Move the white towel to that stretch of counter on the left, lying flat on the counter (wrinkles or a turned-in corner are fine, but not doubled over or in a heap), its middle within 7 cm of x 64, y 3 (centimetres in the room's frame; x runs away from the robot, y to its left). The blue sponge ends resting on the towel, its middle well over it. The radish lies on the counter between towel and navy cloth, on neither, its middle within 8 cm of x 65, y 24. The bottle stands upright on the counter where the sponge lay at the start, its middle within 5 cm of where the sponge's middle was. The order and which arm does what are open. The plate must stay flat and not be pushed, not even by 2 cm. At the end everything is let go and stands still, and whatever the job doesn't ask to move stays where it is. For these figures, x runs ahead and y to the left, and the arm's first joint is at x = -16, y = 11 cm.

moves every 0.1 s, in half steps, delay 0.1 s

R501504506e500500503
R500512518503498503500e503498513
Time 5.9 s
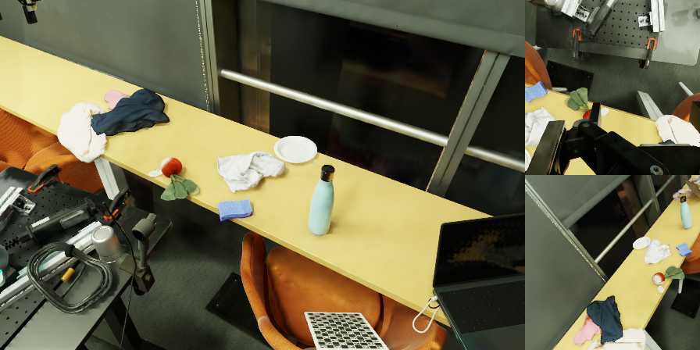C543 R365585461500599485403504525088e337519355

R504528539506494505500e507496526
R507546565509492508500e513494544
R508566589513488513500e519492565
R512584608515486517500e525492583
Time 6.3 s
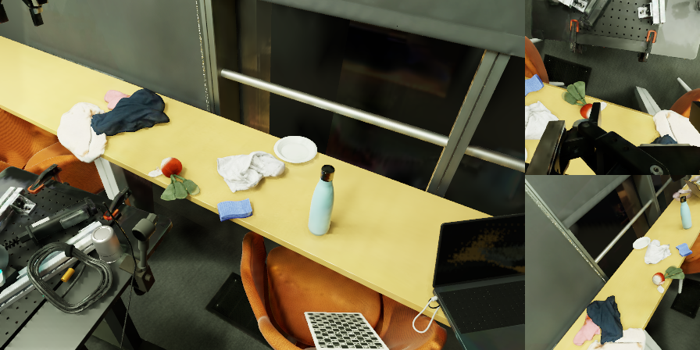C543 R366590468499599489403501522088e338519360

R520602625518486520500e533496599
R528616634520486519500e538500611
R533630640523486519500e546506620
R540642641526488519500e554514627
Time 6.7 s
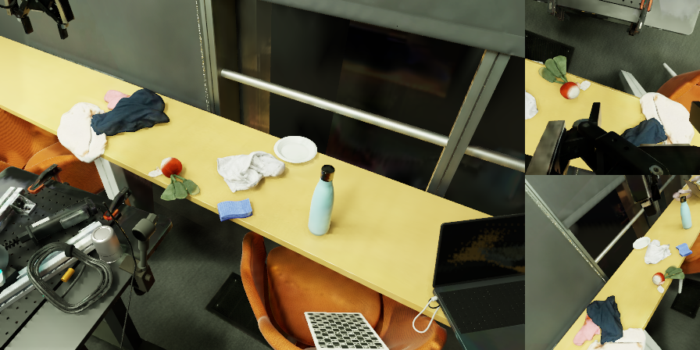C543 R369607487491600500402491515088e343518373

R547654639527490517500e561524630
R559664631530494514500e569534631
R570672619530498511500e574546630
R580680604531502507500e581556625
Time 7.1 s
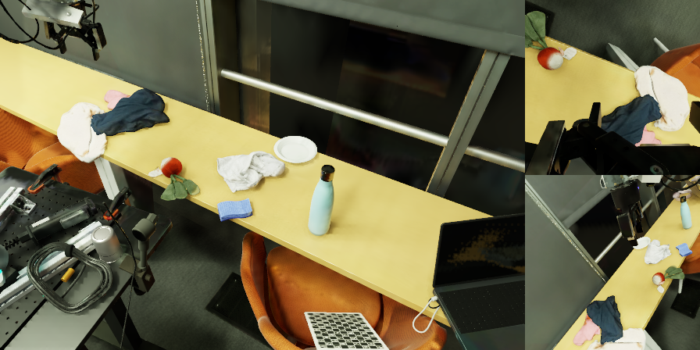C543 R377631506484598514402483510088e352522391

R585684585529504503500e586566619
R588686566527506499500e588576611
R591686546524508496500e587584602
R592682526522512492500e586590591
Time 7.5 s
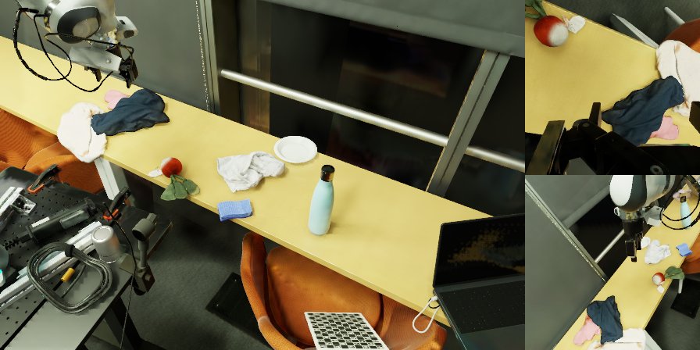C543 R391660515486595527402482512088e364532408

R592676508517514488500e584594581
R587668491514514486500e580598570
R580656475510514485500e576596559
R572642466507512485500e569594548
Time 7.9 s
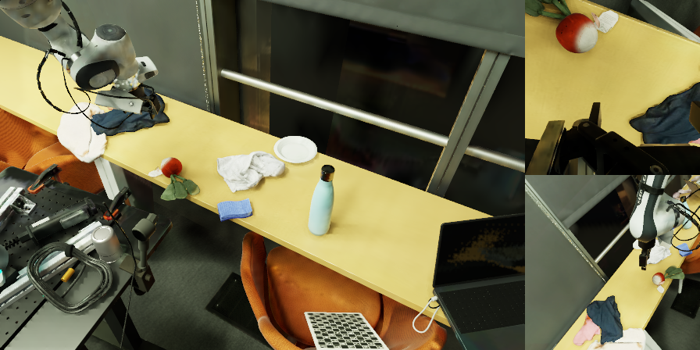C543 R404687512496594534402489519088e375545419

R564624462505510484500e561588539
R554606462504510485500e553578530
R543586466503508487500e543568523
R534564474502506488500e534554515
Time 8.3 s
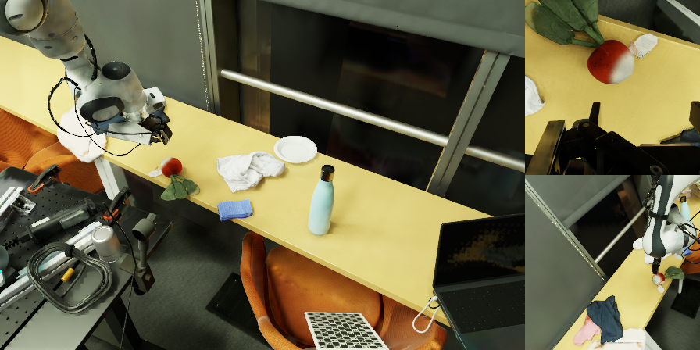C543 R412705503506594534403497525088e382556425

R524540486501504493500e524538509
R516518500e515522504
R512504507
R510498510
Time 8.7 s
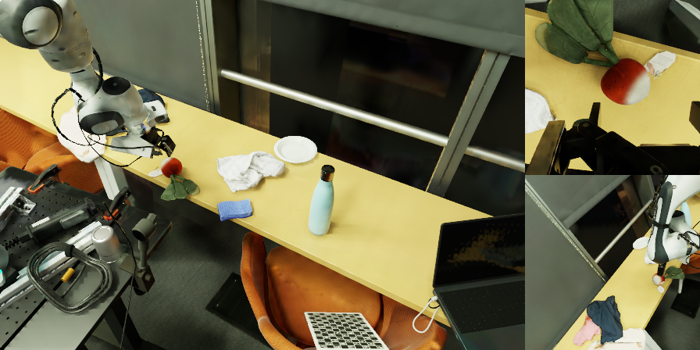C543 R414710500509594533404500526088e385561426

R511496509
R509498508
R508498506
R506500505
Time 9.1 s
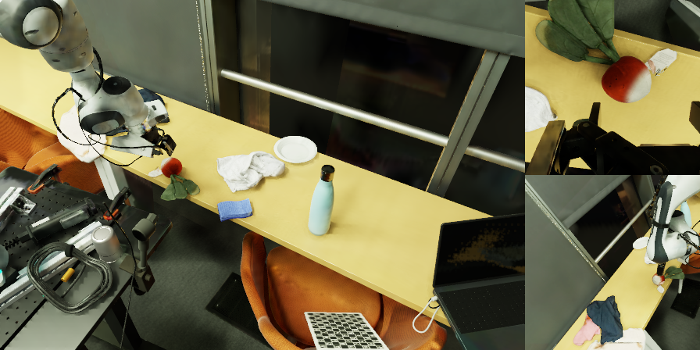C543 R415710501509594534404500526088e385561426

R505500504
hold
hold
hold
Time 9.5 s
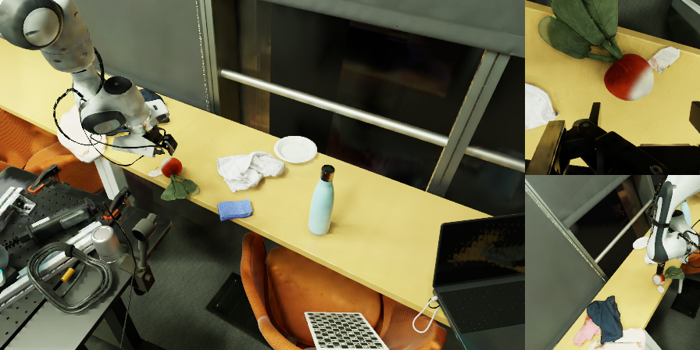C543 R416710501509594534403500526088e385561426

hold
hold
hold
hold
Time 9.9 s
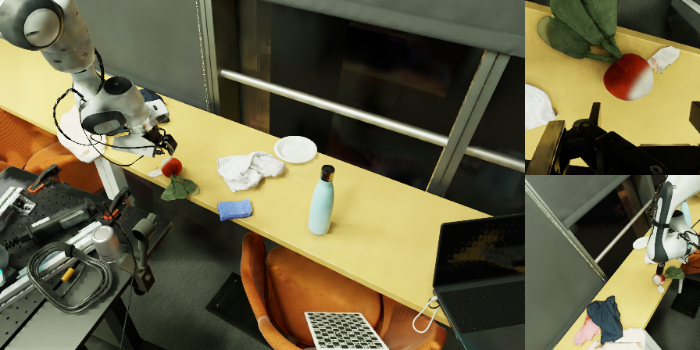C543 R416710502509594534403500526088e386561426

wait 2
R503520505501500498500
R507542511
R512568517504500498500
R517590524506500499500e543594517
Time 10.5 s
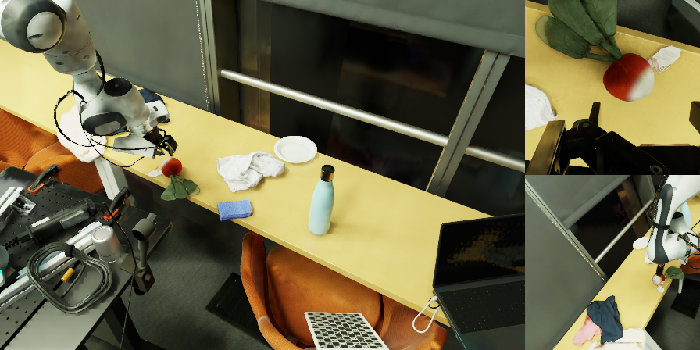C543 R416713503510593535403500526088e387565427

R518592525506500499500
R519596531507498498500
R521596535507496495500
R516574531505496497500
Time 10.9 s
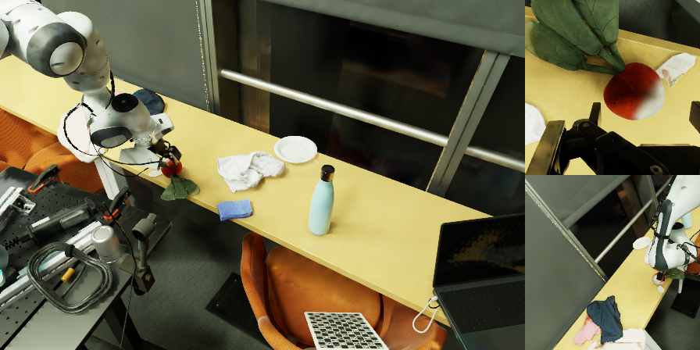C543 R418726506510592537404499528088e392577429

R514568530504494495500
R512562530503494497500
R511550527501494496500
R508542522501494496500
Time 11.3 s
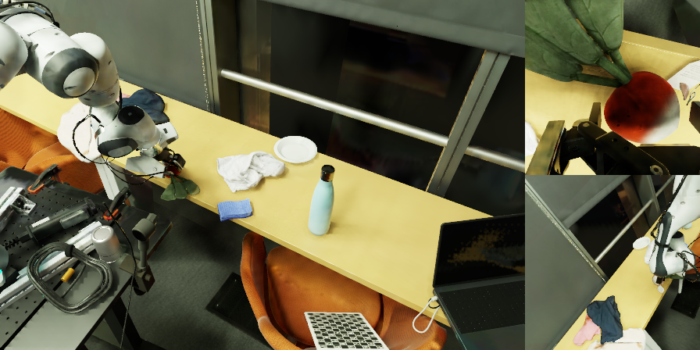C543 R419735509510591539404498529088e394587431

R503530518498494496500
R500522516498492496500
R498514512498492496500
R498512506498492496500
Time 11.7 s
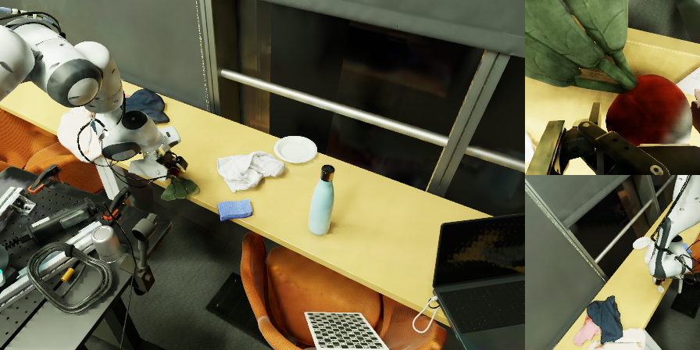C543 R420738511511591540404498529088e394592431

R497510503497492497460
R497508500497492497460
R497506500497492497460
R497506500497492497460
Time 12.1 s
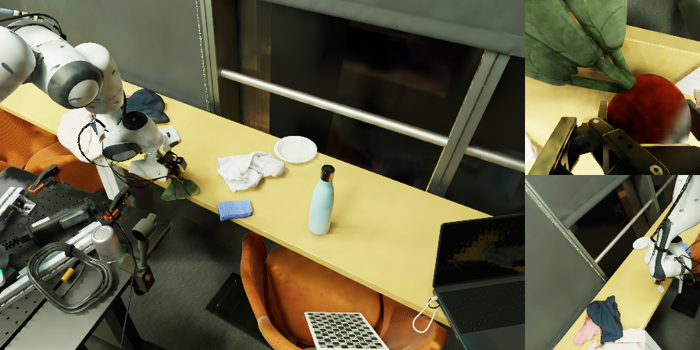C543 R420738511511591540404499529069e394592431

R494508498497492497460
R494508498497494497460
R494508498496496499460
R495508496
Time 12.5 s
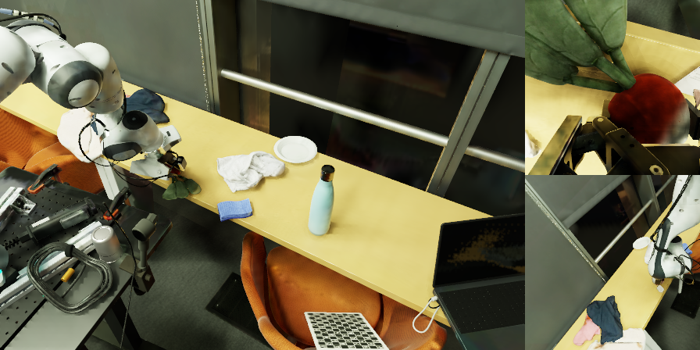C543 R420738512511591540404500527069e394592432

R495508496
R497508495
R495508493
R495486493
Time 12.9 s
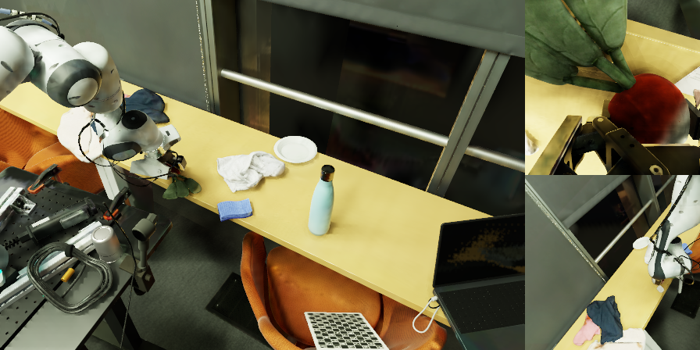C543 R420738512512591540403501526069e393592432

R494464495
R491430495
R489398494
R490390490
R490394484
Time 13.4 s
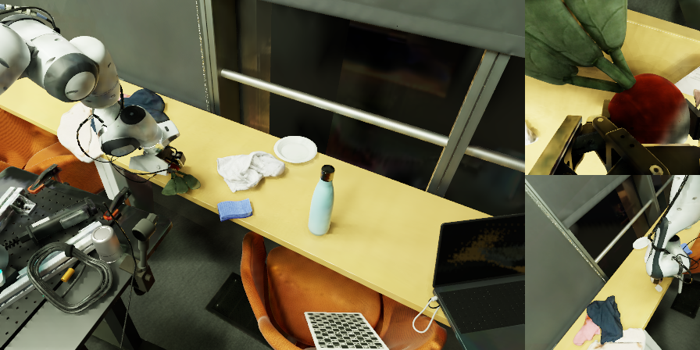C543 R420731515512591541403501526069e392587432

R492422478
R494450472
R494468472
R496478473
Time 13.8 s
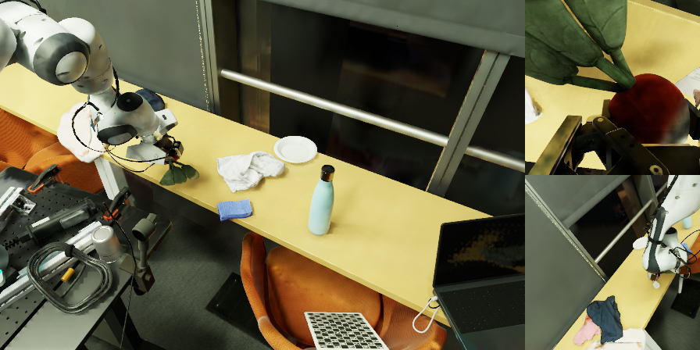C543 R419724514511591541403501525069e390580432

R495478478
R497476482
R499476486
R499480492
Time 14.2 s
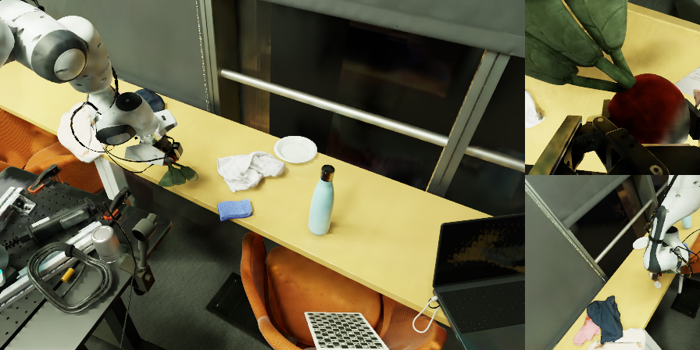C543 R419723512511591539403501525069e390578431

R498488496
R497496497
hold
R499506502
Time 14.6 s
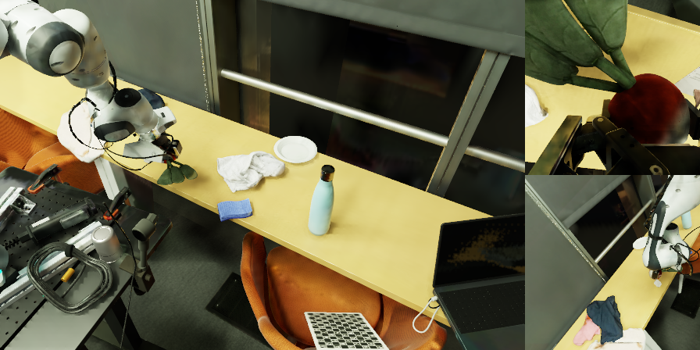C543 R418721511510592539403500526069e389575431

R502506501
R502504504
R503504505
R503504505
R503504505
R503504505
R503504505
R503504505
R503504505
R502504504
R502504504
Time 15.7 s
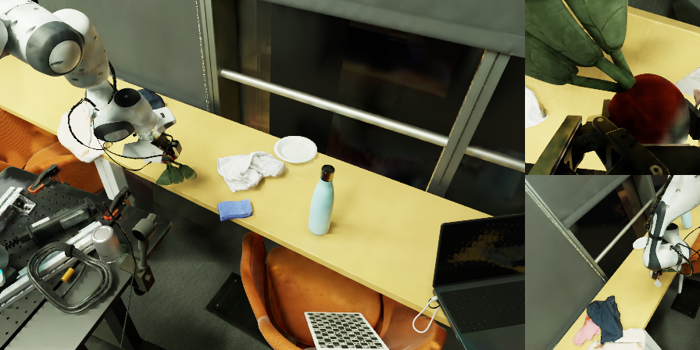C543 R418721511510592539404500526069e389575431

R502504501
hold
hold
hold
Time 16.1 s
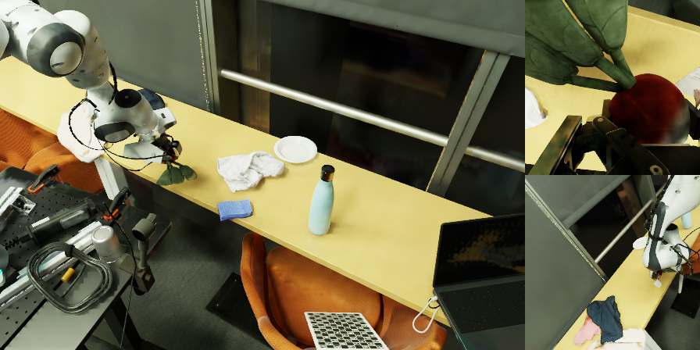C543 R419722512510592539404500527069e389576431

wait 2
R490488518501504498490
R484478536501508498490
R472470560501514498490
R462464575501518498490
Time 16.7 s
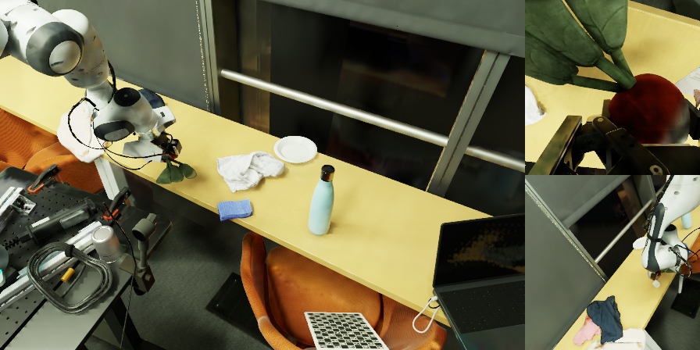C543 R418720515512591539404500529069e384576434

R458462577502518501490
R457466581502520501490
R461472579500522503490
R464480579500522503490
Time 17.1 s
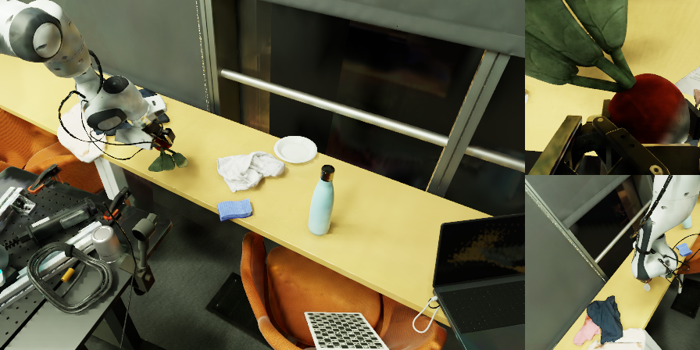C543 R411716528517591539407501537069e369577442

R464490582502522501490
R464504585502524501490
R469518583502524501490
R471530582500524500490
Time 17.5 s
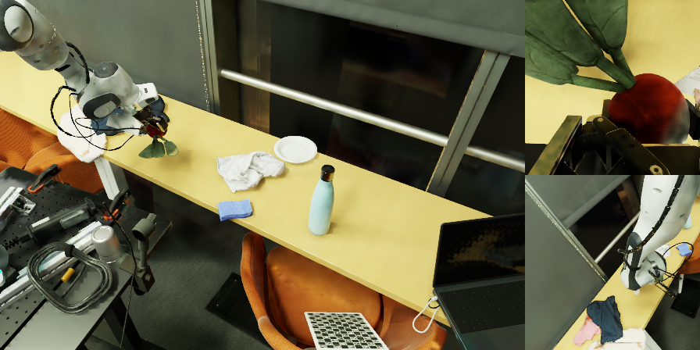C543 R404713541520590538411500546069e351581447

R473540584501524498490
R476544583503524500490
R477556582503520500490
R480568579500516500490
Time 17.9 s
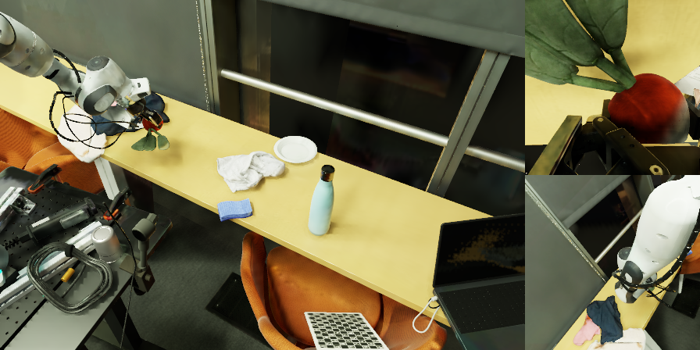C543 R397716553525590537417500556069e339593449

R492562558500512500490
R499568548498508499490
R503570541
R505568535
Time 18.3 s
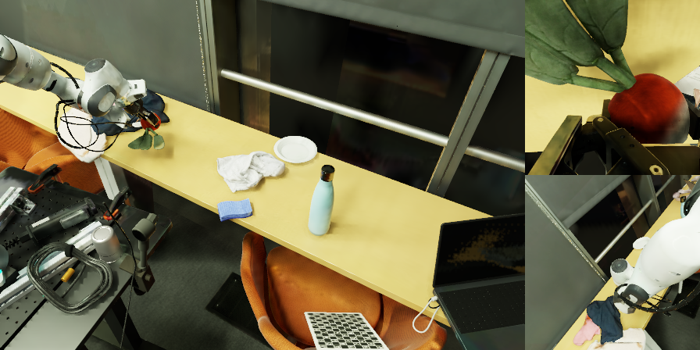C543 R393723562526590536420500559069e337607449

R507564529
R509560520
R516552515
R518544512
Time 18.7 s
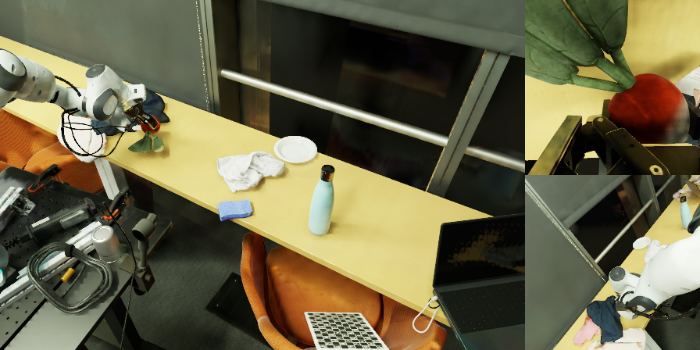C543 R390730566527589536419501559069e339618448

R521534506e553544489
R522530502e552534491
R521530499
R521528499501504506490
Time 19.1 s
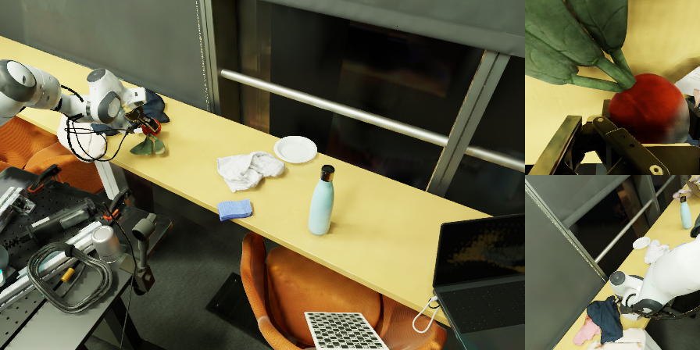C543 R391734567528589536419502559069e343623446

R518524497501504506490
R517524495498504506490
R515520494498504506490
R516518493498504506490
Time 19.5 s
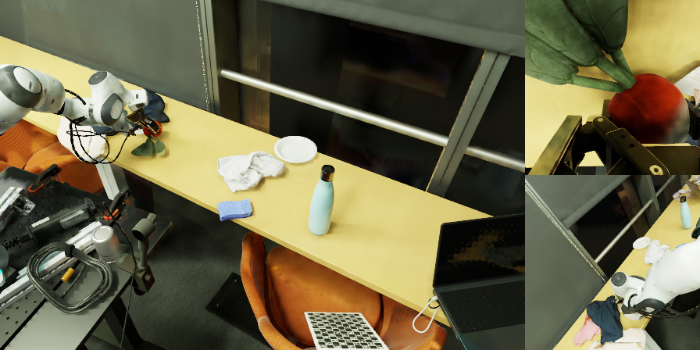C543 R391736568528589536419501559069e345626445

R519514492498504506519
R520512491496504505519
R520512491496504505519
R519512490496504505513
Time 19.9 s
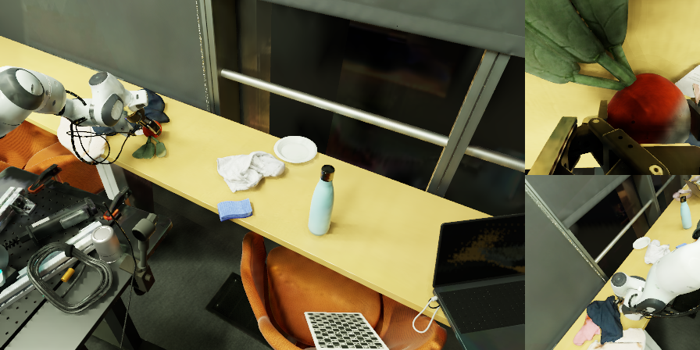C543 R391736568528589536419501559085e346627445

R518510491e524500499
R511508493
R503504497
hold
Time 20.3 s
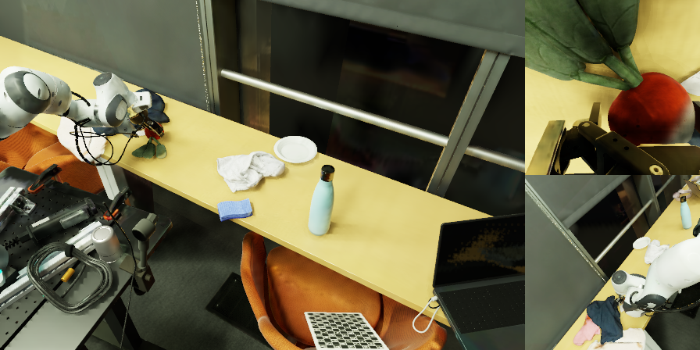C543 R394738567527590535420500560088e349627445

R492498501
R493498499
R497498497
hold
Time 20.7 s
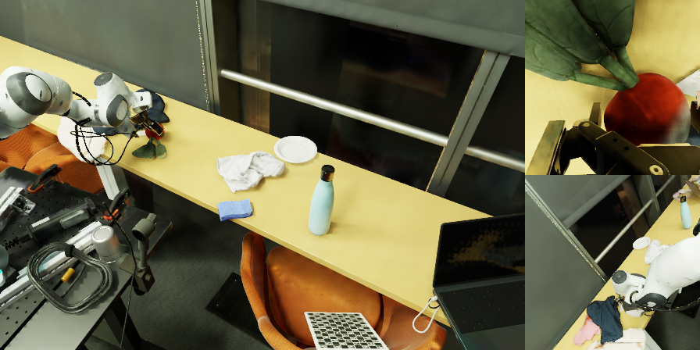C543 R393738567526590535420500560088e349628444

hold
hold
hold
hold
hold
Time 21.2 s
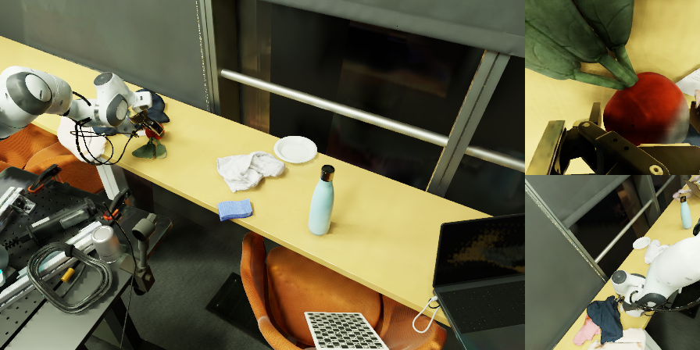C543 R393737567526590535420500560088e349627445

hold
hold
hold
hold
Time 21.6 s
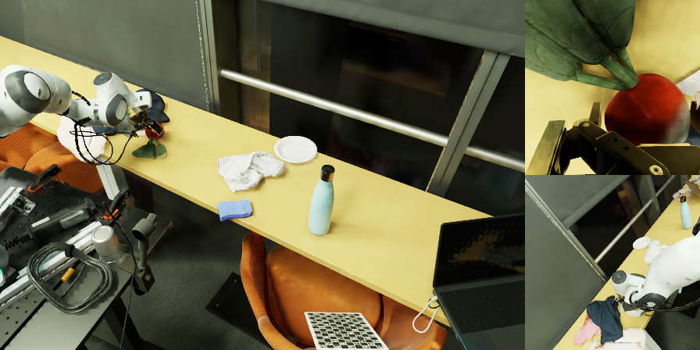C543 R393737566526590534420501560088e349627445

hold
hold
hold
R494478495
R489454488
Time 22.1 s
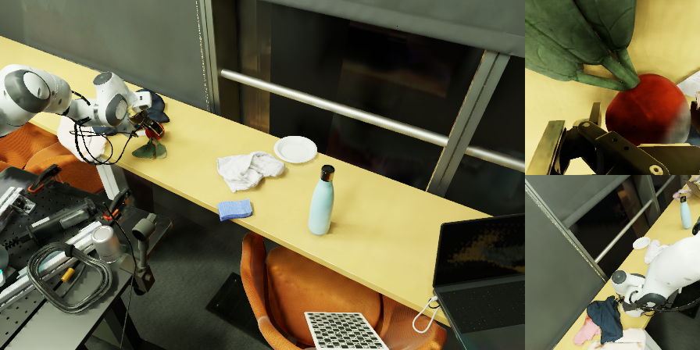C543 R393737566527590535420500560088e347624446

R480416471
R474384456
R504378431496500502500
R538384407496502502500
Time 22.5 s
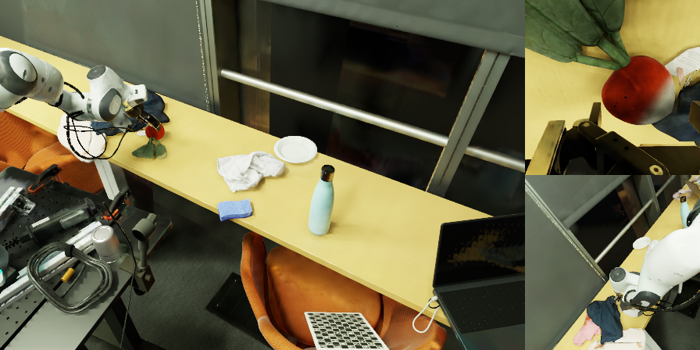C543 R391724566528588538420499560088e343610448

R572424399495504503500
R591458404496506502500
R596480421
R577490447
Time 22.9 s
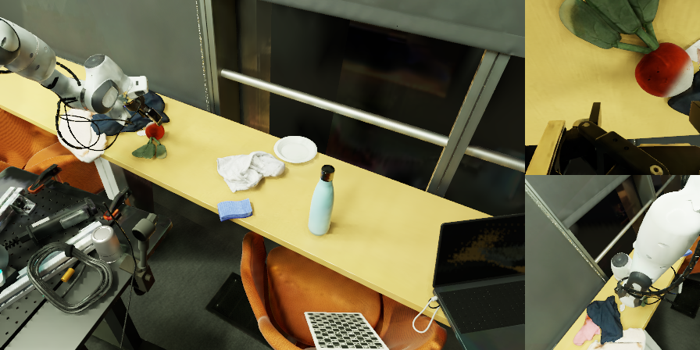C543 R401716554529589535422501563088e342593449

R580492459502502501500
R586490464503504500500
R597488463
R584488473
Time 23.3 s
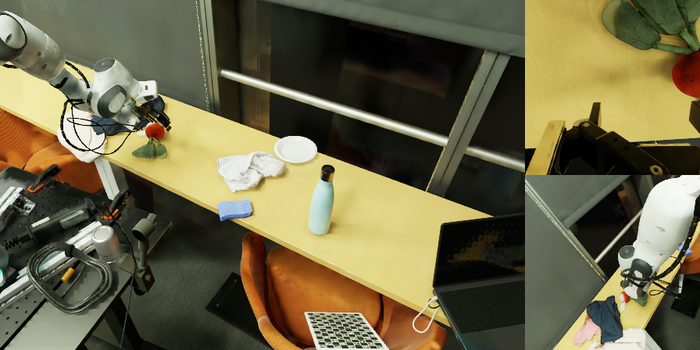C543 R410716547530590533423502564088e348590449

R588488471504504501500
R592488469
R600488466504504501500
R587488473
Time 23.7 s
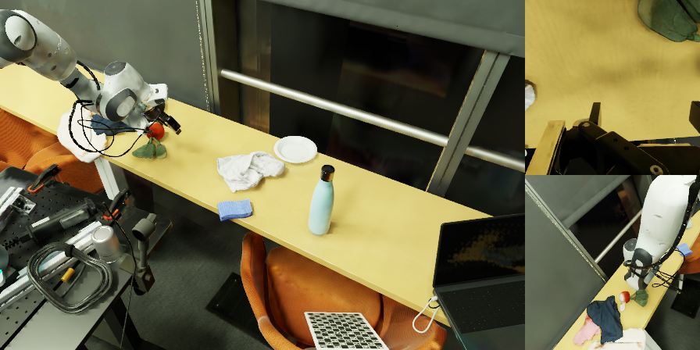C543 R421716542530589533424501565088e354589448

R592488469504504498500
R595488469
R603490463504504498500
R589492470
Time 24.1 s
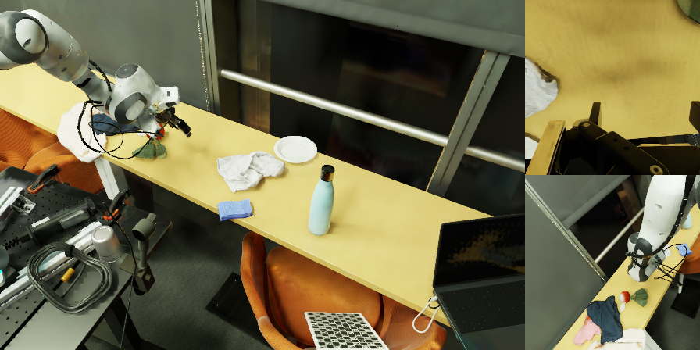C543 R431716537531589533426501567088e361588447

R593490468
R599490467504504498500
R607490464504504498500
R594490471
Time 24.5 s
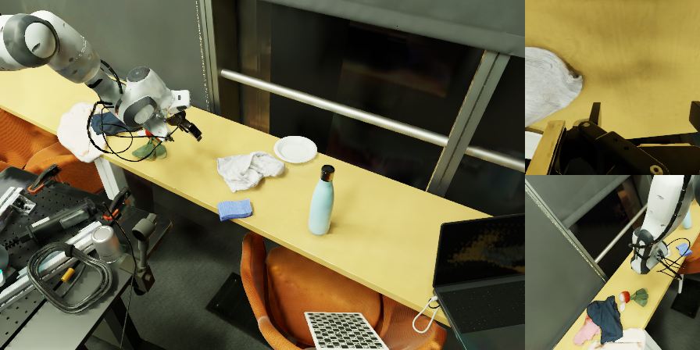C543 R442716532531589533427500569088e368588445

R598492472
R602492473504502495500
R612492470504502495500
R598494474504502495500
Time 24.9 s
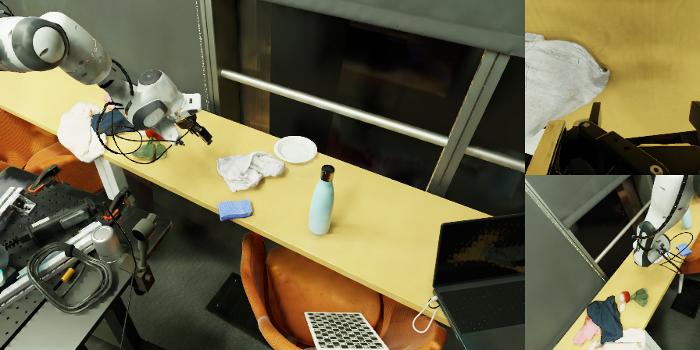C543 R452715527532589532429500570088e374587442

R602504473504502495500
R605512472504502495500
R613520469504504495500
R601522474
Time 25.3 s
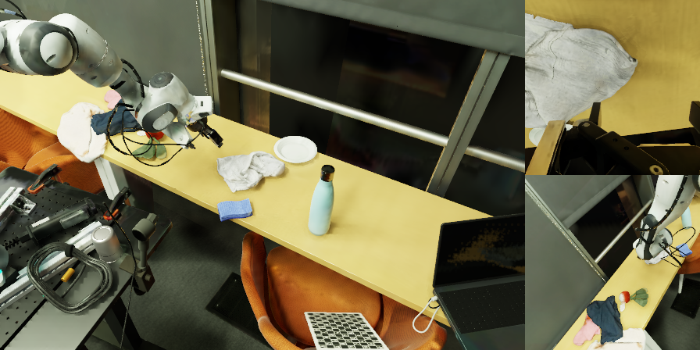C543 R462715522533589532430500571088e380589440

R596534478
R586540483
R582544485503500497500
R578542486
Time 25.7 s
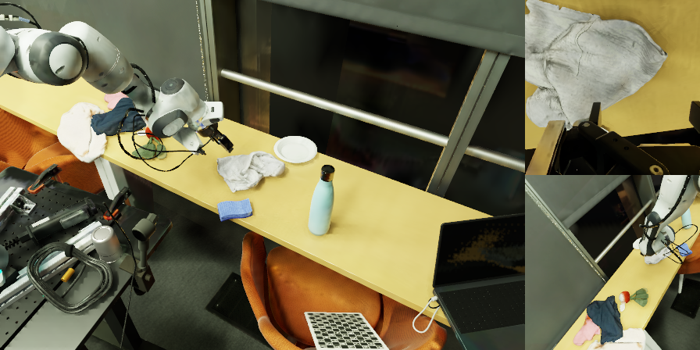C543 R470718518534588532431500573088e385593438

R573538487
R563532492501500498500
R556528494
R552526496
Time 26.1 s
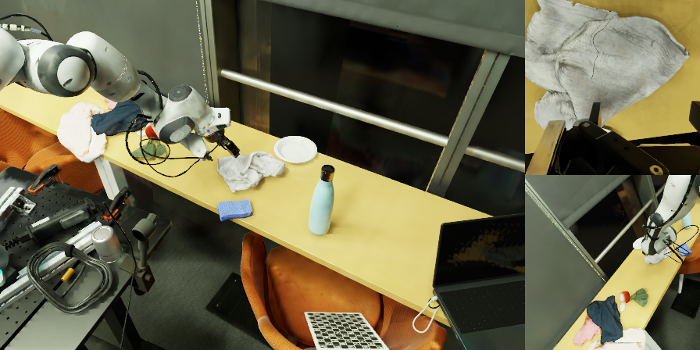C543 R475721517535588532432500573088e388597436

R549526494
R550528492
R550528489501500498500
R550528489
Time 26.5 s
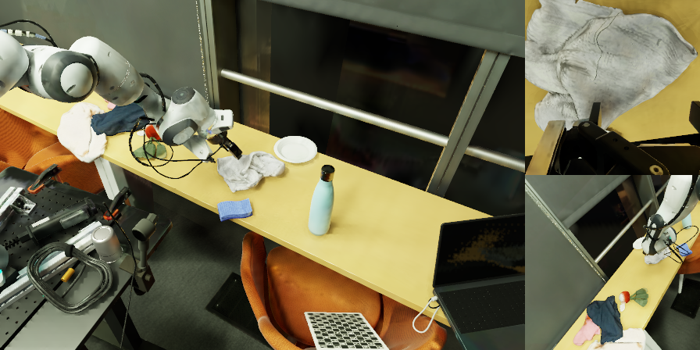C543 R477723517535588533432500573088e389600436

R544522490
R540518492
R536514494
R535512495
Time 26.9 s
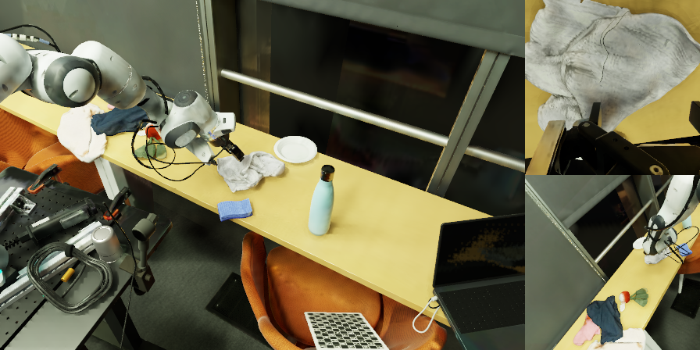C543 R478724516535588533433500574088e390602435

R533512494
R533514494
R534508497
R526500506
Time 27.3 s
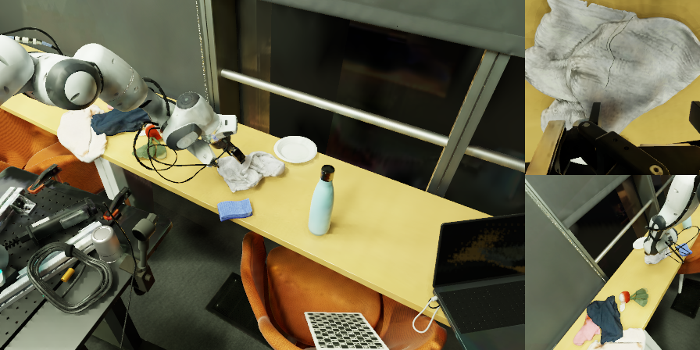C543 R480727514534588532433500574088e391604434

R519490515
R508486519
R500488516
R498492506
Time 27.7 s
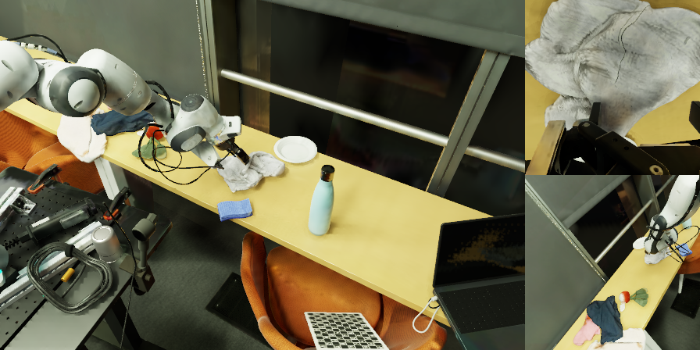C543 R483726516535587533432500573088e392607433

R494498501
R494500498
R494500498
R495500496
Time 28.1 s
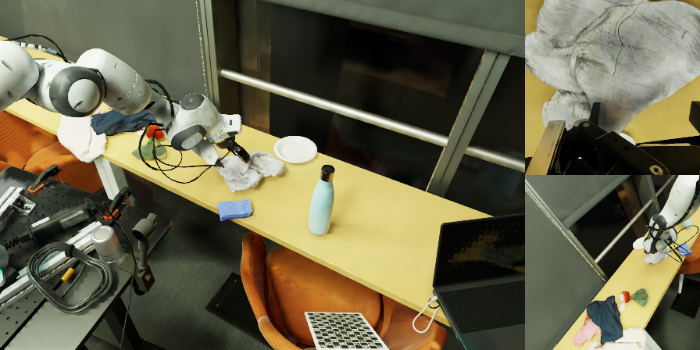C543 R483726516535587534432500573088e392607433

R497500495
R497500495
R498500493
R498500496
R500498497
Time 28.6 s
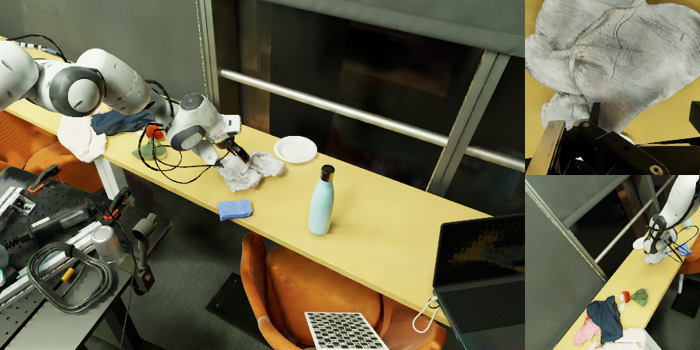C543 R483726516535588533432500573088e391607433

R500496497
R501496498
R501496498
R501494498
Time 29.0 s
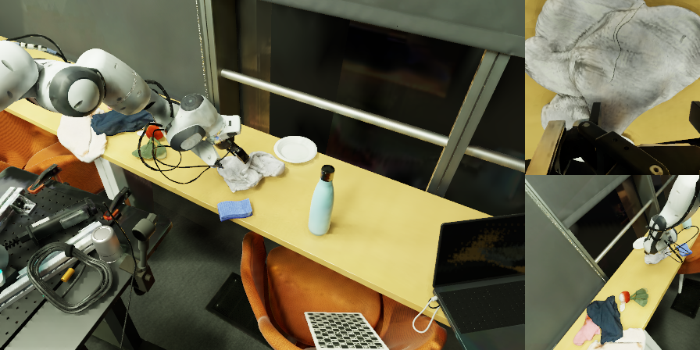C543 R482727516535588533432499573088e391607433

R506516502
R509536508
R511552509
R513564513
R511568514
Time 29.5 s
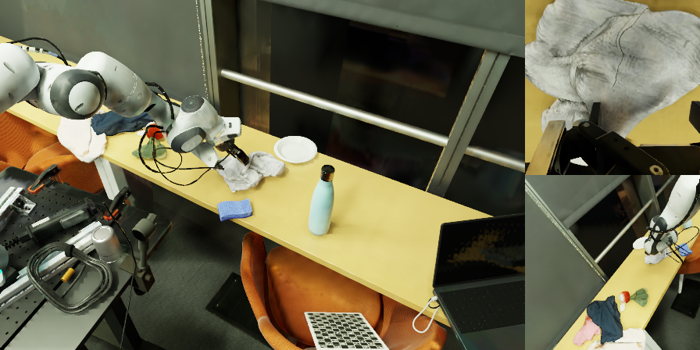C543 R483730515535588532431500573088e391611433

R512568517
R509564518
R509560518
R499546520
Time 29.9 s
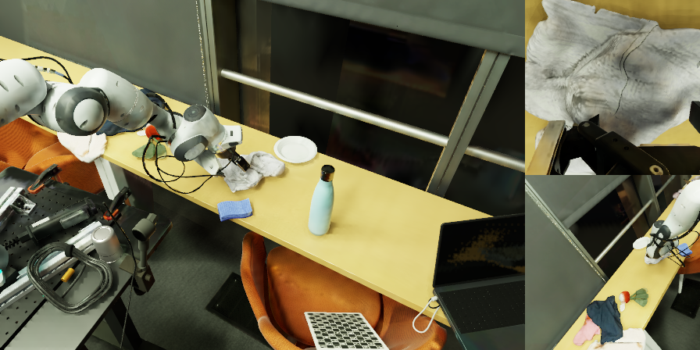C543 R483739515535588532432500573088e391620431

R492534522
R475528521
R461528522
R436528531499498502500
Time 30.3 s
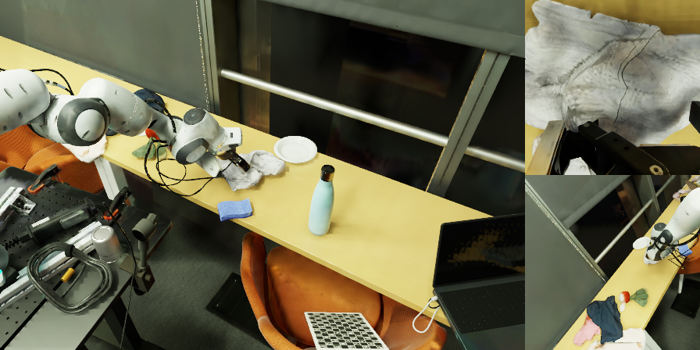C543 R482739518536587534431500573088e389625430

R418528537
R429526527
R422526526e475490521
R419524527497502503500e472486521
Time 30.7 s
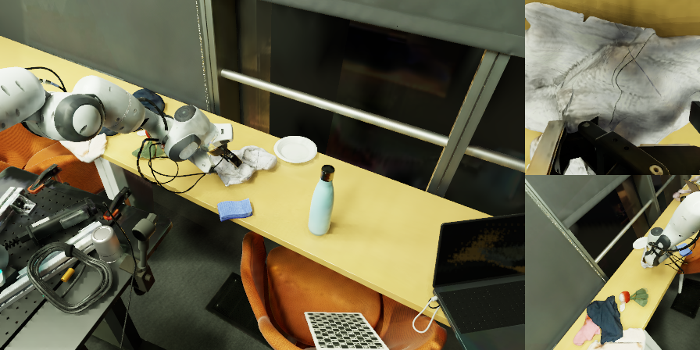C543 R473740525536586535430500571088e385625433

R428524519
R420522525496500505500
R415522531496498505500
R424522526
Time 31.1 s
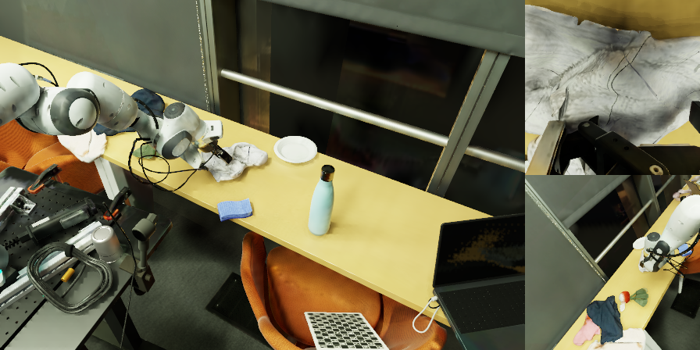C543 R464740531535586536429500570088e381623436

R421522531
R419522532496500502500
R429522527
R423522530
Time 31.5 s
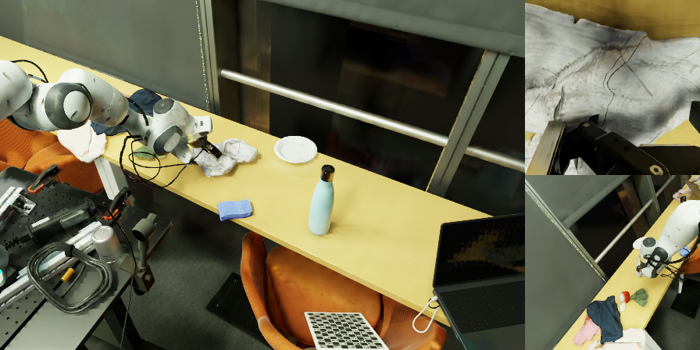C543 R453740538534586537427500569088e376623439

R424522533496500502500
R433522528
R439522527
R447524524
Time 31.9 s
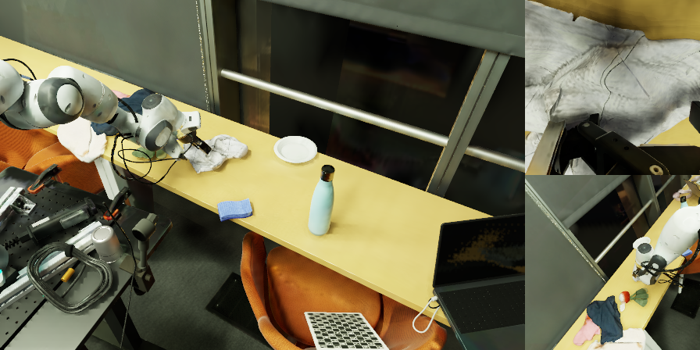C543 R443740544534587537426500568088e370623441

R454524522496500502500
R459524521
R464524519
R474524513
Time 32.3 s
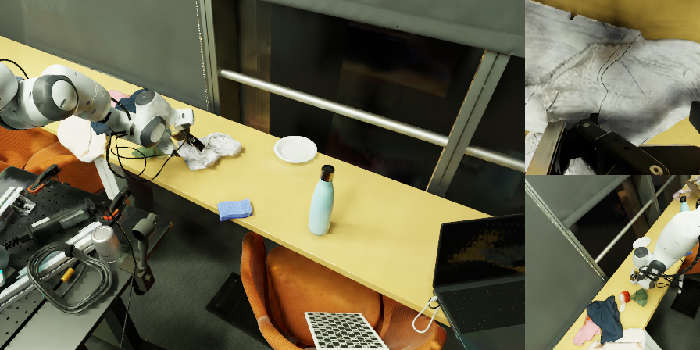C543 R437740547534587536426501567088e367623442

R477524512e507528488
R478524511e510528488
R477524512
R477524512
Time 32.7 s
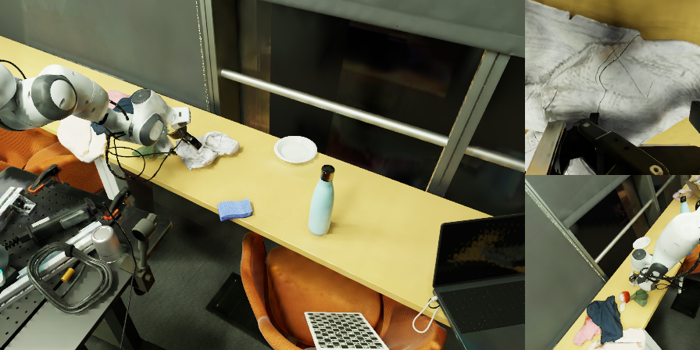C543 R435740548535587535426502567088e366623443

R476524514
R476524514
R478524511
R482524506
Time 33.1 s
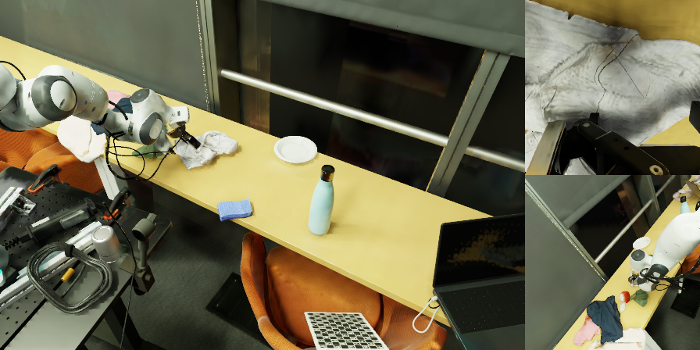C543 R434740549534587536426501567088e366624443

R486524504
R487524503
R487524503
R490522502
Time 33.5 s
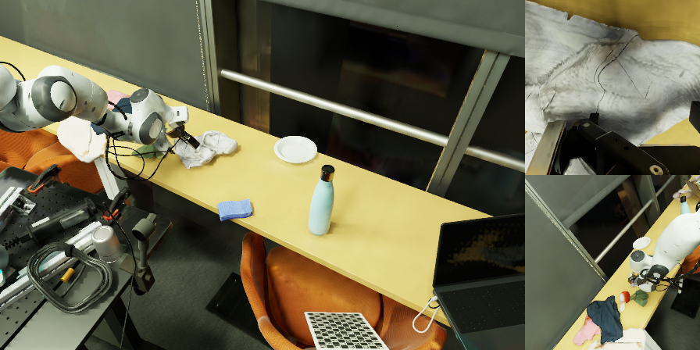C543 R433740550534587535426501568088e366624442

R490520502
R492520501
R490518500
R490518500
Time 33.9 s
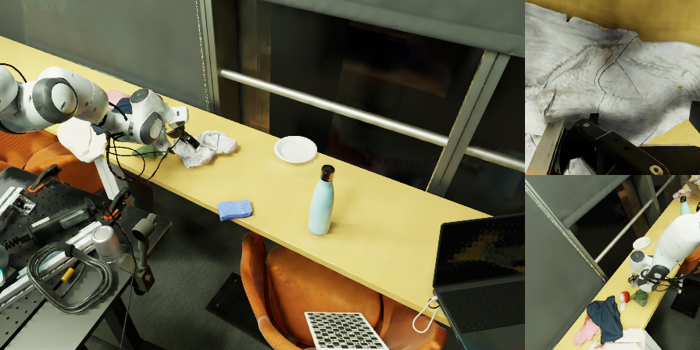C543 R433741550534587535426501568088e366624442

R490518500
R490518500
R490518500
R490518500
R490518500
R493494496500502503500
R494468492499506504500
R497424485498514506500
R502382476498520506500
R513358449498526509500
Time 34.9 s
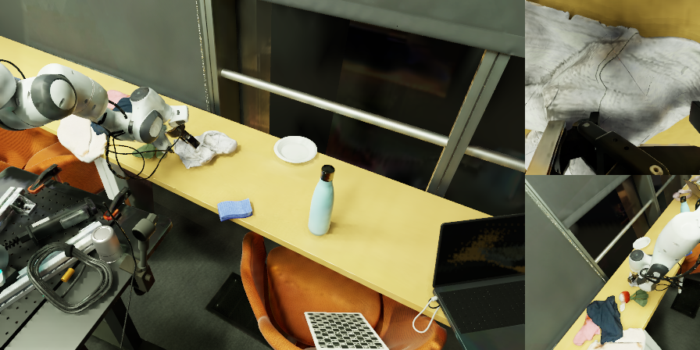C543 R434737549534588533429501570088e366618444

R522348422497530510500
R528380399495528509500
R527416385496524507500
R524444382496520507500
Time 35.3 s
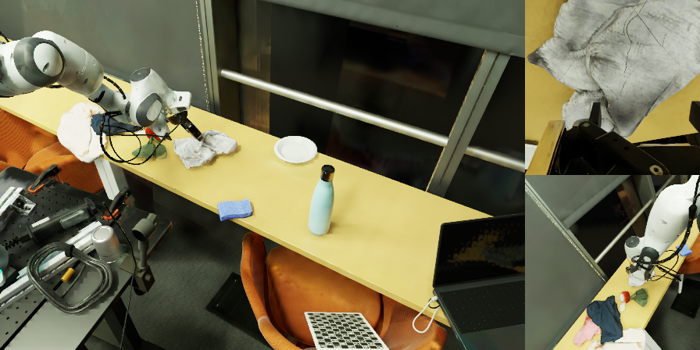C543 R441721540535590527439500579088e365600447

R512462409499514504500
R517466416502512504500
R522466420502512504500
R528466415503512505500
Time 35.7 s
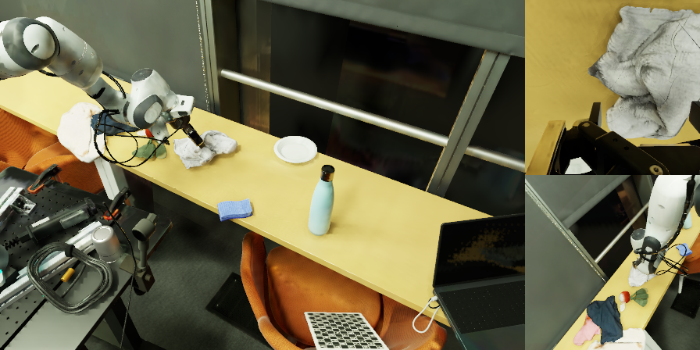C543 R445720526536591522445501584088e366590446

R522464435505510504500
R522462435505508504500
R522462432503508505500
R525464425503510505500
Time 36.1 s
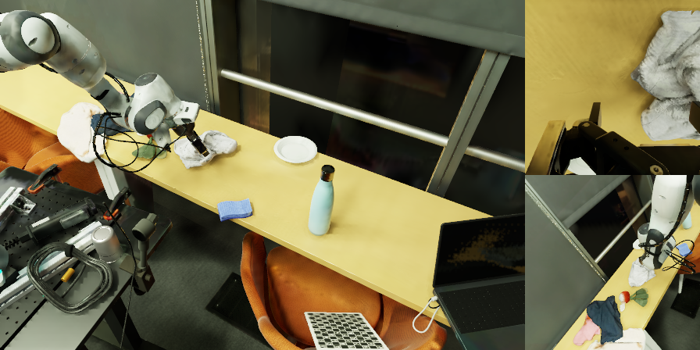C543 R451719515536591518452502588088e369586444

R520464441505506504500
R521464440505506504500
R522464435506508505500
R527462426506510505500
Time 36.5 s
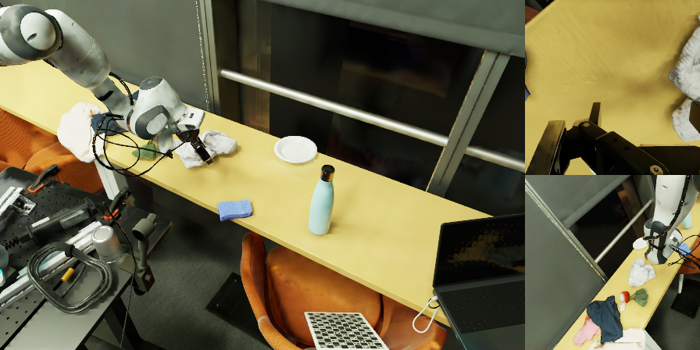C543 R456719504536592515457502590088e373582442

R521462442505506504500
R524462439505506504500
R523462437505508504500
R527464429505510504500
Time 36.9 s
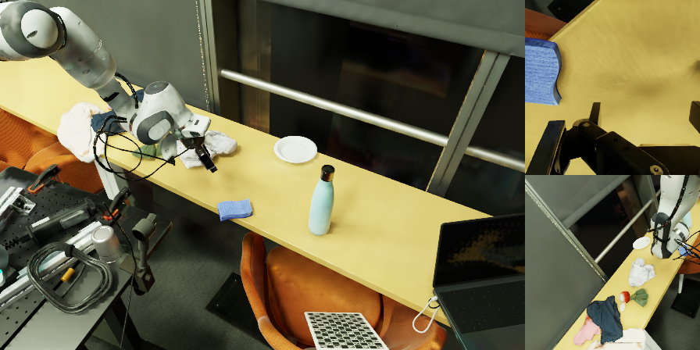C543 R461718493535593512463502593088e377579439

R520464444506506502500
R524464442506506502500
R525466438506508502500
R531466427505510504500
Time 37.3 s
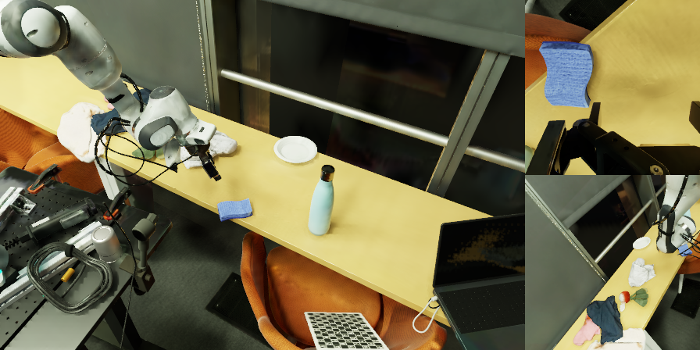C543 R466718482534594509468502595088e381576436

R524466445506508502500
R523470449506506502500
R520474457506506502500
R517476460504504501500
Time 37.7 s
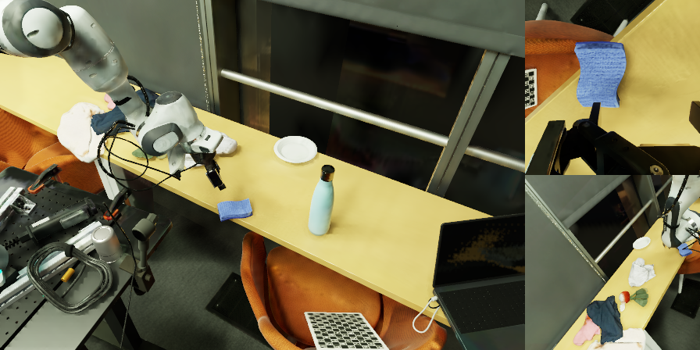C543 R471718472533594507474502597088e386574433

R516478464506504499500
R513478472506502499500
R510476482506502499500
R509474486506500499500
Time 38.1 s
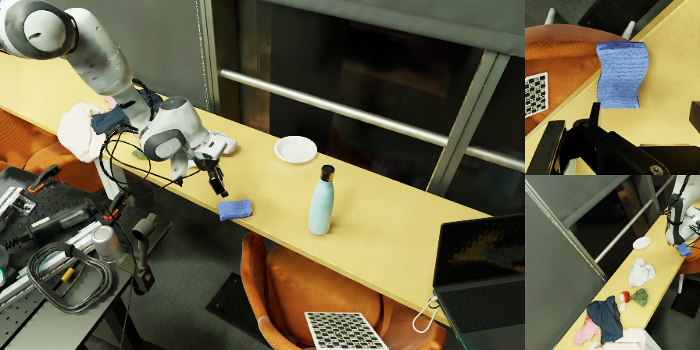C543 R473719466532595505477503597088e388574431

R508474491507500498500
R506476492506500499500
R508478491506500499500
R508478491
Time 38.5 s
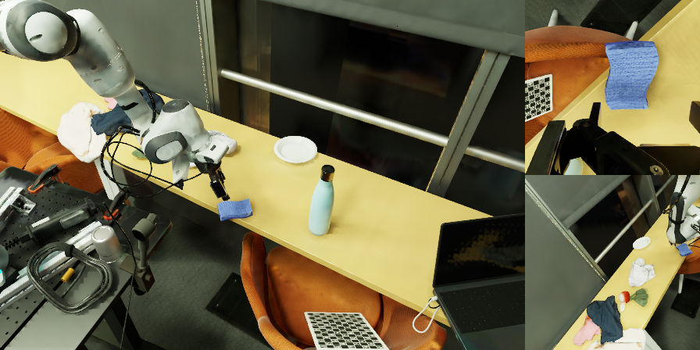C543 R474719464532595504479502598088e390574430

R506478492
R505478497507498498500
R504476501505498497500
R503474505505498497500
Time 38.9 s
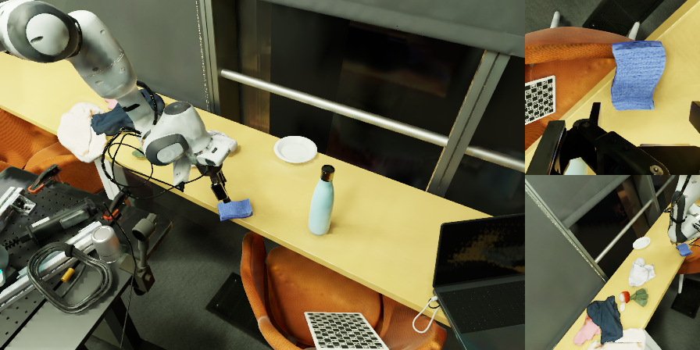C543 R475720462531595504480502598088e391574429

R502474507505498497500
R502474507505498497500
R502474507505498497500
R501476506
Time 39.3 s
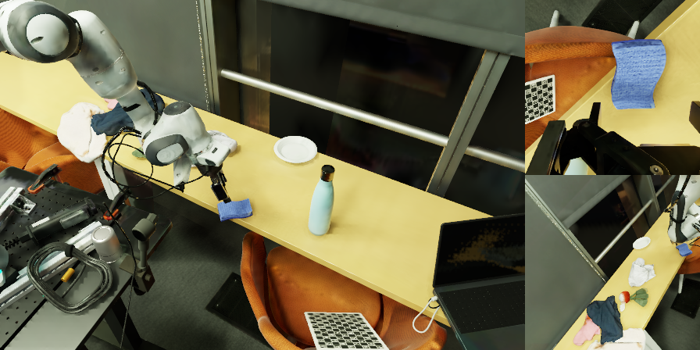C543 R476719462532595505480501598088e391573429

R497480503
R497488500
R498494499
hold
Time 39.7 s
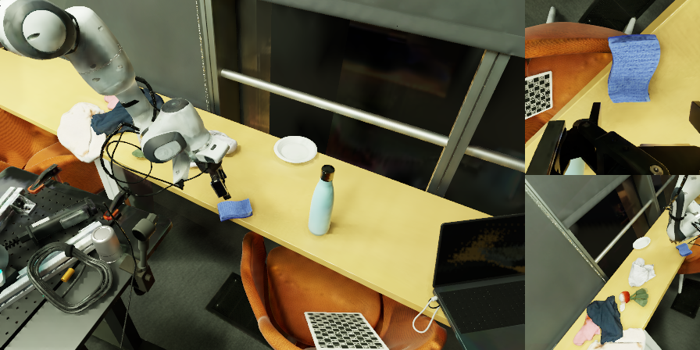C543 R475716463532594507479500598088e391572428

R501504498
R501504498
R502504501
R502504501
R502504501
R502504501
R503504500
R503504500
R503504500
R503504500
R503504500
R503504500
R502504501
R502502501
hold
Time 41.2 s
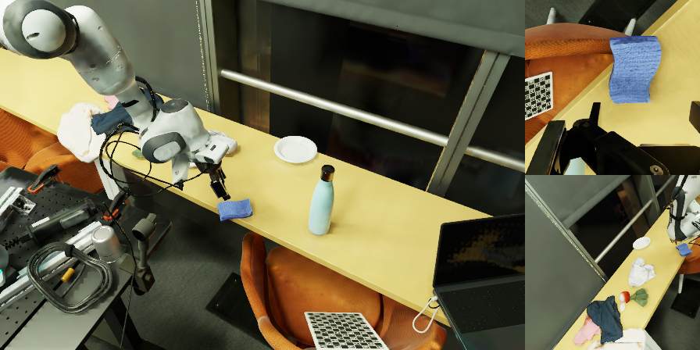C543 R475717462532594507479500598088e391572428

R503500503
R503500503
R507518504
R513538506
R521564506
R526586506
R526578506
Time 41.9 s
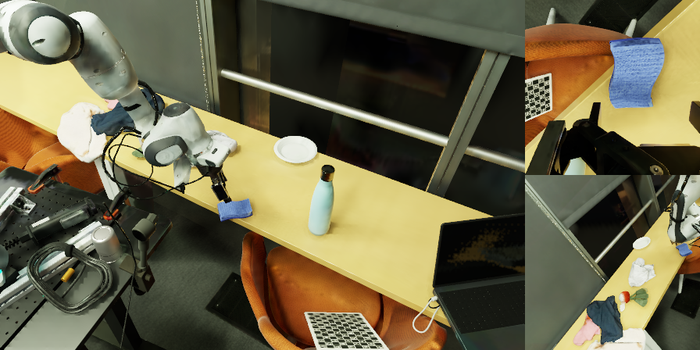C543 R476723462532595506479501598088e393577429

R529582508
R528584513
R527578514
R524572515
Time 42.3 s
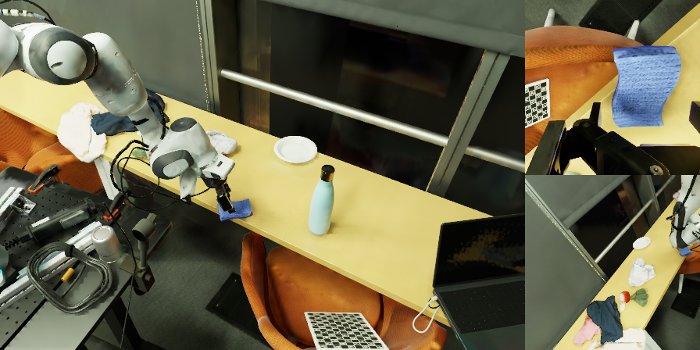C543 R479734462532595506479501598088e396587429

R521556515
R518542512
R514526514
R511516512
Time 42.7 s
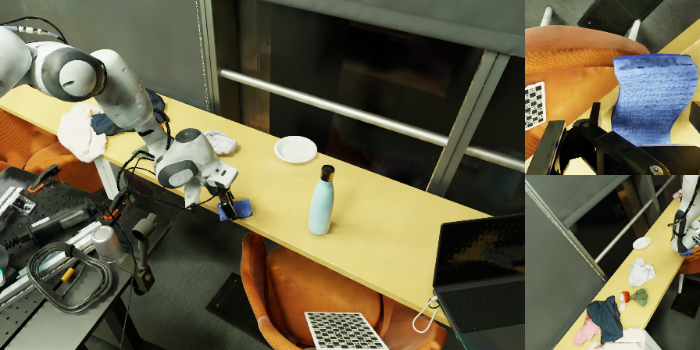C543 R481741462532594506478501598088e397595429

R507510511
R504506508
R502506507502502501460
R502504504500502503460
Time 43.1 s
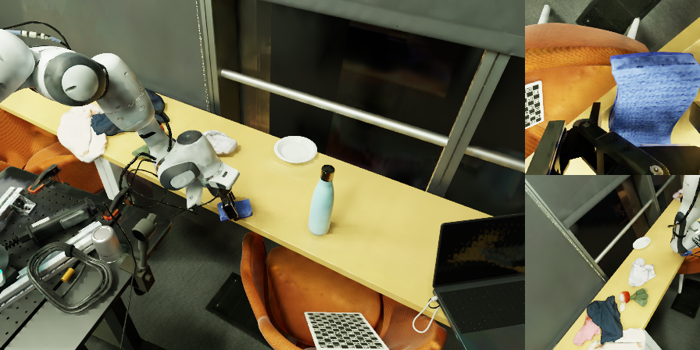C543 R482742463533594507478501598086e397597429

R502504504500502503460
R500504503500502503460
R499504502500502503460
R494506498500502503460
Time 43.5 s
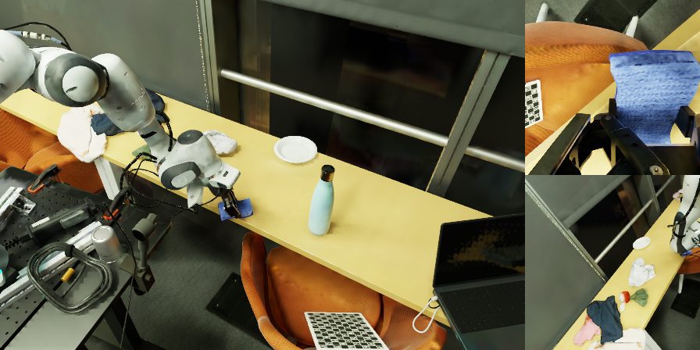C543 R482742464533594507479500598058e398597429

R495506496497500503460
R495506496497500503460
R495506496
R494506498
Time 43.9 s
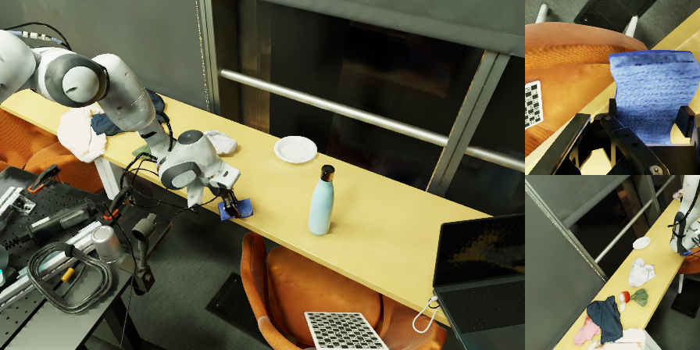C543 R482742464533594507479500598058e398596429

R494506498
R494506498
R492486501
R491468505
R488440511
R486414517
R481410513
R478414505
R475436493
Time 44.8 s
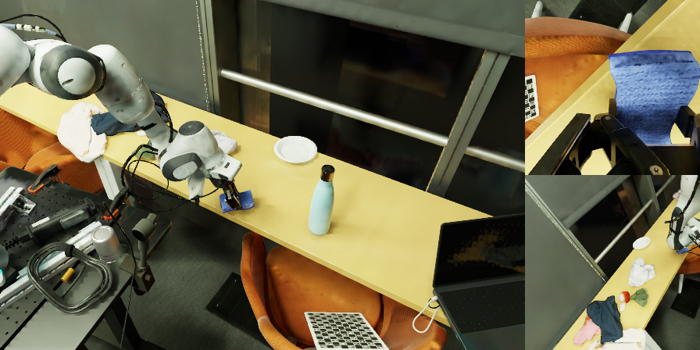C543 R483734469533594509479498598058e397592429

R477458484493500502490
R478472479
R482478480
R484478482
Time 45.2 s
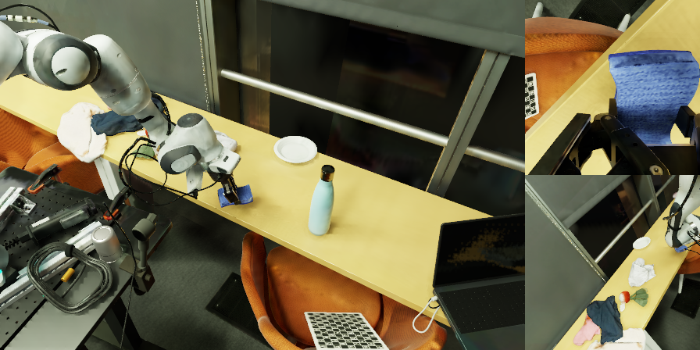C543 R482731469532594509479498598058e395588430

R486476486
R486478489
R488484490
R491492492
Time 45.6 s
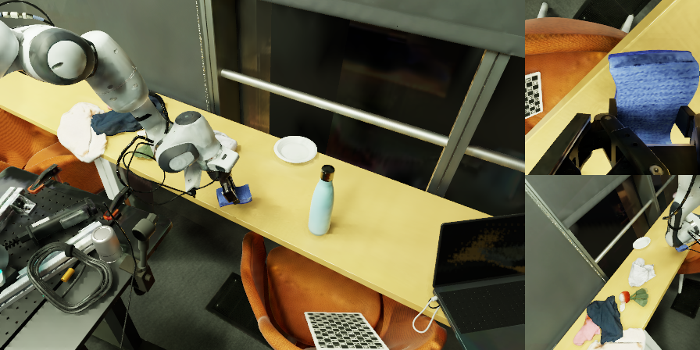C543 R481728468532594507479500598058e394586430

R497500495
R500504497
R503506500
R505504504
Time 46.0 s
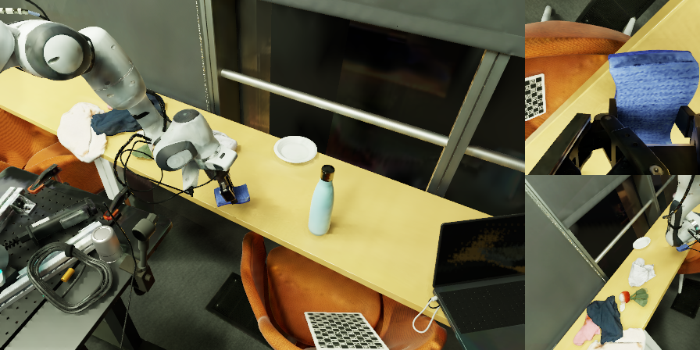C543 R480728467532595506479501598058e393584430

R505504504
R505504504
R505504504
R505504504
R505504504
R505504504
R505504504
R505504504
R506504502
R504506501
R503506500
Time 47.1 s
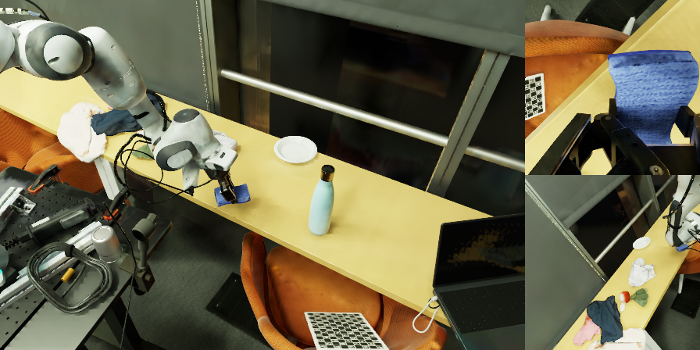C543 R480728467532595506479501598058e393584430

R503504500
hold
hold
hold
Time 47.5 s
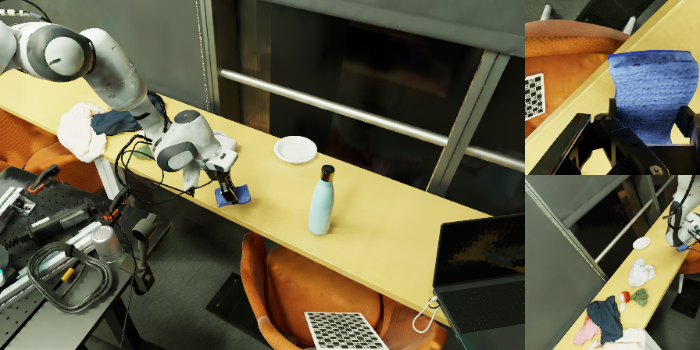C543 R481728467532595506479501598058e394585430

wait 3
R489484517502496501490
R480470530502490501490
R467458553502484501490
R456448570502480501490
R448444576500478500490
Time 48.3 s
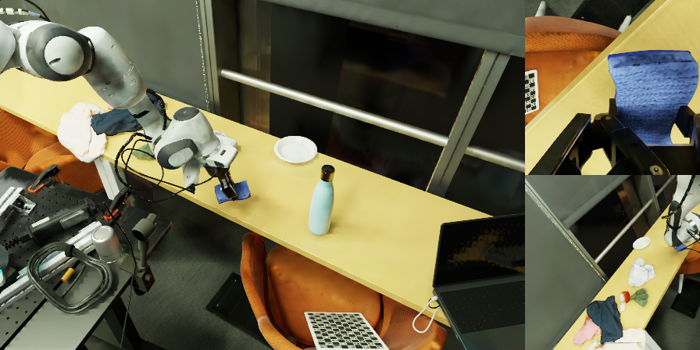C543 R479726473532594509474500597058e392584431

R441454578499476502490
R437464577497474503490
R436474575496474502490
R454480550496480502490
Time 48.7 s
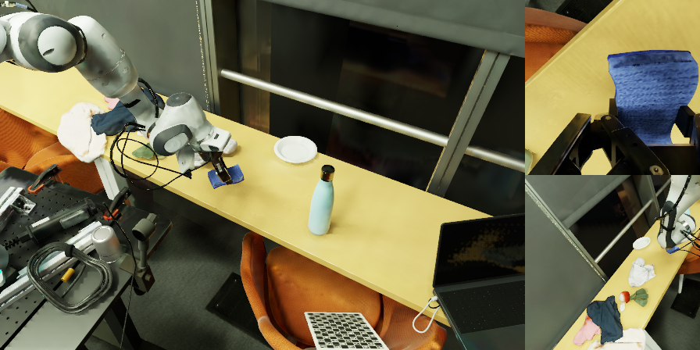C543 R472721486531594513464499593058e388581434

R456484554496480502490
R456486560496478502490
R452488572497476500490
R462490556497480500490
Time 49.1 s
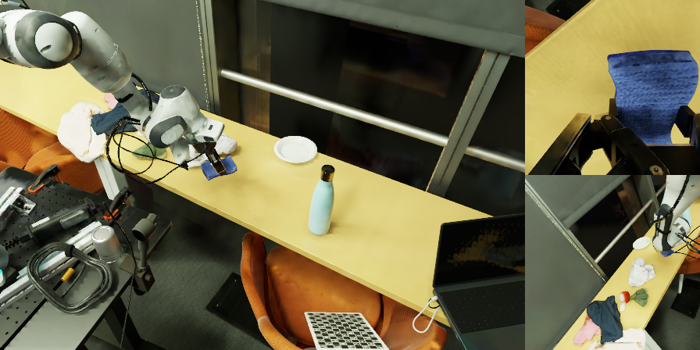C543 R466720495530594515457499590058e385581436

R458494561497478500490
R458496567497478500490
R454498579497474500490
R465502562498480499490
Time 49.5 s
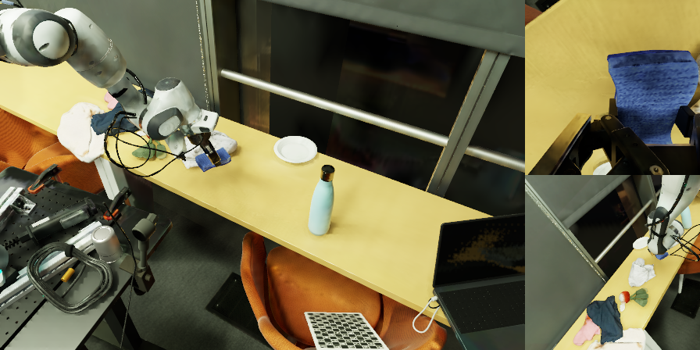C543 R460718505528594517450500586058e382581438

R462504565498478499490
R461506569498478499490
R454506581498474499490
R464504563498480499490
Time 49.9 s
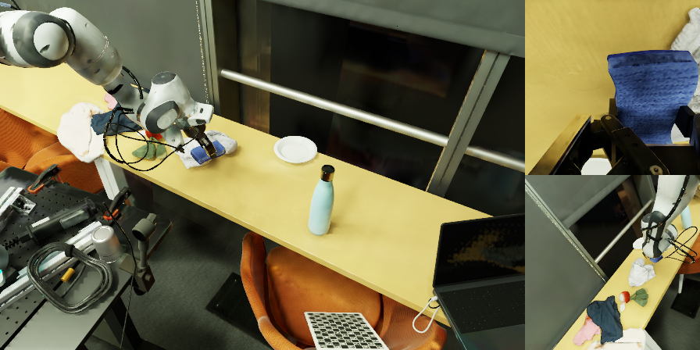C543 R455718515527594519442500582058e379583439

R463504568498478499490
R461506574498476499490
R454506584498474499490
R464506566498480499490
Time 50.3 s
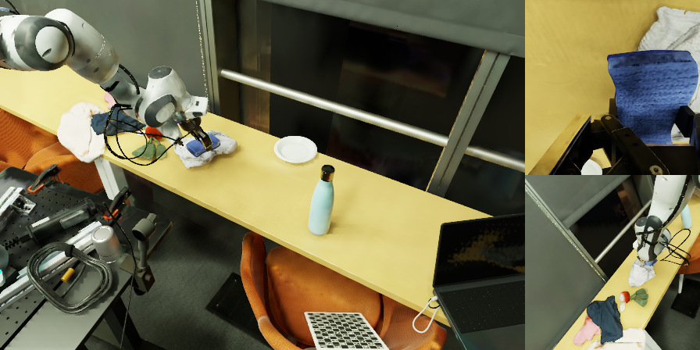C543 R449718524525594521436500577058e377587441

R463518568498478499490
R462528572498476499490
R462534572500474500490
R462546572500480500490
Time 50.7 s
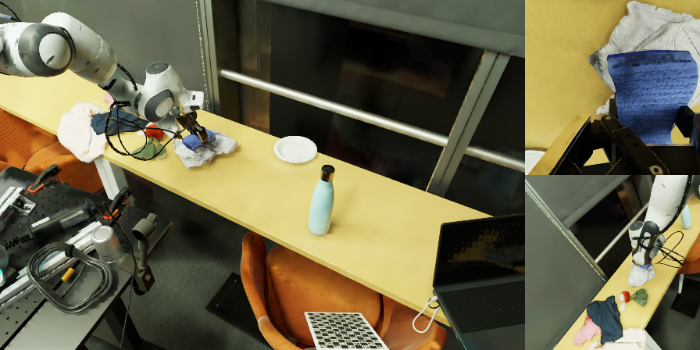C543 R444720533523595523429500571058e376592442

R467554566500486500490
R473554558500490497490
R477554551501492498490
R481550542
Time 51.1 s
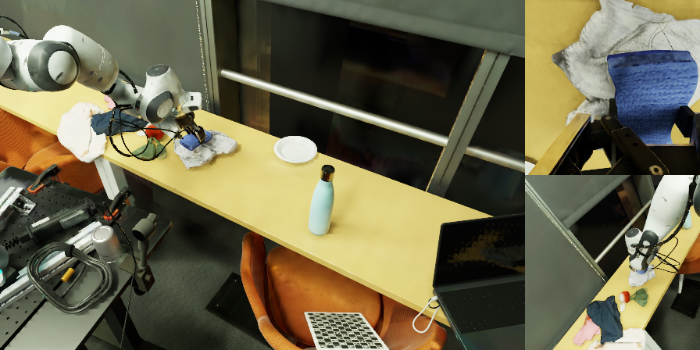C543 R440726540521595524426499567058e375602443

R486542533
R490534528
R491526524
R495522519
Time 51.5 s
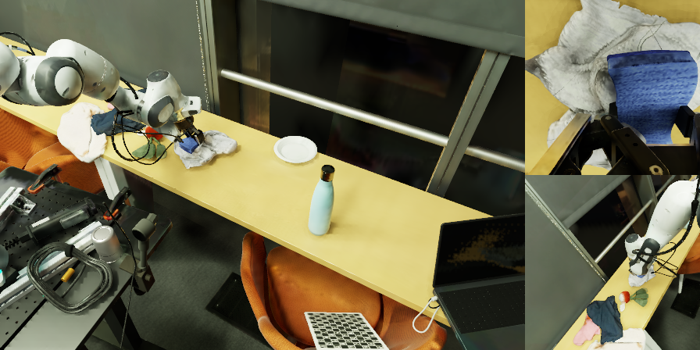C543 R439732543520595525425499567058e375610443

R496522515
R497522510
R498520509
R498516509
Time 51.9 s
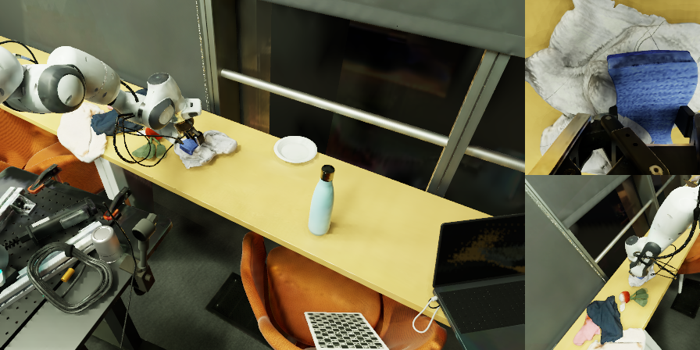C543 R438734544521595525425499567058e375614442

R498512509
R496508507
R496506507500500497531
R496504505500500497531
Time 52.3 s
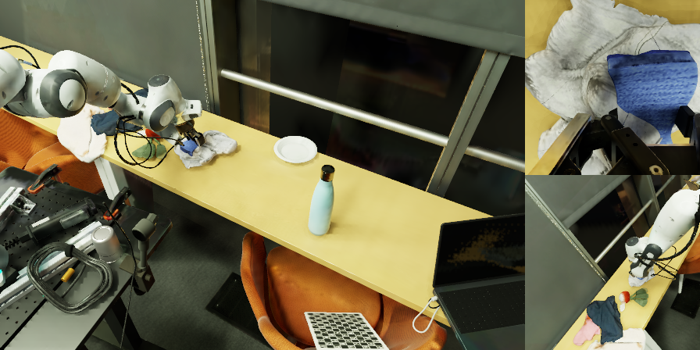C543 R439735544521595525425499567058e375616441

R496504505500500497531
R495504503498498499523
R493504505498498499514
R495502503
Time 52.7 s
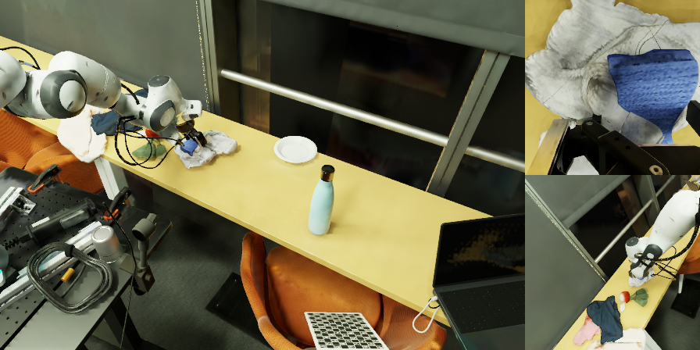C543 R439736545521595525425499567088e375617441

R495502503
hold
hold
hold
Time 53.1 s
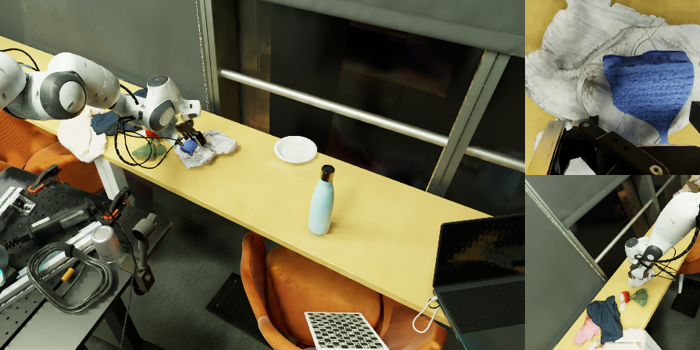C543 R438736545522594525425500566088e374616442

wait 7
R497474495
R492448488
R486404476
R481368464
R498356433501508493500
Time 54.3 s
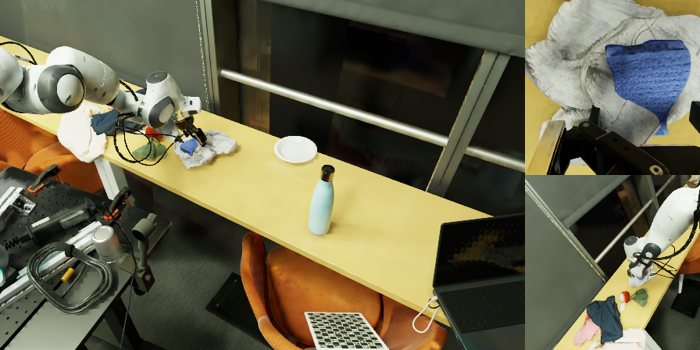C543 R439728546523594526426500567088e374608443

R513356405502514488500
R528390386501518486500
R533422380503522484500
R537446385504522485500
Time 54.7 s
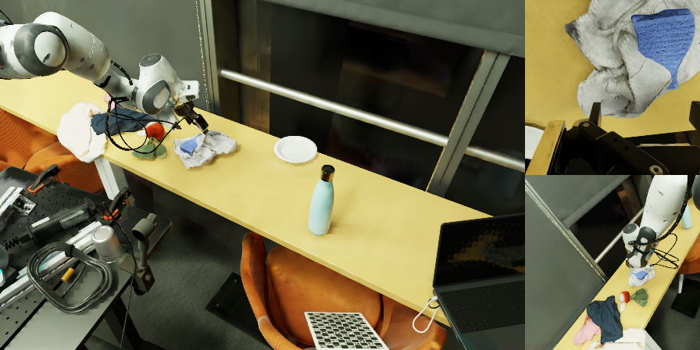C543 R447711537532591525431504572088e371590444

R522464410504518488500
R526466418506518489500
R532462423507518488500
R540456422507520485500
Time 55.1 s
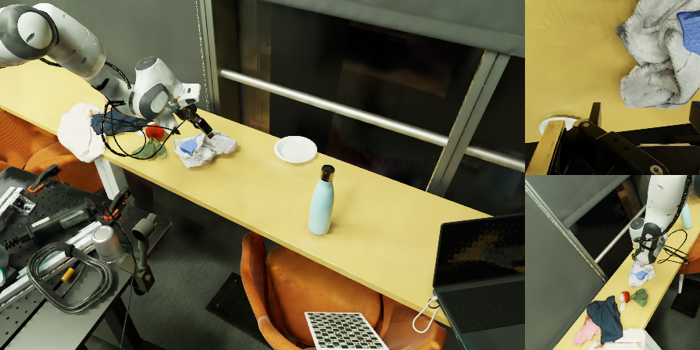C543 R454708526541588523439508579088e368584444

R529462433507516488500
R529462433507516488500
R533462431509516486500
R542458423508518484500
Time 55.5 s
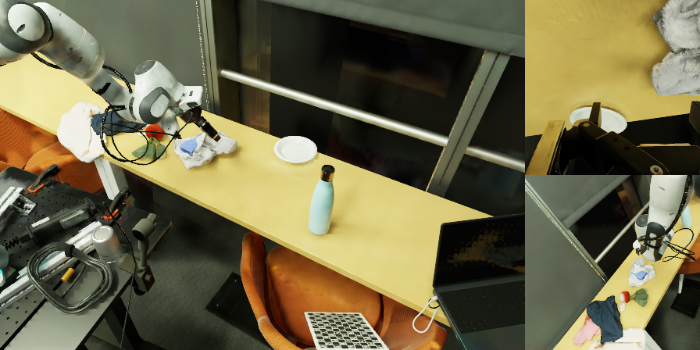C543 R463704517549584521447510584088e366582444

R532462436507516488500
R533464434509516486500
R536464434509516486500
R545462426508518484500
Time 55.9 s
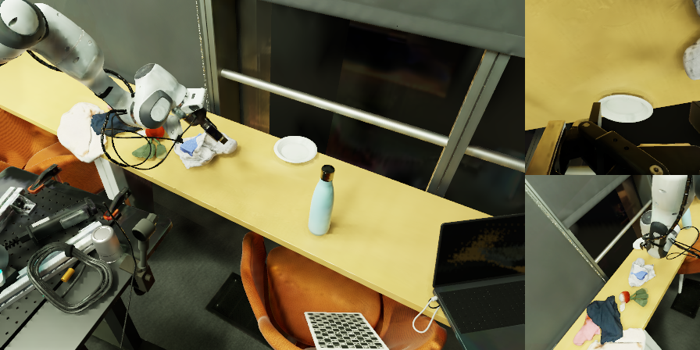C543 R471699509557580519455511589088e364581445

R536470437507514485500
R539470436507514485500
R543472435507516482500
R551470428508518481500
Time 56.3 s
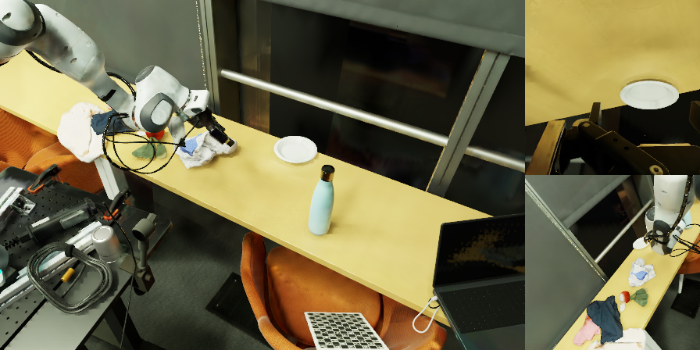C543 R478695500563576516463511592088e363581445

R541476440507514482500
R542476439507514482500
R548474436508516481500
R554470428508518478500
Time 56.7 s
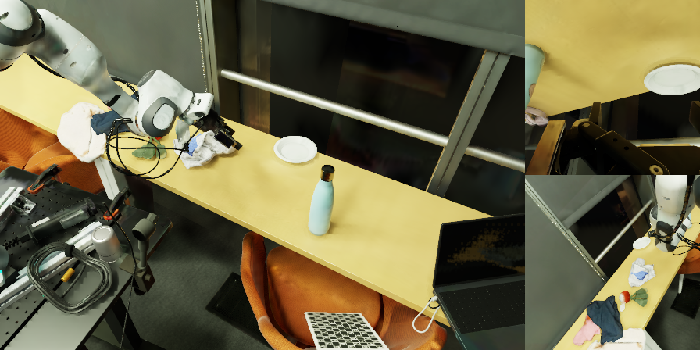C543 R487691492570571512473511596088e362584446

R545474439505514481500
R545474439505514481500
R548474436506516479500
R555468429506518479500
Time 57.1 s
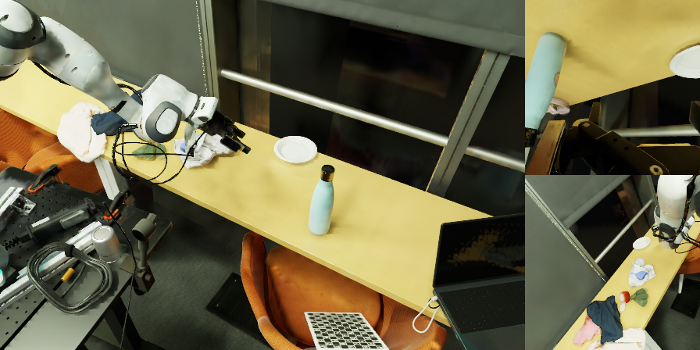C543 R495687483576565507482511598088e362588447

R545474439505514481500
R548474438505514481500
R552472436506514479500
R560468433508516478500
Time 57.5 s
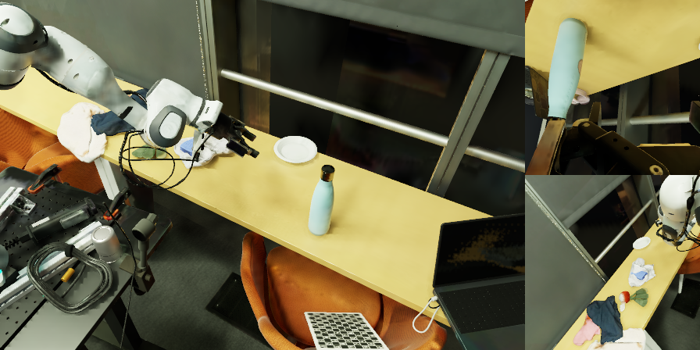C543 R503684474581559501492509599088e362593447

R550474445505512481500
R553476445505512481500
R555476442506514479500
R564472434506516479500
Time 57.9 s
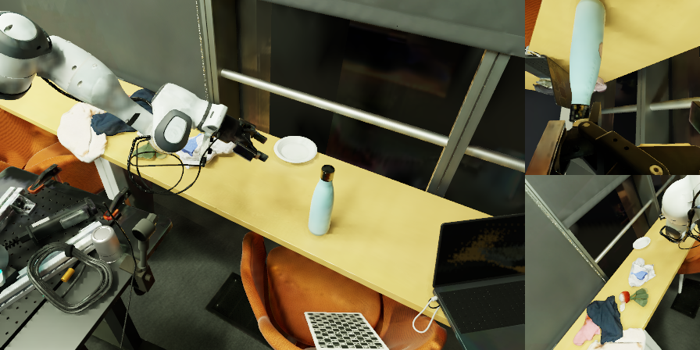C543 R511679466585552496501507600088e362599447

R554478443504514483500
R553482445503514484500e511564493
R550486448504514485500
R548486451503512487500
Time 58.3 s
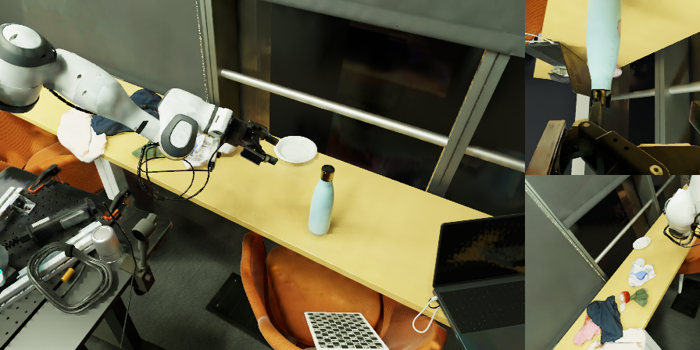C543 R518675459589545490509504600088e363606447

R542488455503510487500
R539490459503510490500
R532492464504508493500
R528494469502506494500
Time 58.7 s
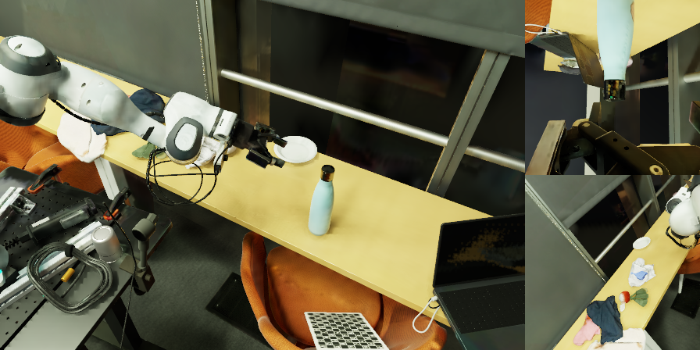C543 R523674454590541486514502599088e364612446

R525494469501506496500
R525494469501506496500
R525492469501506496500
R525494469504504495500e521504494
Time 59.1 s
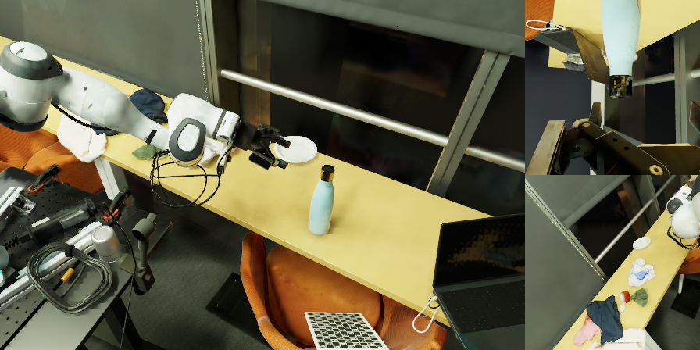C543 R525673452591539484516502599088e364615445

R525494469504504495500e521500494
R522496474
R518494478
R514496483
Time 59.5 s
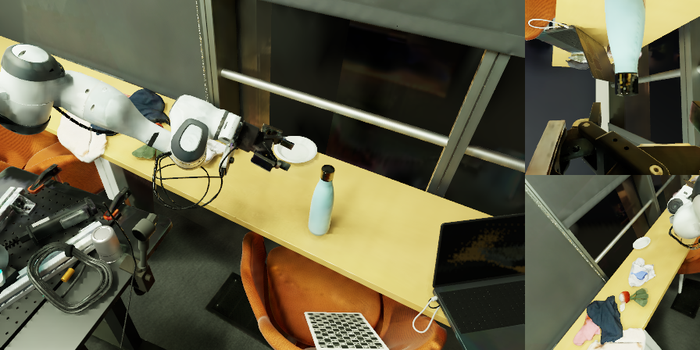C543 R526672451591538483518499598088e365616445

R513496485
R511498486
R513496485
R511496486
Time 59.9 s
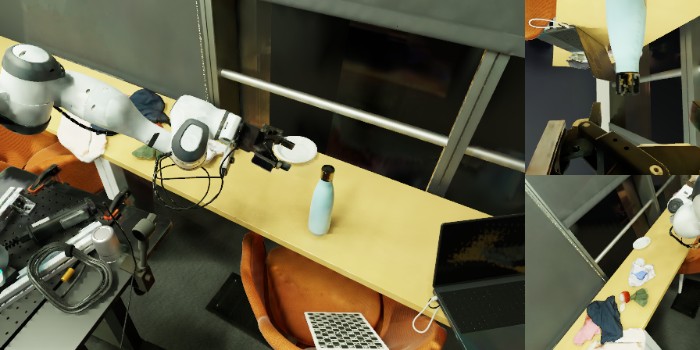C543 R527672450591538483519500598088e366616445

R508496491
R504498498
hold
R496502505
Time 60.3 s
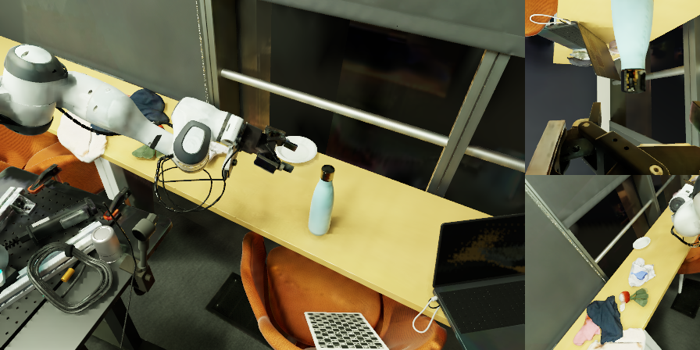C543 R528672448591537483518500598088e367616444

R496502505
R496502502
R496502499
R496502499
R496502499
R496502499
hold
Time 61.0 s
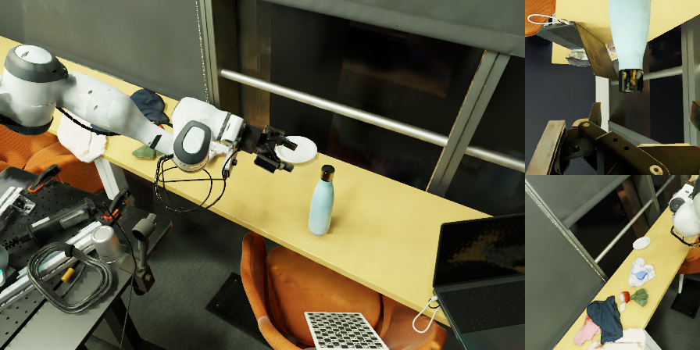C543 R528672449592537484518500598088e367616444

hold
hold
hold
hold
R498498496
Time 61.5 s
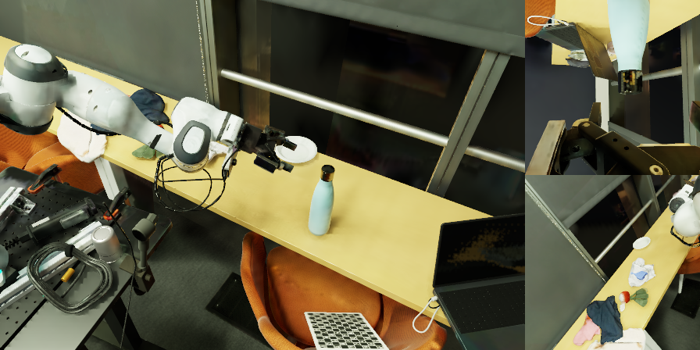C543 R528672449591537484518499598088e367616444

R498500496
hold
hold
hold
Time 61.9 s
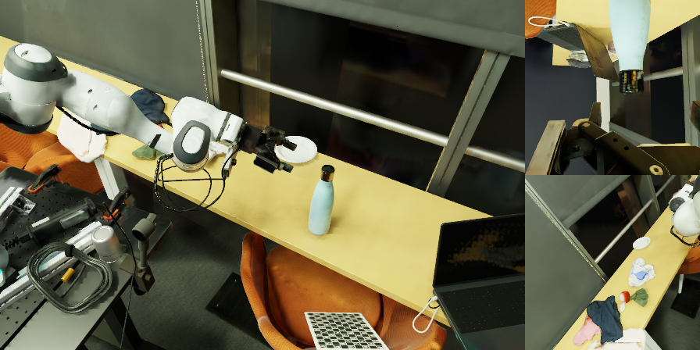C543 R528672449591537483518499598088e368616444

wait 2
R518504497
R538512492
R565522483
R590530481
R588532484497500500500
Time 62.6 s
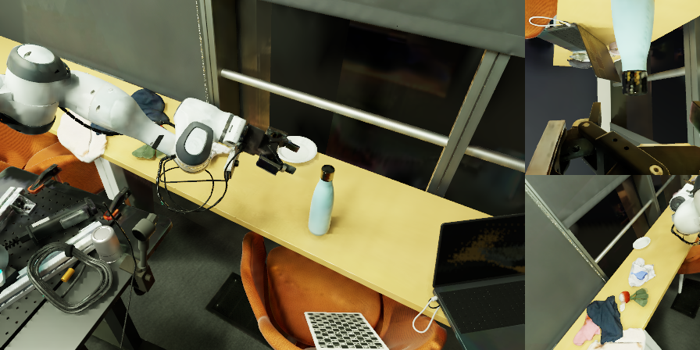C543 R532673446591538483519499598088e372616442

R593538488
R590546494
R567542500
R558542498
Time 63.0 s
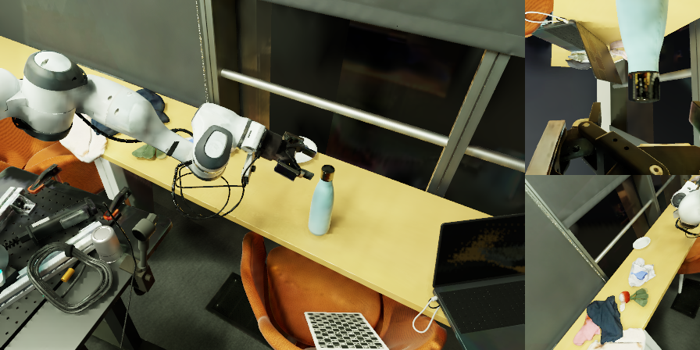C543 R544675444591538484518500598088e383617437

R552542499
R544542503
R538540500
R528538500
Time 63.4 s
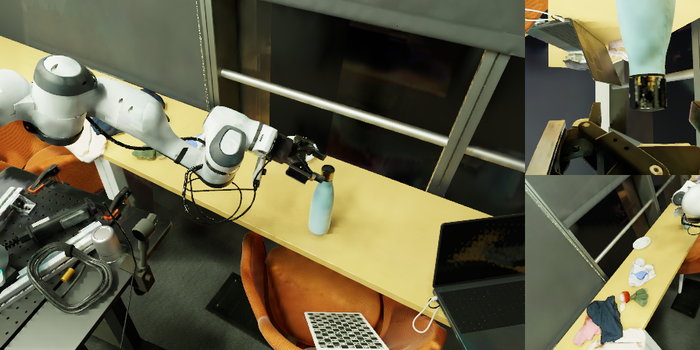C543 R550677443591539484518499598088e389617433

R520538501
R513538503
R509538502
R507536501496502499460
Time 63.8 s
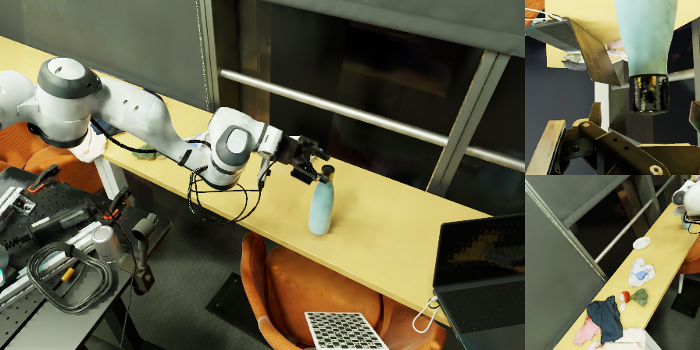C543 R552677443591539484517499598088e392617431

R506534499496502499460
R505534497497502497460
R505534497497502497460
R504532498497502497460
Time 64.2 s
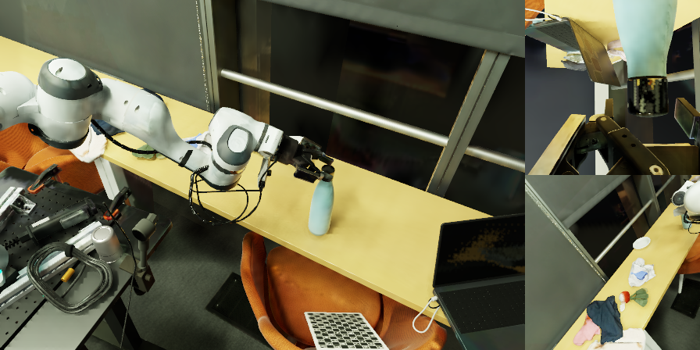C543 R553678443591538484518499598055e392618430

R503528500496500499460
R500518500498500499460
R500510500500500500462
R497512497502502501462
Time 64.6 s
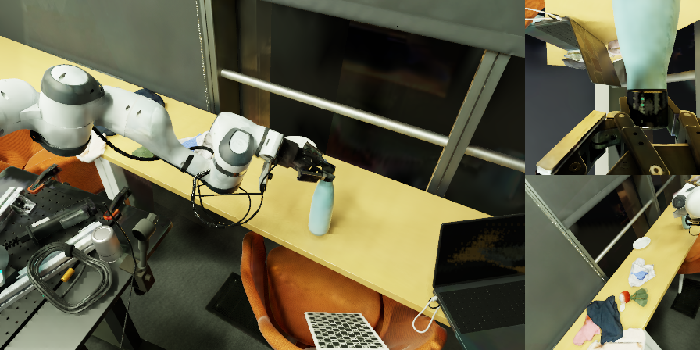C543 R553680443592537483518501598038e393621429

R497512497500502503462
R497512497
R497512497
R495512496
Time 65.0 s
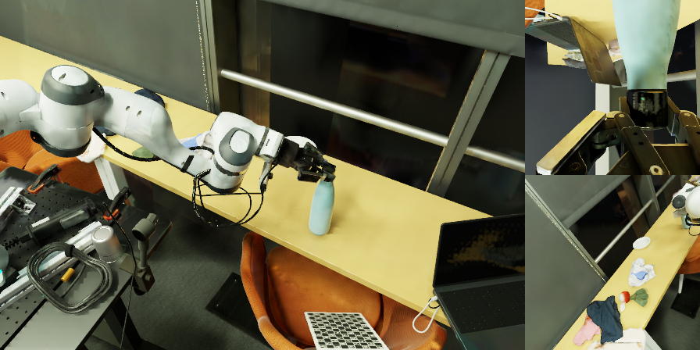C543 R554680443591537483518501598037e393621429

R495512496
R490496500
R484480500
R480472502
R476462504
R477462502
R480462502
R482466500
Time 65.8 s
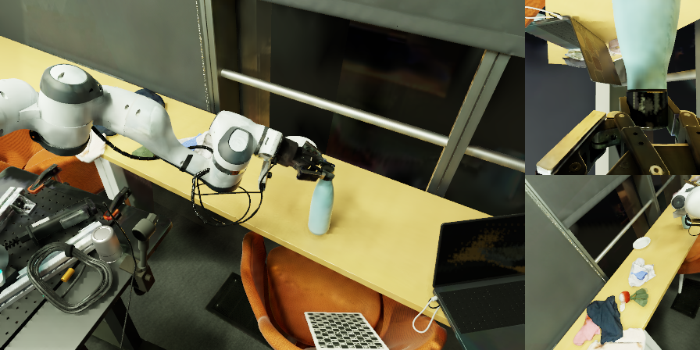C543 R553679444592536483518501598037e392620430

R483470499
R483472499
R484472500
R487470500e490458518
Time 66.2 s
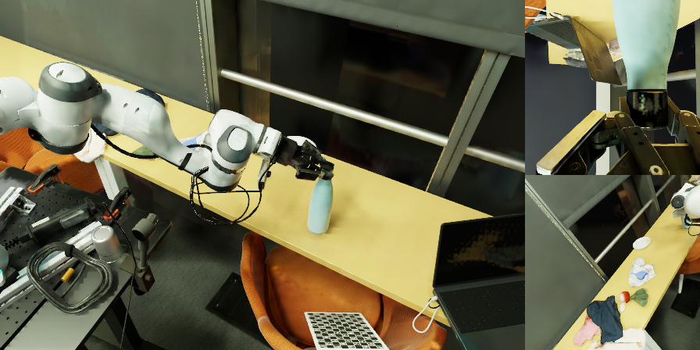C543 R551679445591537483518501598037e391619431

R494472492
R498478483
R504486480
R503496484
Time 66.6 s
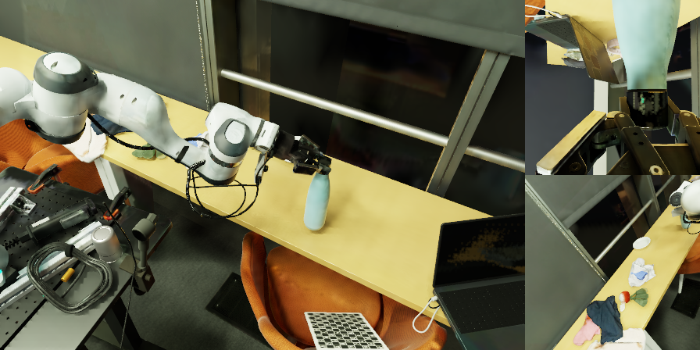C543 R550675445591538483518501598037e390615433

R504504493
R503506500
R502502504
R505500504
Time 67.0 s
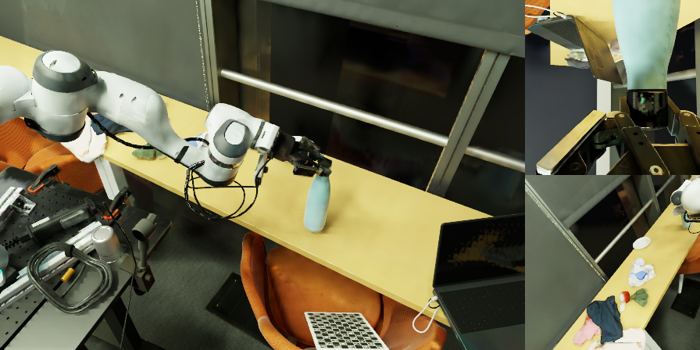C543 R550675443591538482519501598037e390614433

R505500504
R505500504
R505500504
R505500504
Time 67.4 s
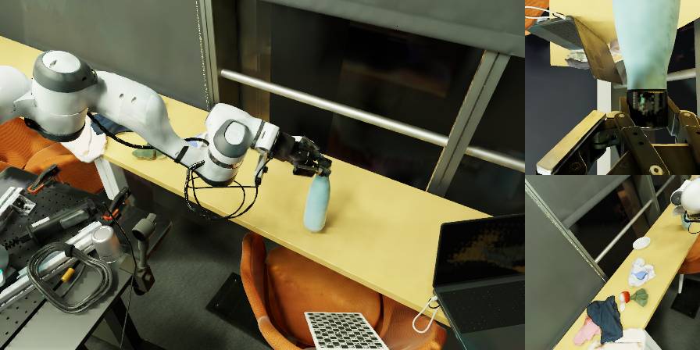C543 R550675444591538482519500598037e390614433

R506500502
R504500501
R504500498
R504500498
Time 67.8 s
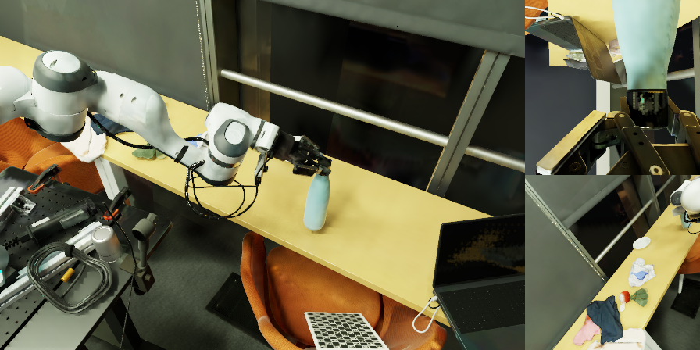C543 R550675444591538483518500598037e390614433

R505500497
R504500498
hold
hold
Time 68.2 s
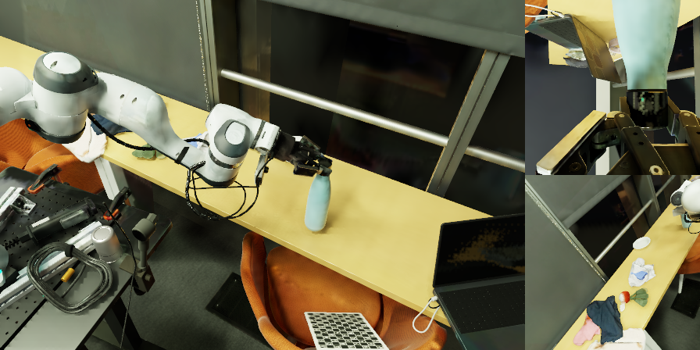C543 R551675444591538483518501598037e390615433

hold
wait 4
R477500507
R452500515500504500490
R424500526500506500490
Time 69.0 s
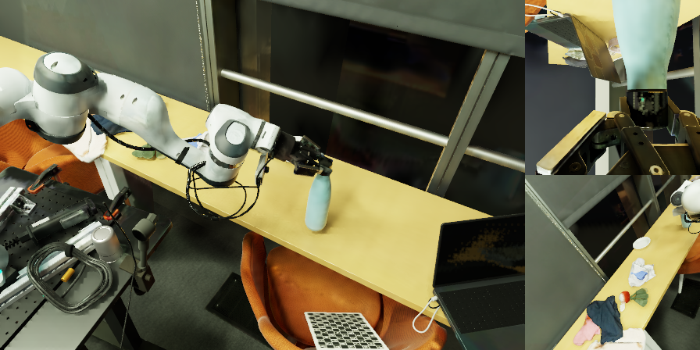C543 R550675445591538483518501598037e388615434

R401498530500510500490
R388496527500512500490
R409492511500512500490
R411490505500512500490
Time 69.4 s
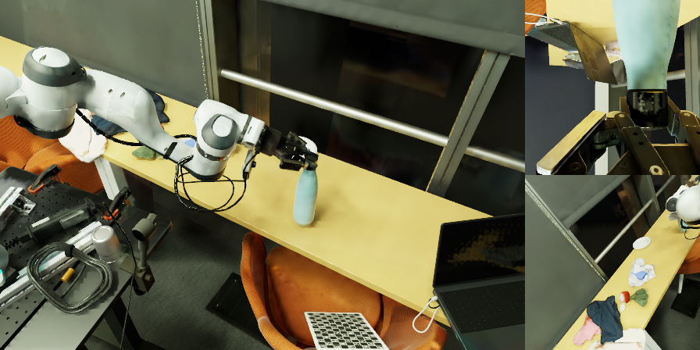C543 R538677453591537481520501598037e379615440

R410488499500512500490
R402486503502514501490
R415488500502512501490e419468532
R408488505502512501490
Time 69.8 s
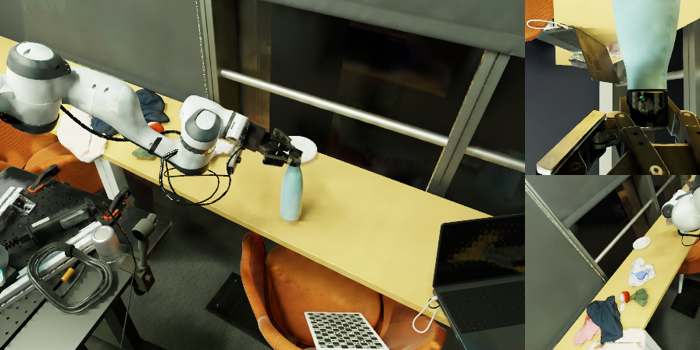C543 R528676456591536478523501597037e368615444

R404488504500512503490
R394488506500514503490
R409490501501512506490
R404494504501512506490
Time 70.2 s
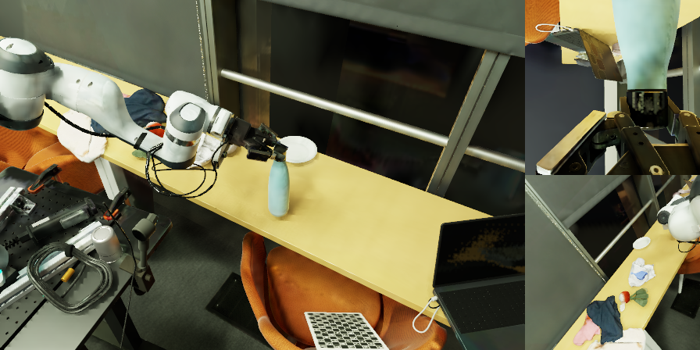C543 R517675460591535475526500597037e357614447

R399496503502512507490
R392500505501514508490e416446514
R405502500501512508490e431444511
R402506500501512508490
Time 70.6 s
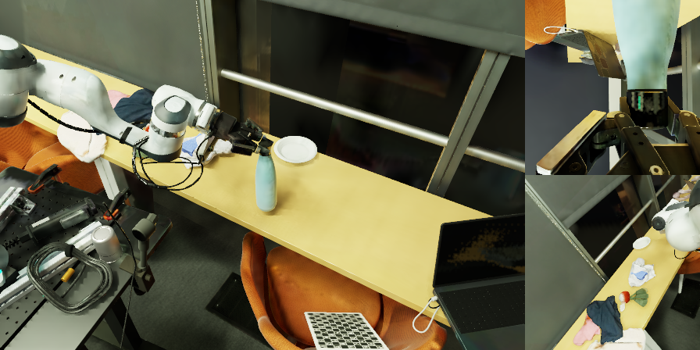C543 R506674465590533473529500596037e347612449

R406508498501512508490
R410508496501512508490
R419508495501510508490
R428514490500510510490e459450503
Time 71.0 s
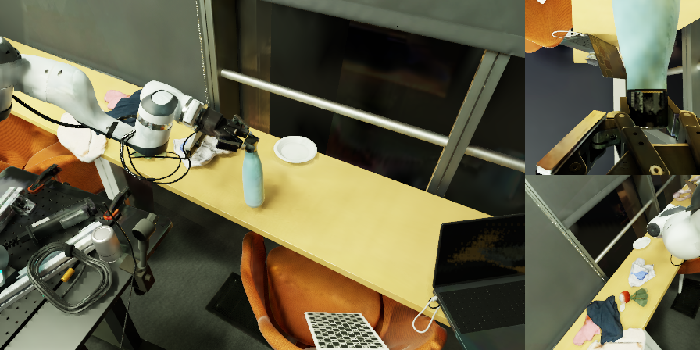C543 R497674468589533470532499595037e340610449

R439520486500510510490e470450502
R447522483500508510490
R453520482502508510490
R458520481501508508490
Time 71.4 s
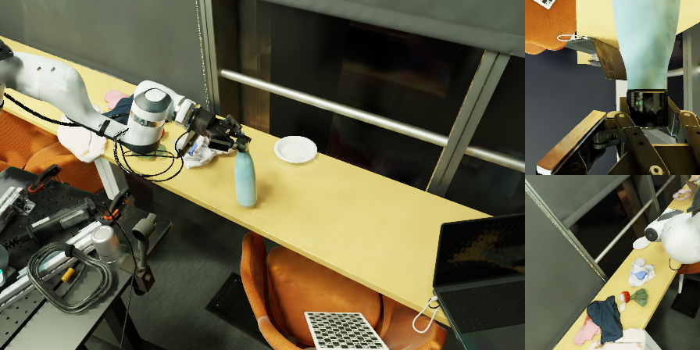C543 R492676470589534469533499594037e337609449

R461522481501506508490
R464524481498506509490e493462502
R467524481498506509490e495462503
R468520482499506507490
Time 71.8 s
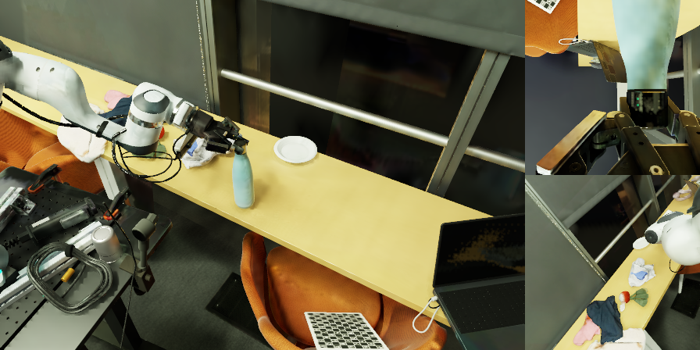C543 R490679469589534468534499594037e336608449

R473516483501506508490
R476512483501506508490
R477508484500506510490
R477508484500506510490
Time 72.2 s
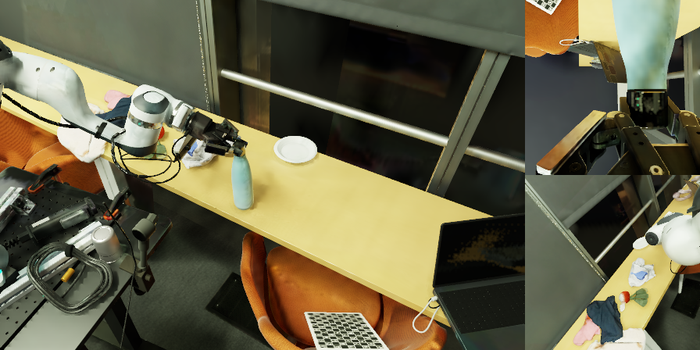C543 R490680469589534468534499594037e336608449

R477508484500506510490
R479508485501504508490
R482506488501504508490
R486506491501502506490
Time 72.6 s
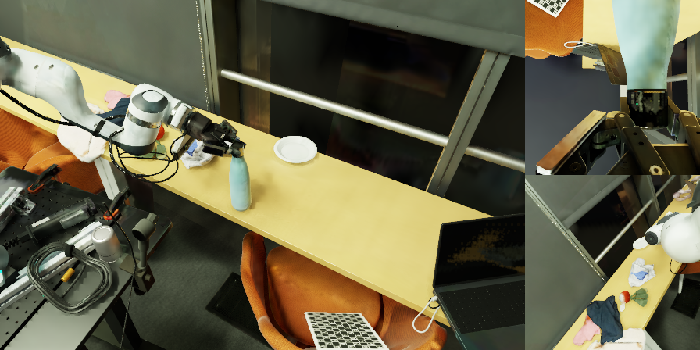C543 R488680468587536467536500593037e336605449

R493506496
R496504499
R500504500
R500504500
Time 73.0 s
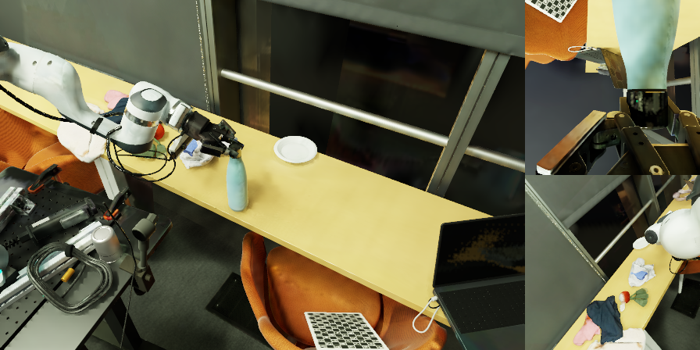C543 R487680467586538466537499593037e336603449

R500504500
R500504500
R500504500
R500504500498498499540
R500504500498498499540
R500504500498498499540
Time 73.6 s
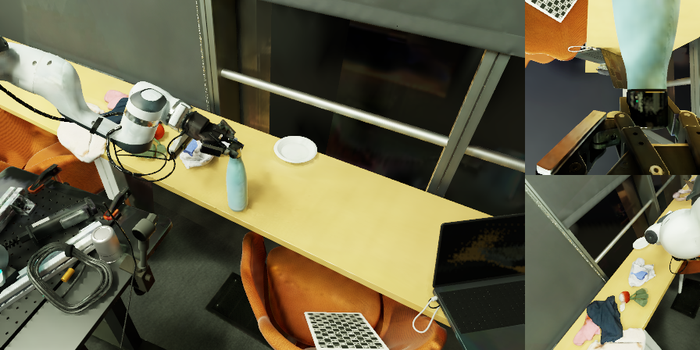C543 R487681467586538466536500593045e336603449

R502500501498500499540
R505496504500500497534
R505494504500500497524
R505494504501500498514
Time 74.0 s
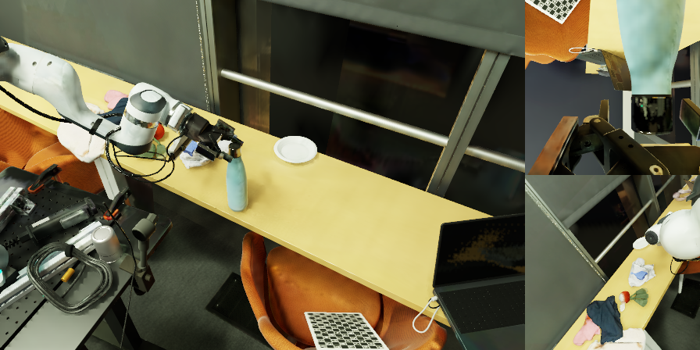C543 R486681467586538466536501593083e336603449

R505494504501500498505
R506494502
R505494504
R505496504
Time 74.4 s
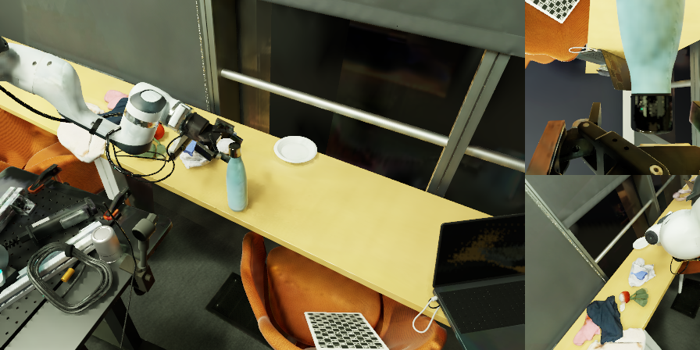C543 R486681467586538466536501593089e336603449

R503498503
hold
hold
hold
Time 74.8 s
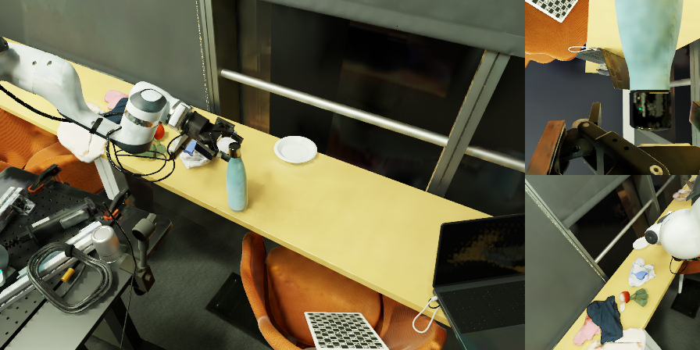C543 R487680467586538466536500593089e335603449

R485494509
R469488513
R444476521
R427468523
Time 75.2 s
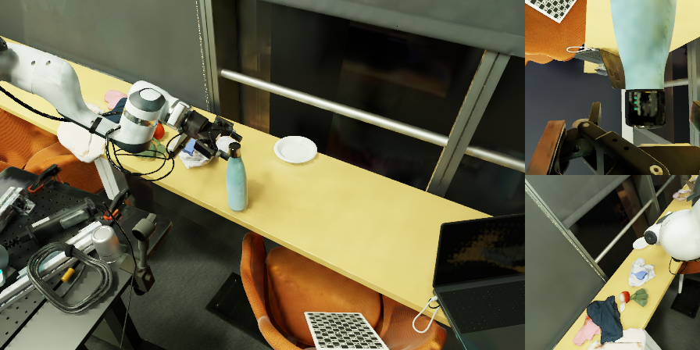C543 R484680470587537467535500594089e333603449

R422468516
R426470509
R435474501
R446478497502504504500
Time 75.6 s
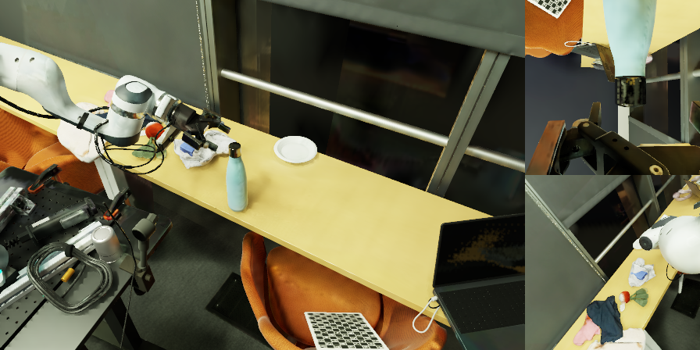C543 R475675475588535468534501594089e325602448

R454482493503504505500
R461486491503506505500e484446495
R468490489502506507500e493446496
R472490490503506505500
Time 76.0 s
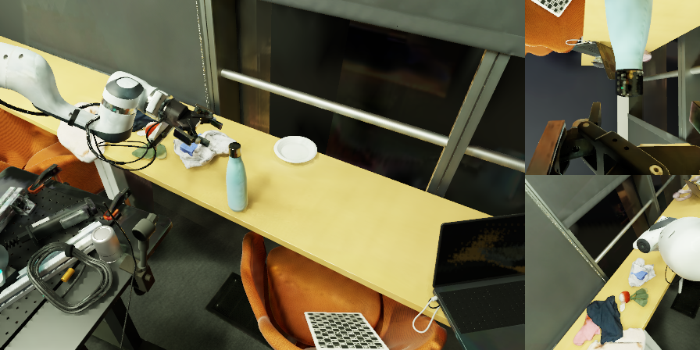C543 R470673476588534468534501594089e321600447

R471492492503504505500
R469492493503504505500
R468492492502504504500
R471492492502504504500
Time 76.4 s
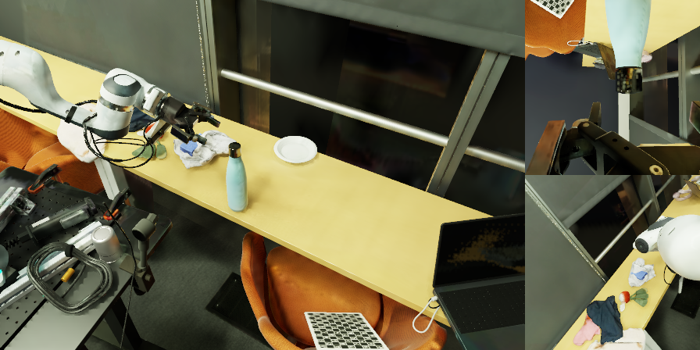C543 R468672477588535467535500594089e320598446

R476494488
R482496488
R486496486
R486496486
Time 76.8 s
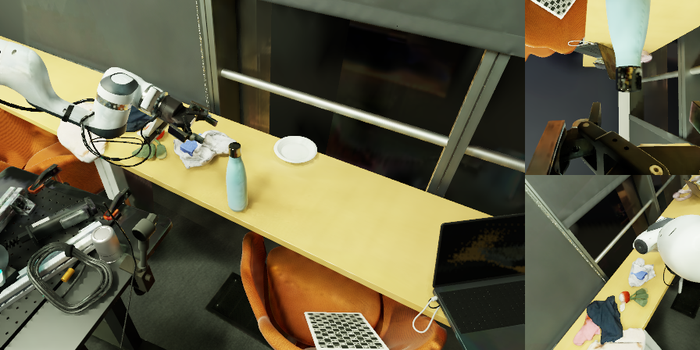C543 R467672477588535467535501594089e319597446

R486496486
R485498490502504504500
R487502494503502505500
R488504498
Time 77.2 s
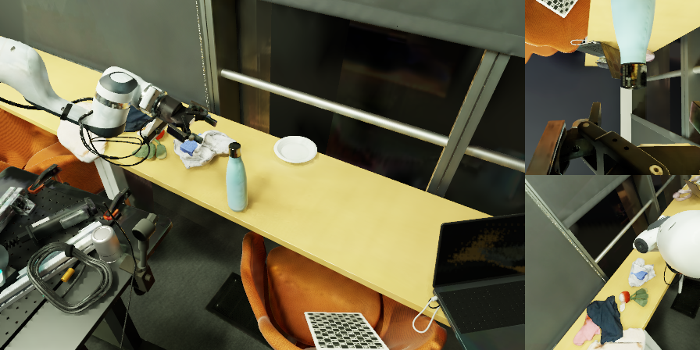C543 R466671476587536466536501593089e319595446

R493504499
R499504502
R502504501
R504502501
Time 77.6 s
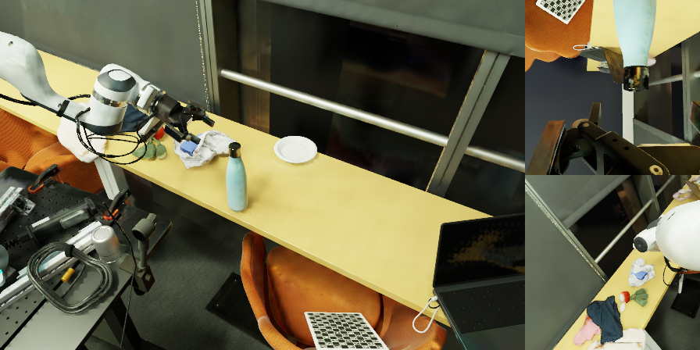C543 R465671476586538466536500593089e319592446

R506502502
R506500502
R506500502
R506500502
R506500502
R506500502
R506500502
R506500502
R506500502
R506500502
R505498504
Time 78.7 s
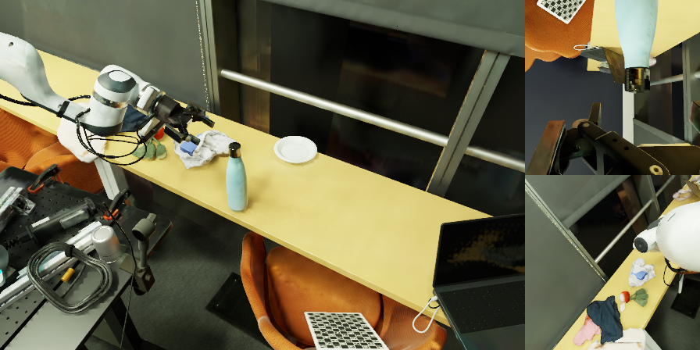C543 R465672475586538466536501593089e319592446

R503498505
R503496505
R503496505
R503496503
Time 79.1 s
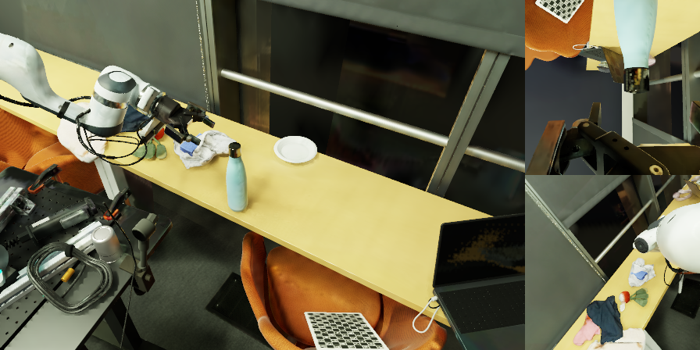C543 R465672475586537467536500593089e319593446

hold
hold
hold
hold
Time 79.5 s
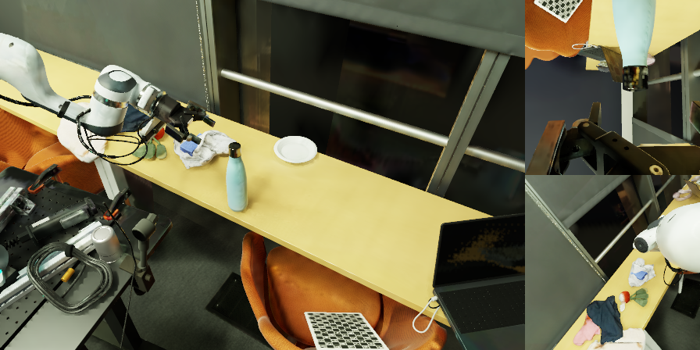C543 R465671476587537467536500593089e319593446

hold
hold
hold
hold
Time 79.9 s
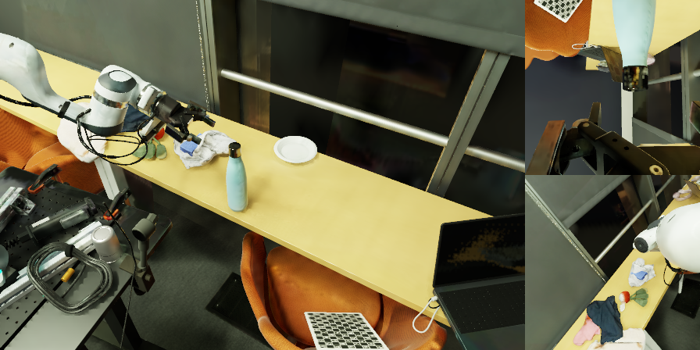C543 R465671476587537467536500593089e319593446

hold
hold
hold
hold
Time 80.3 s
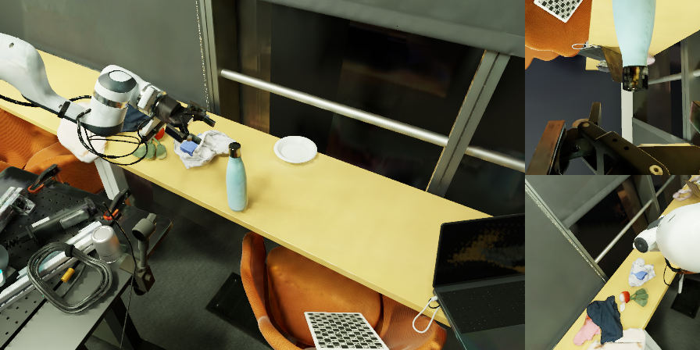C543 R465671476587537467536500593089e319593446

hold
hold
hold
hold
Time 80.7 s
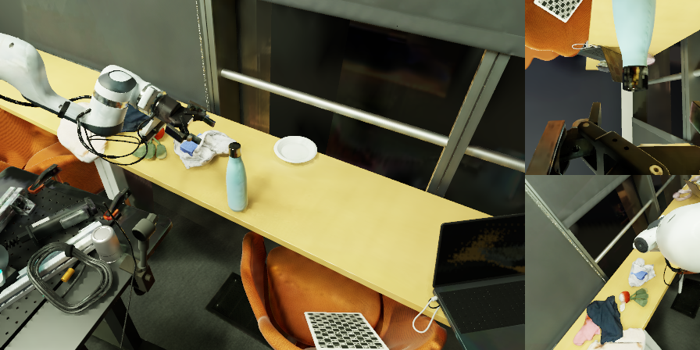C543 R465671476587537467536500593089e319593446

done
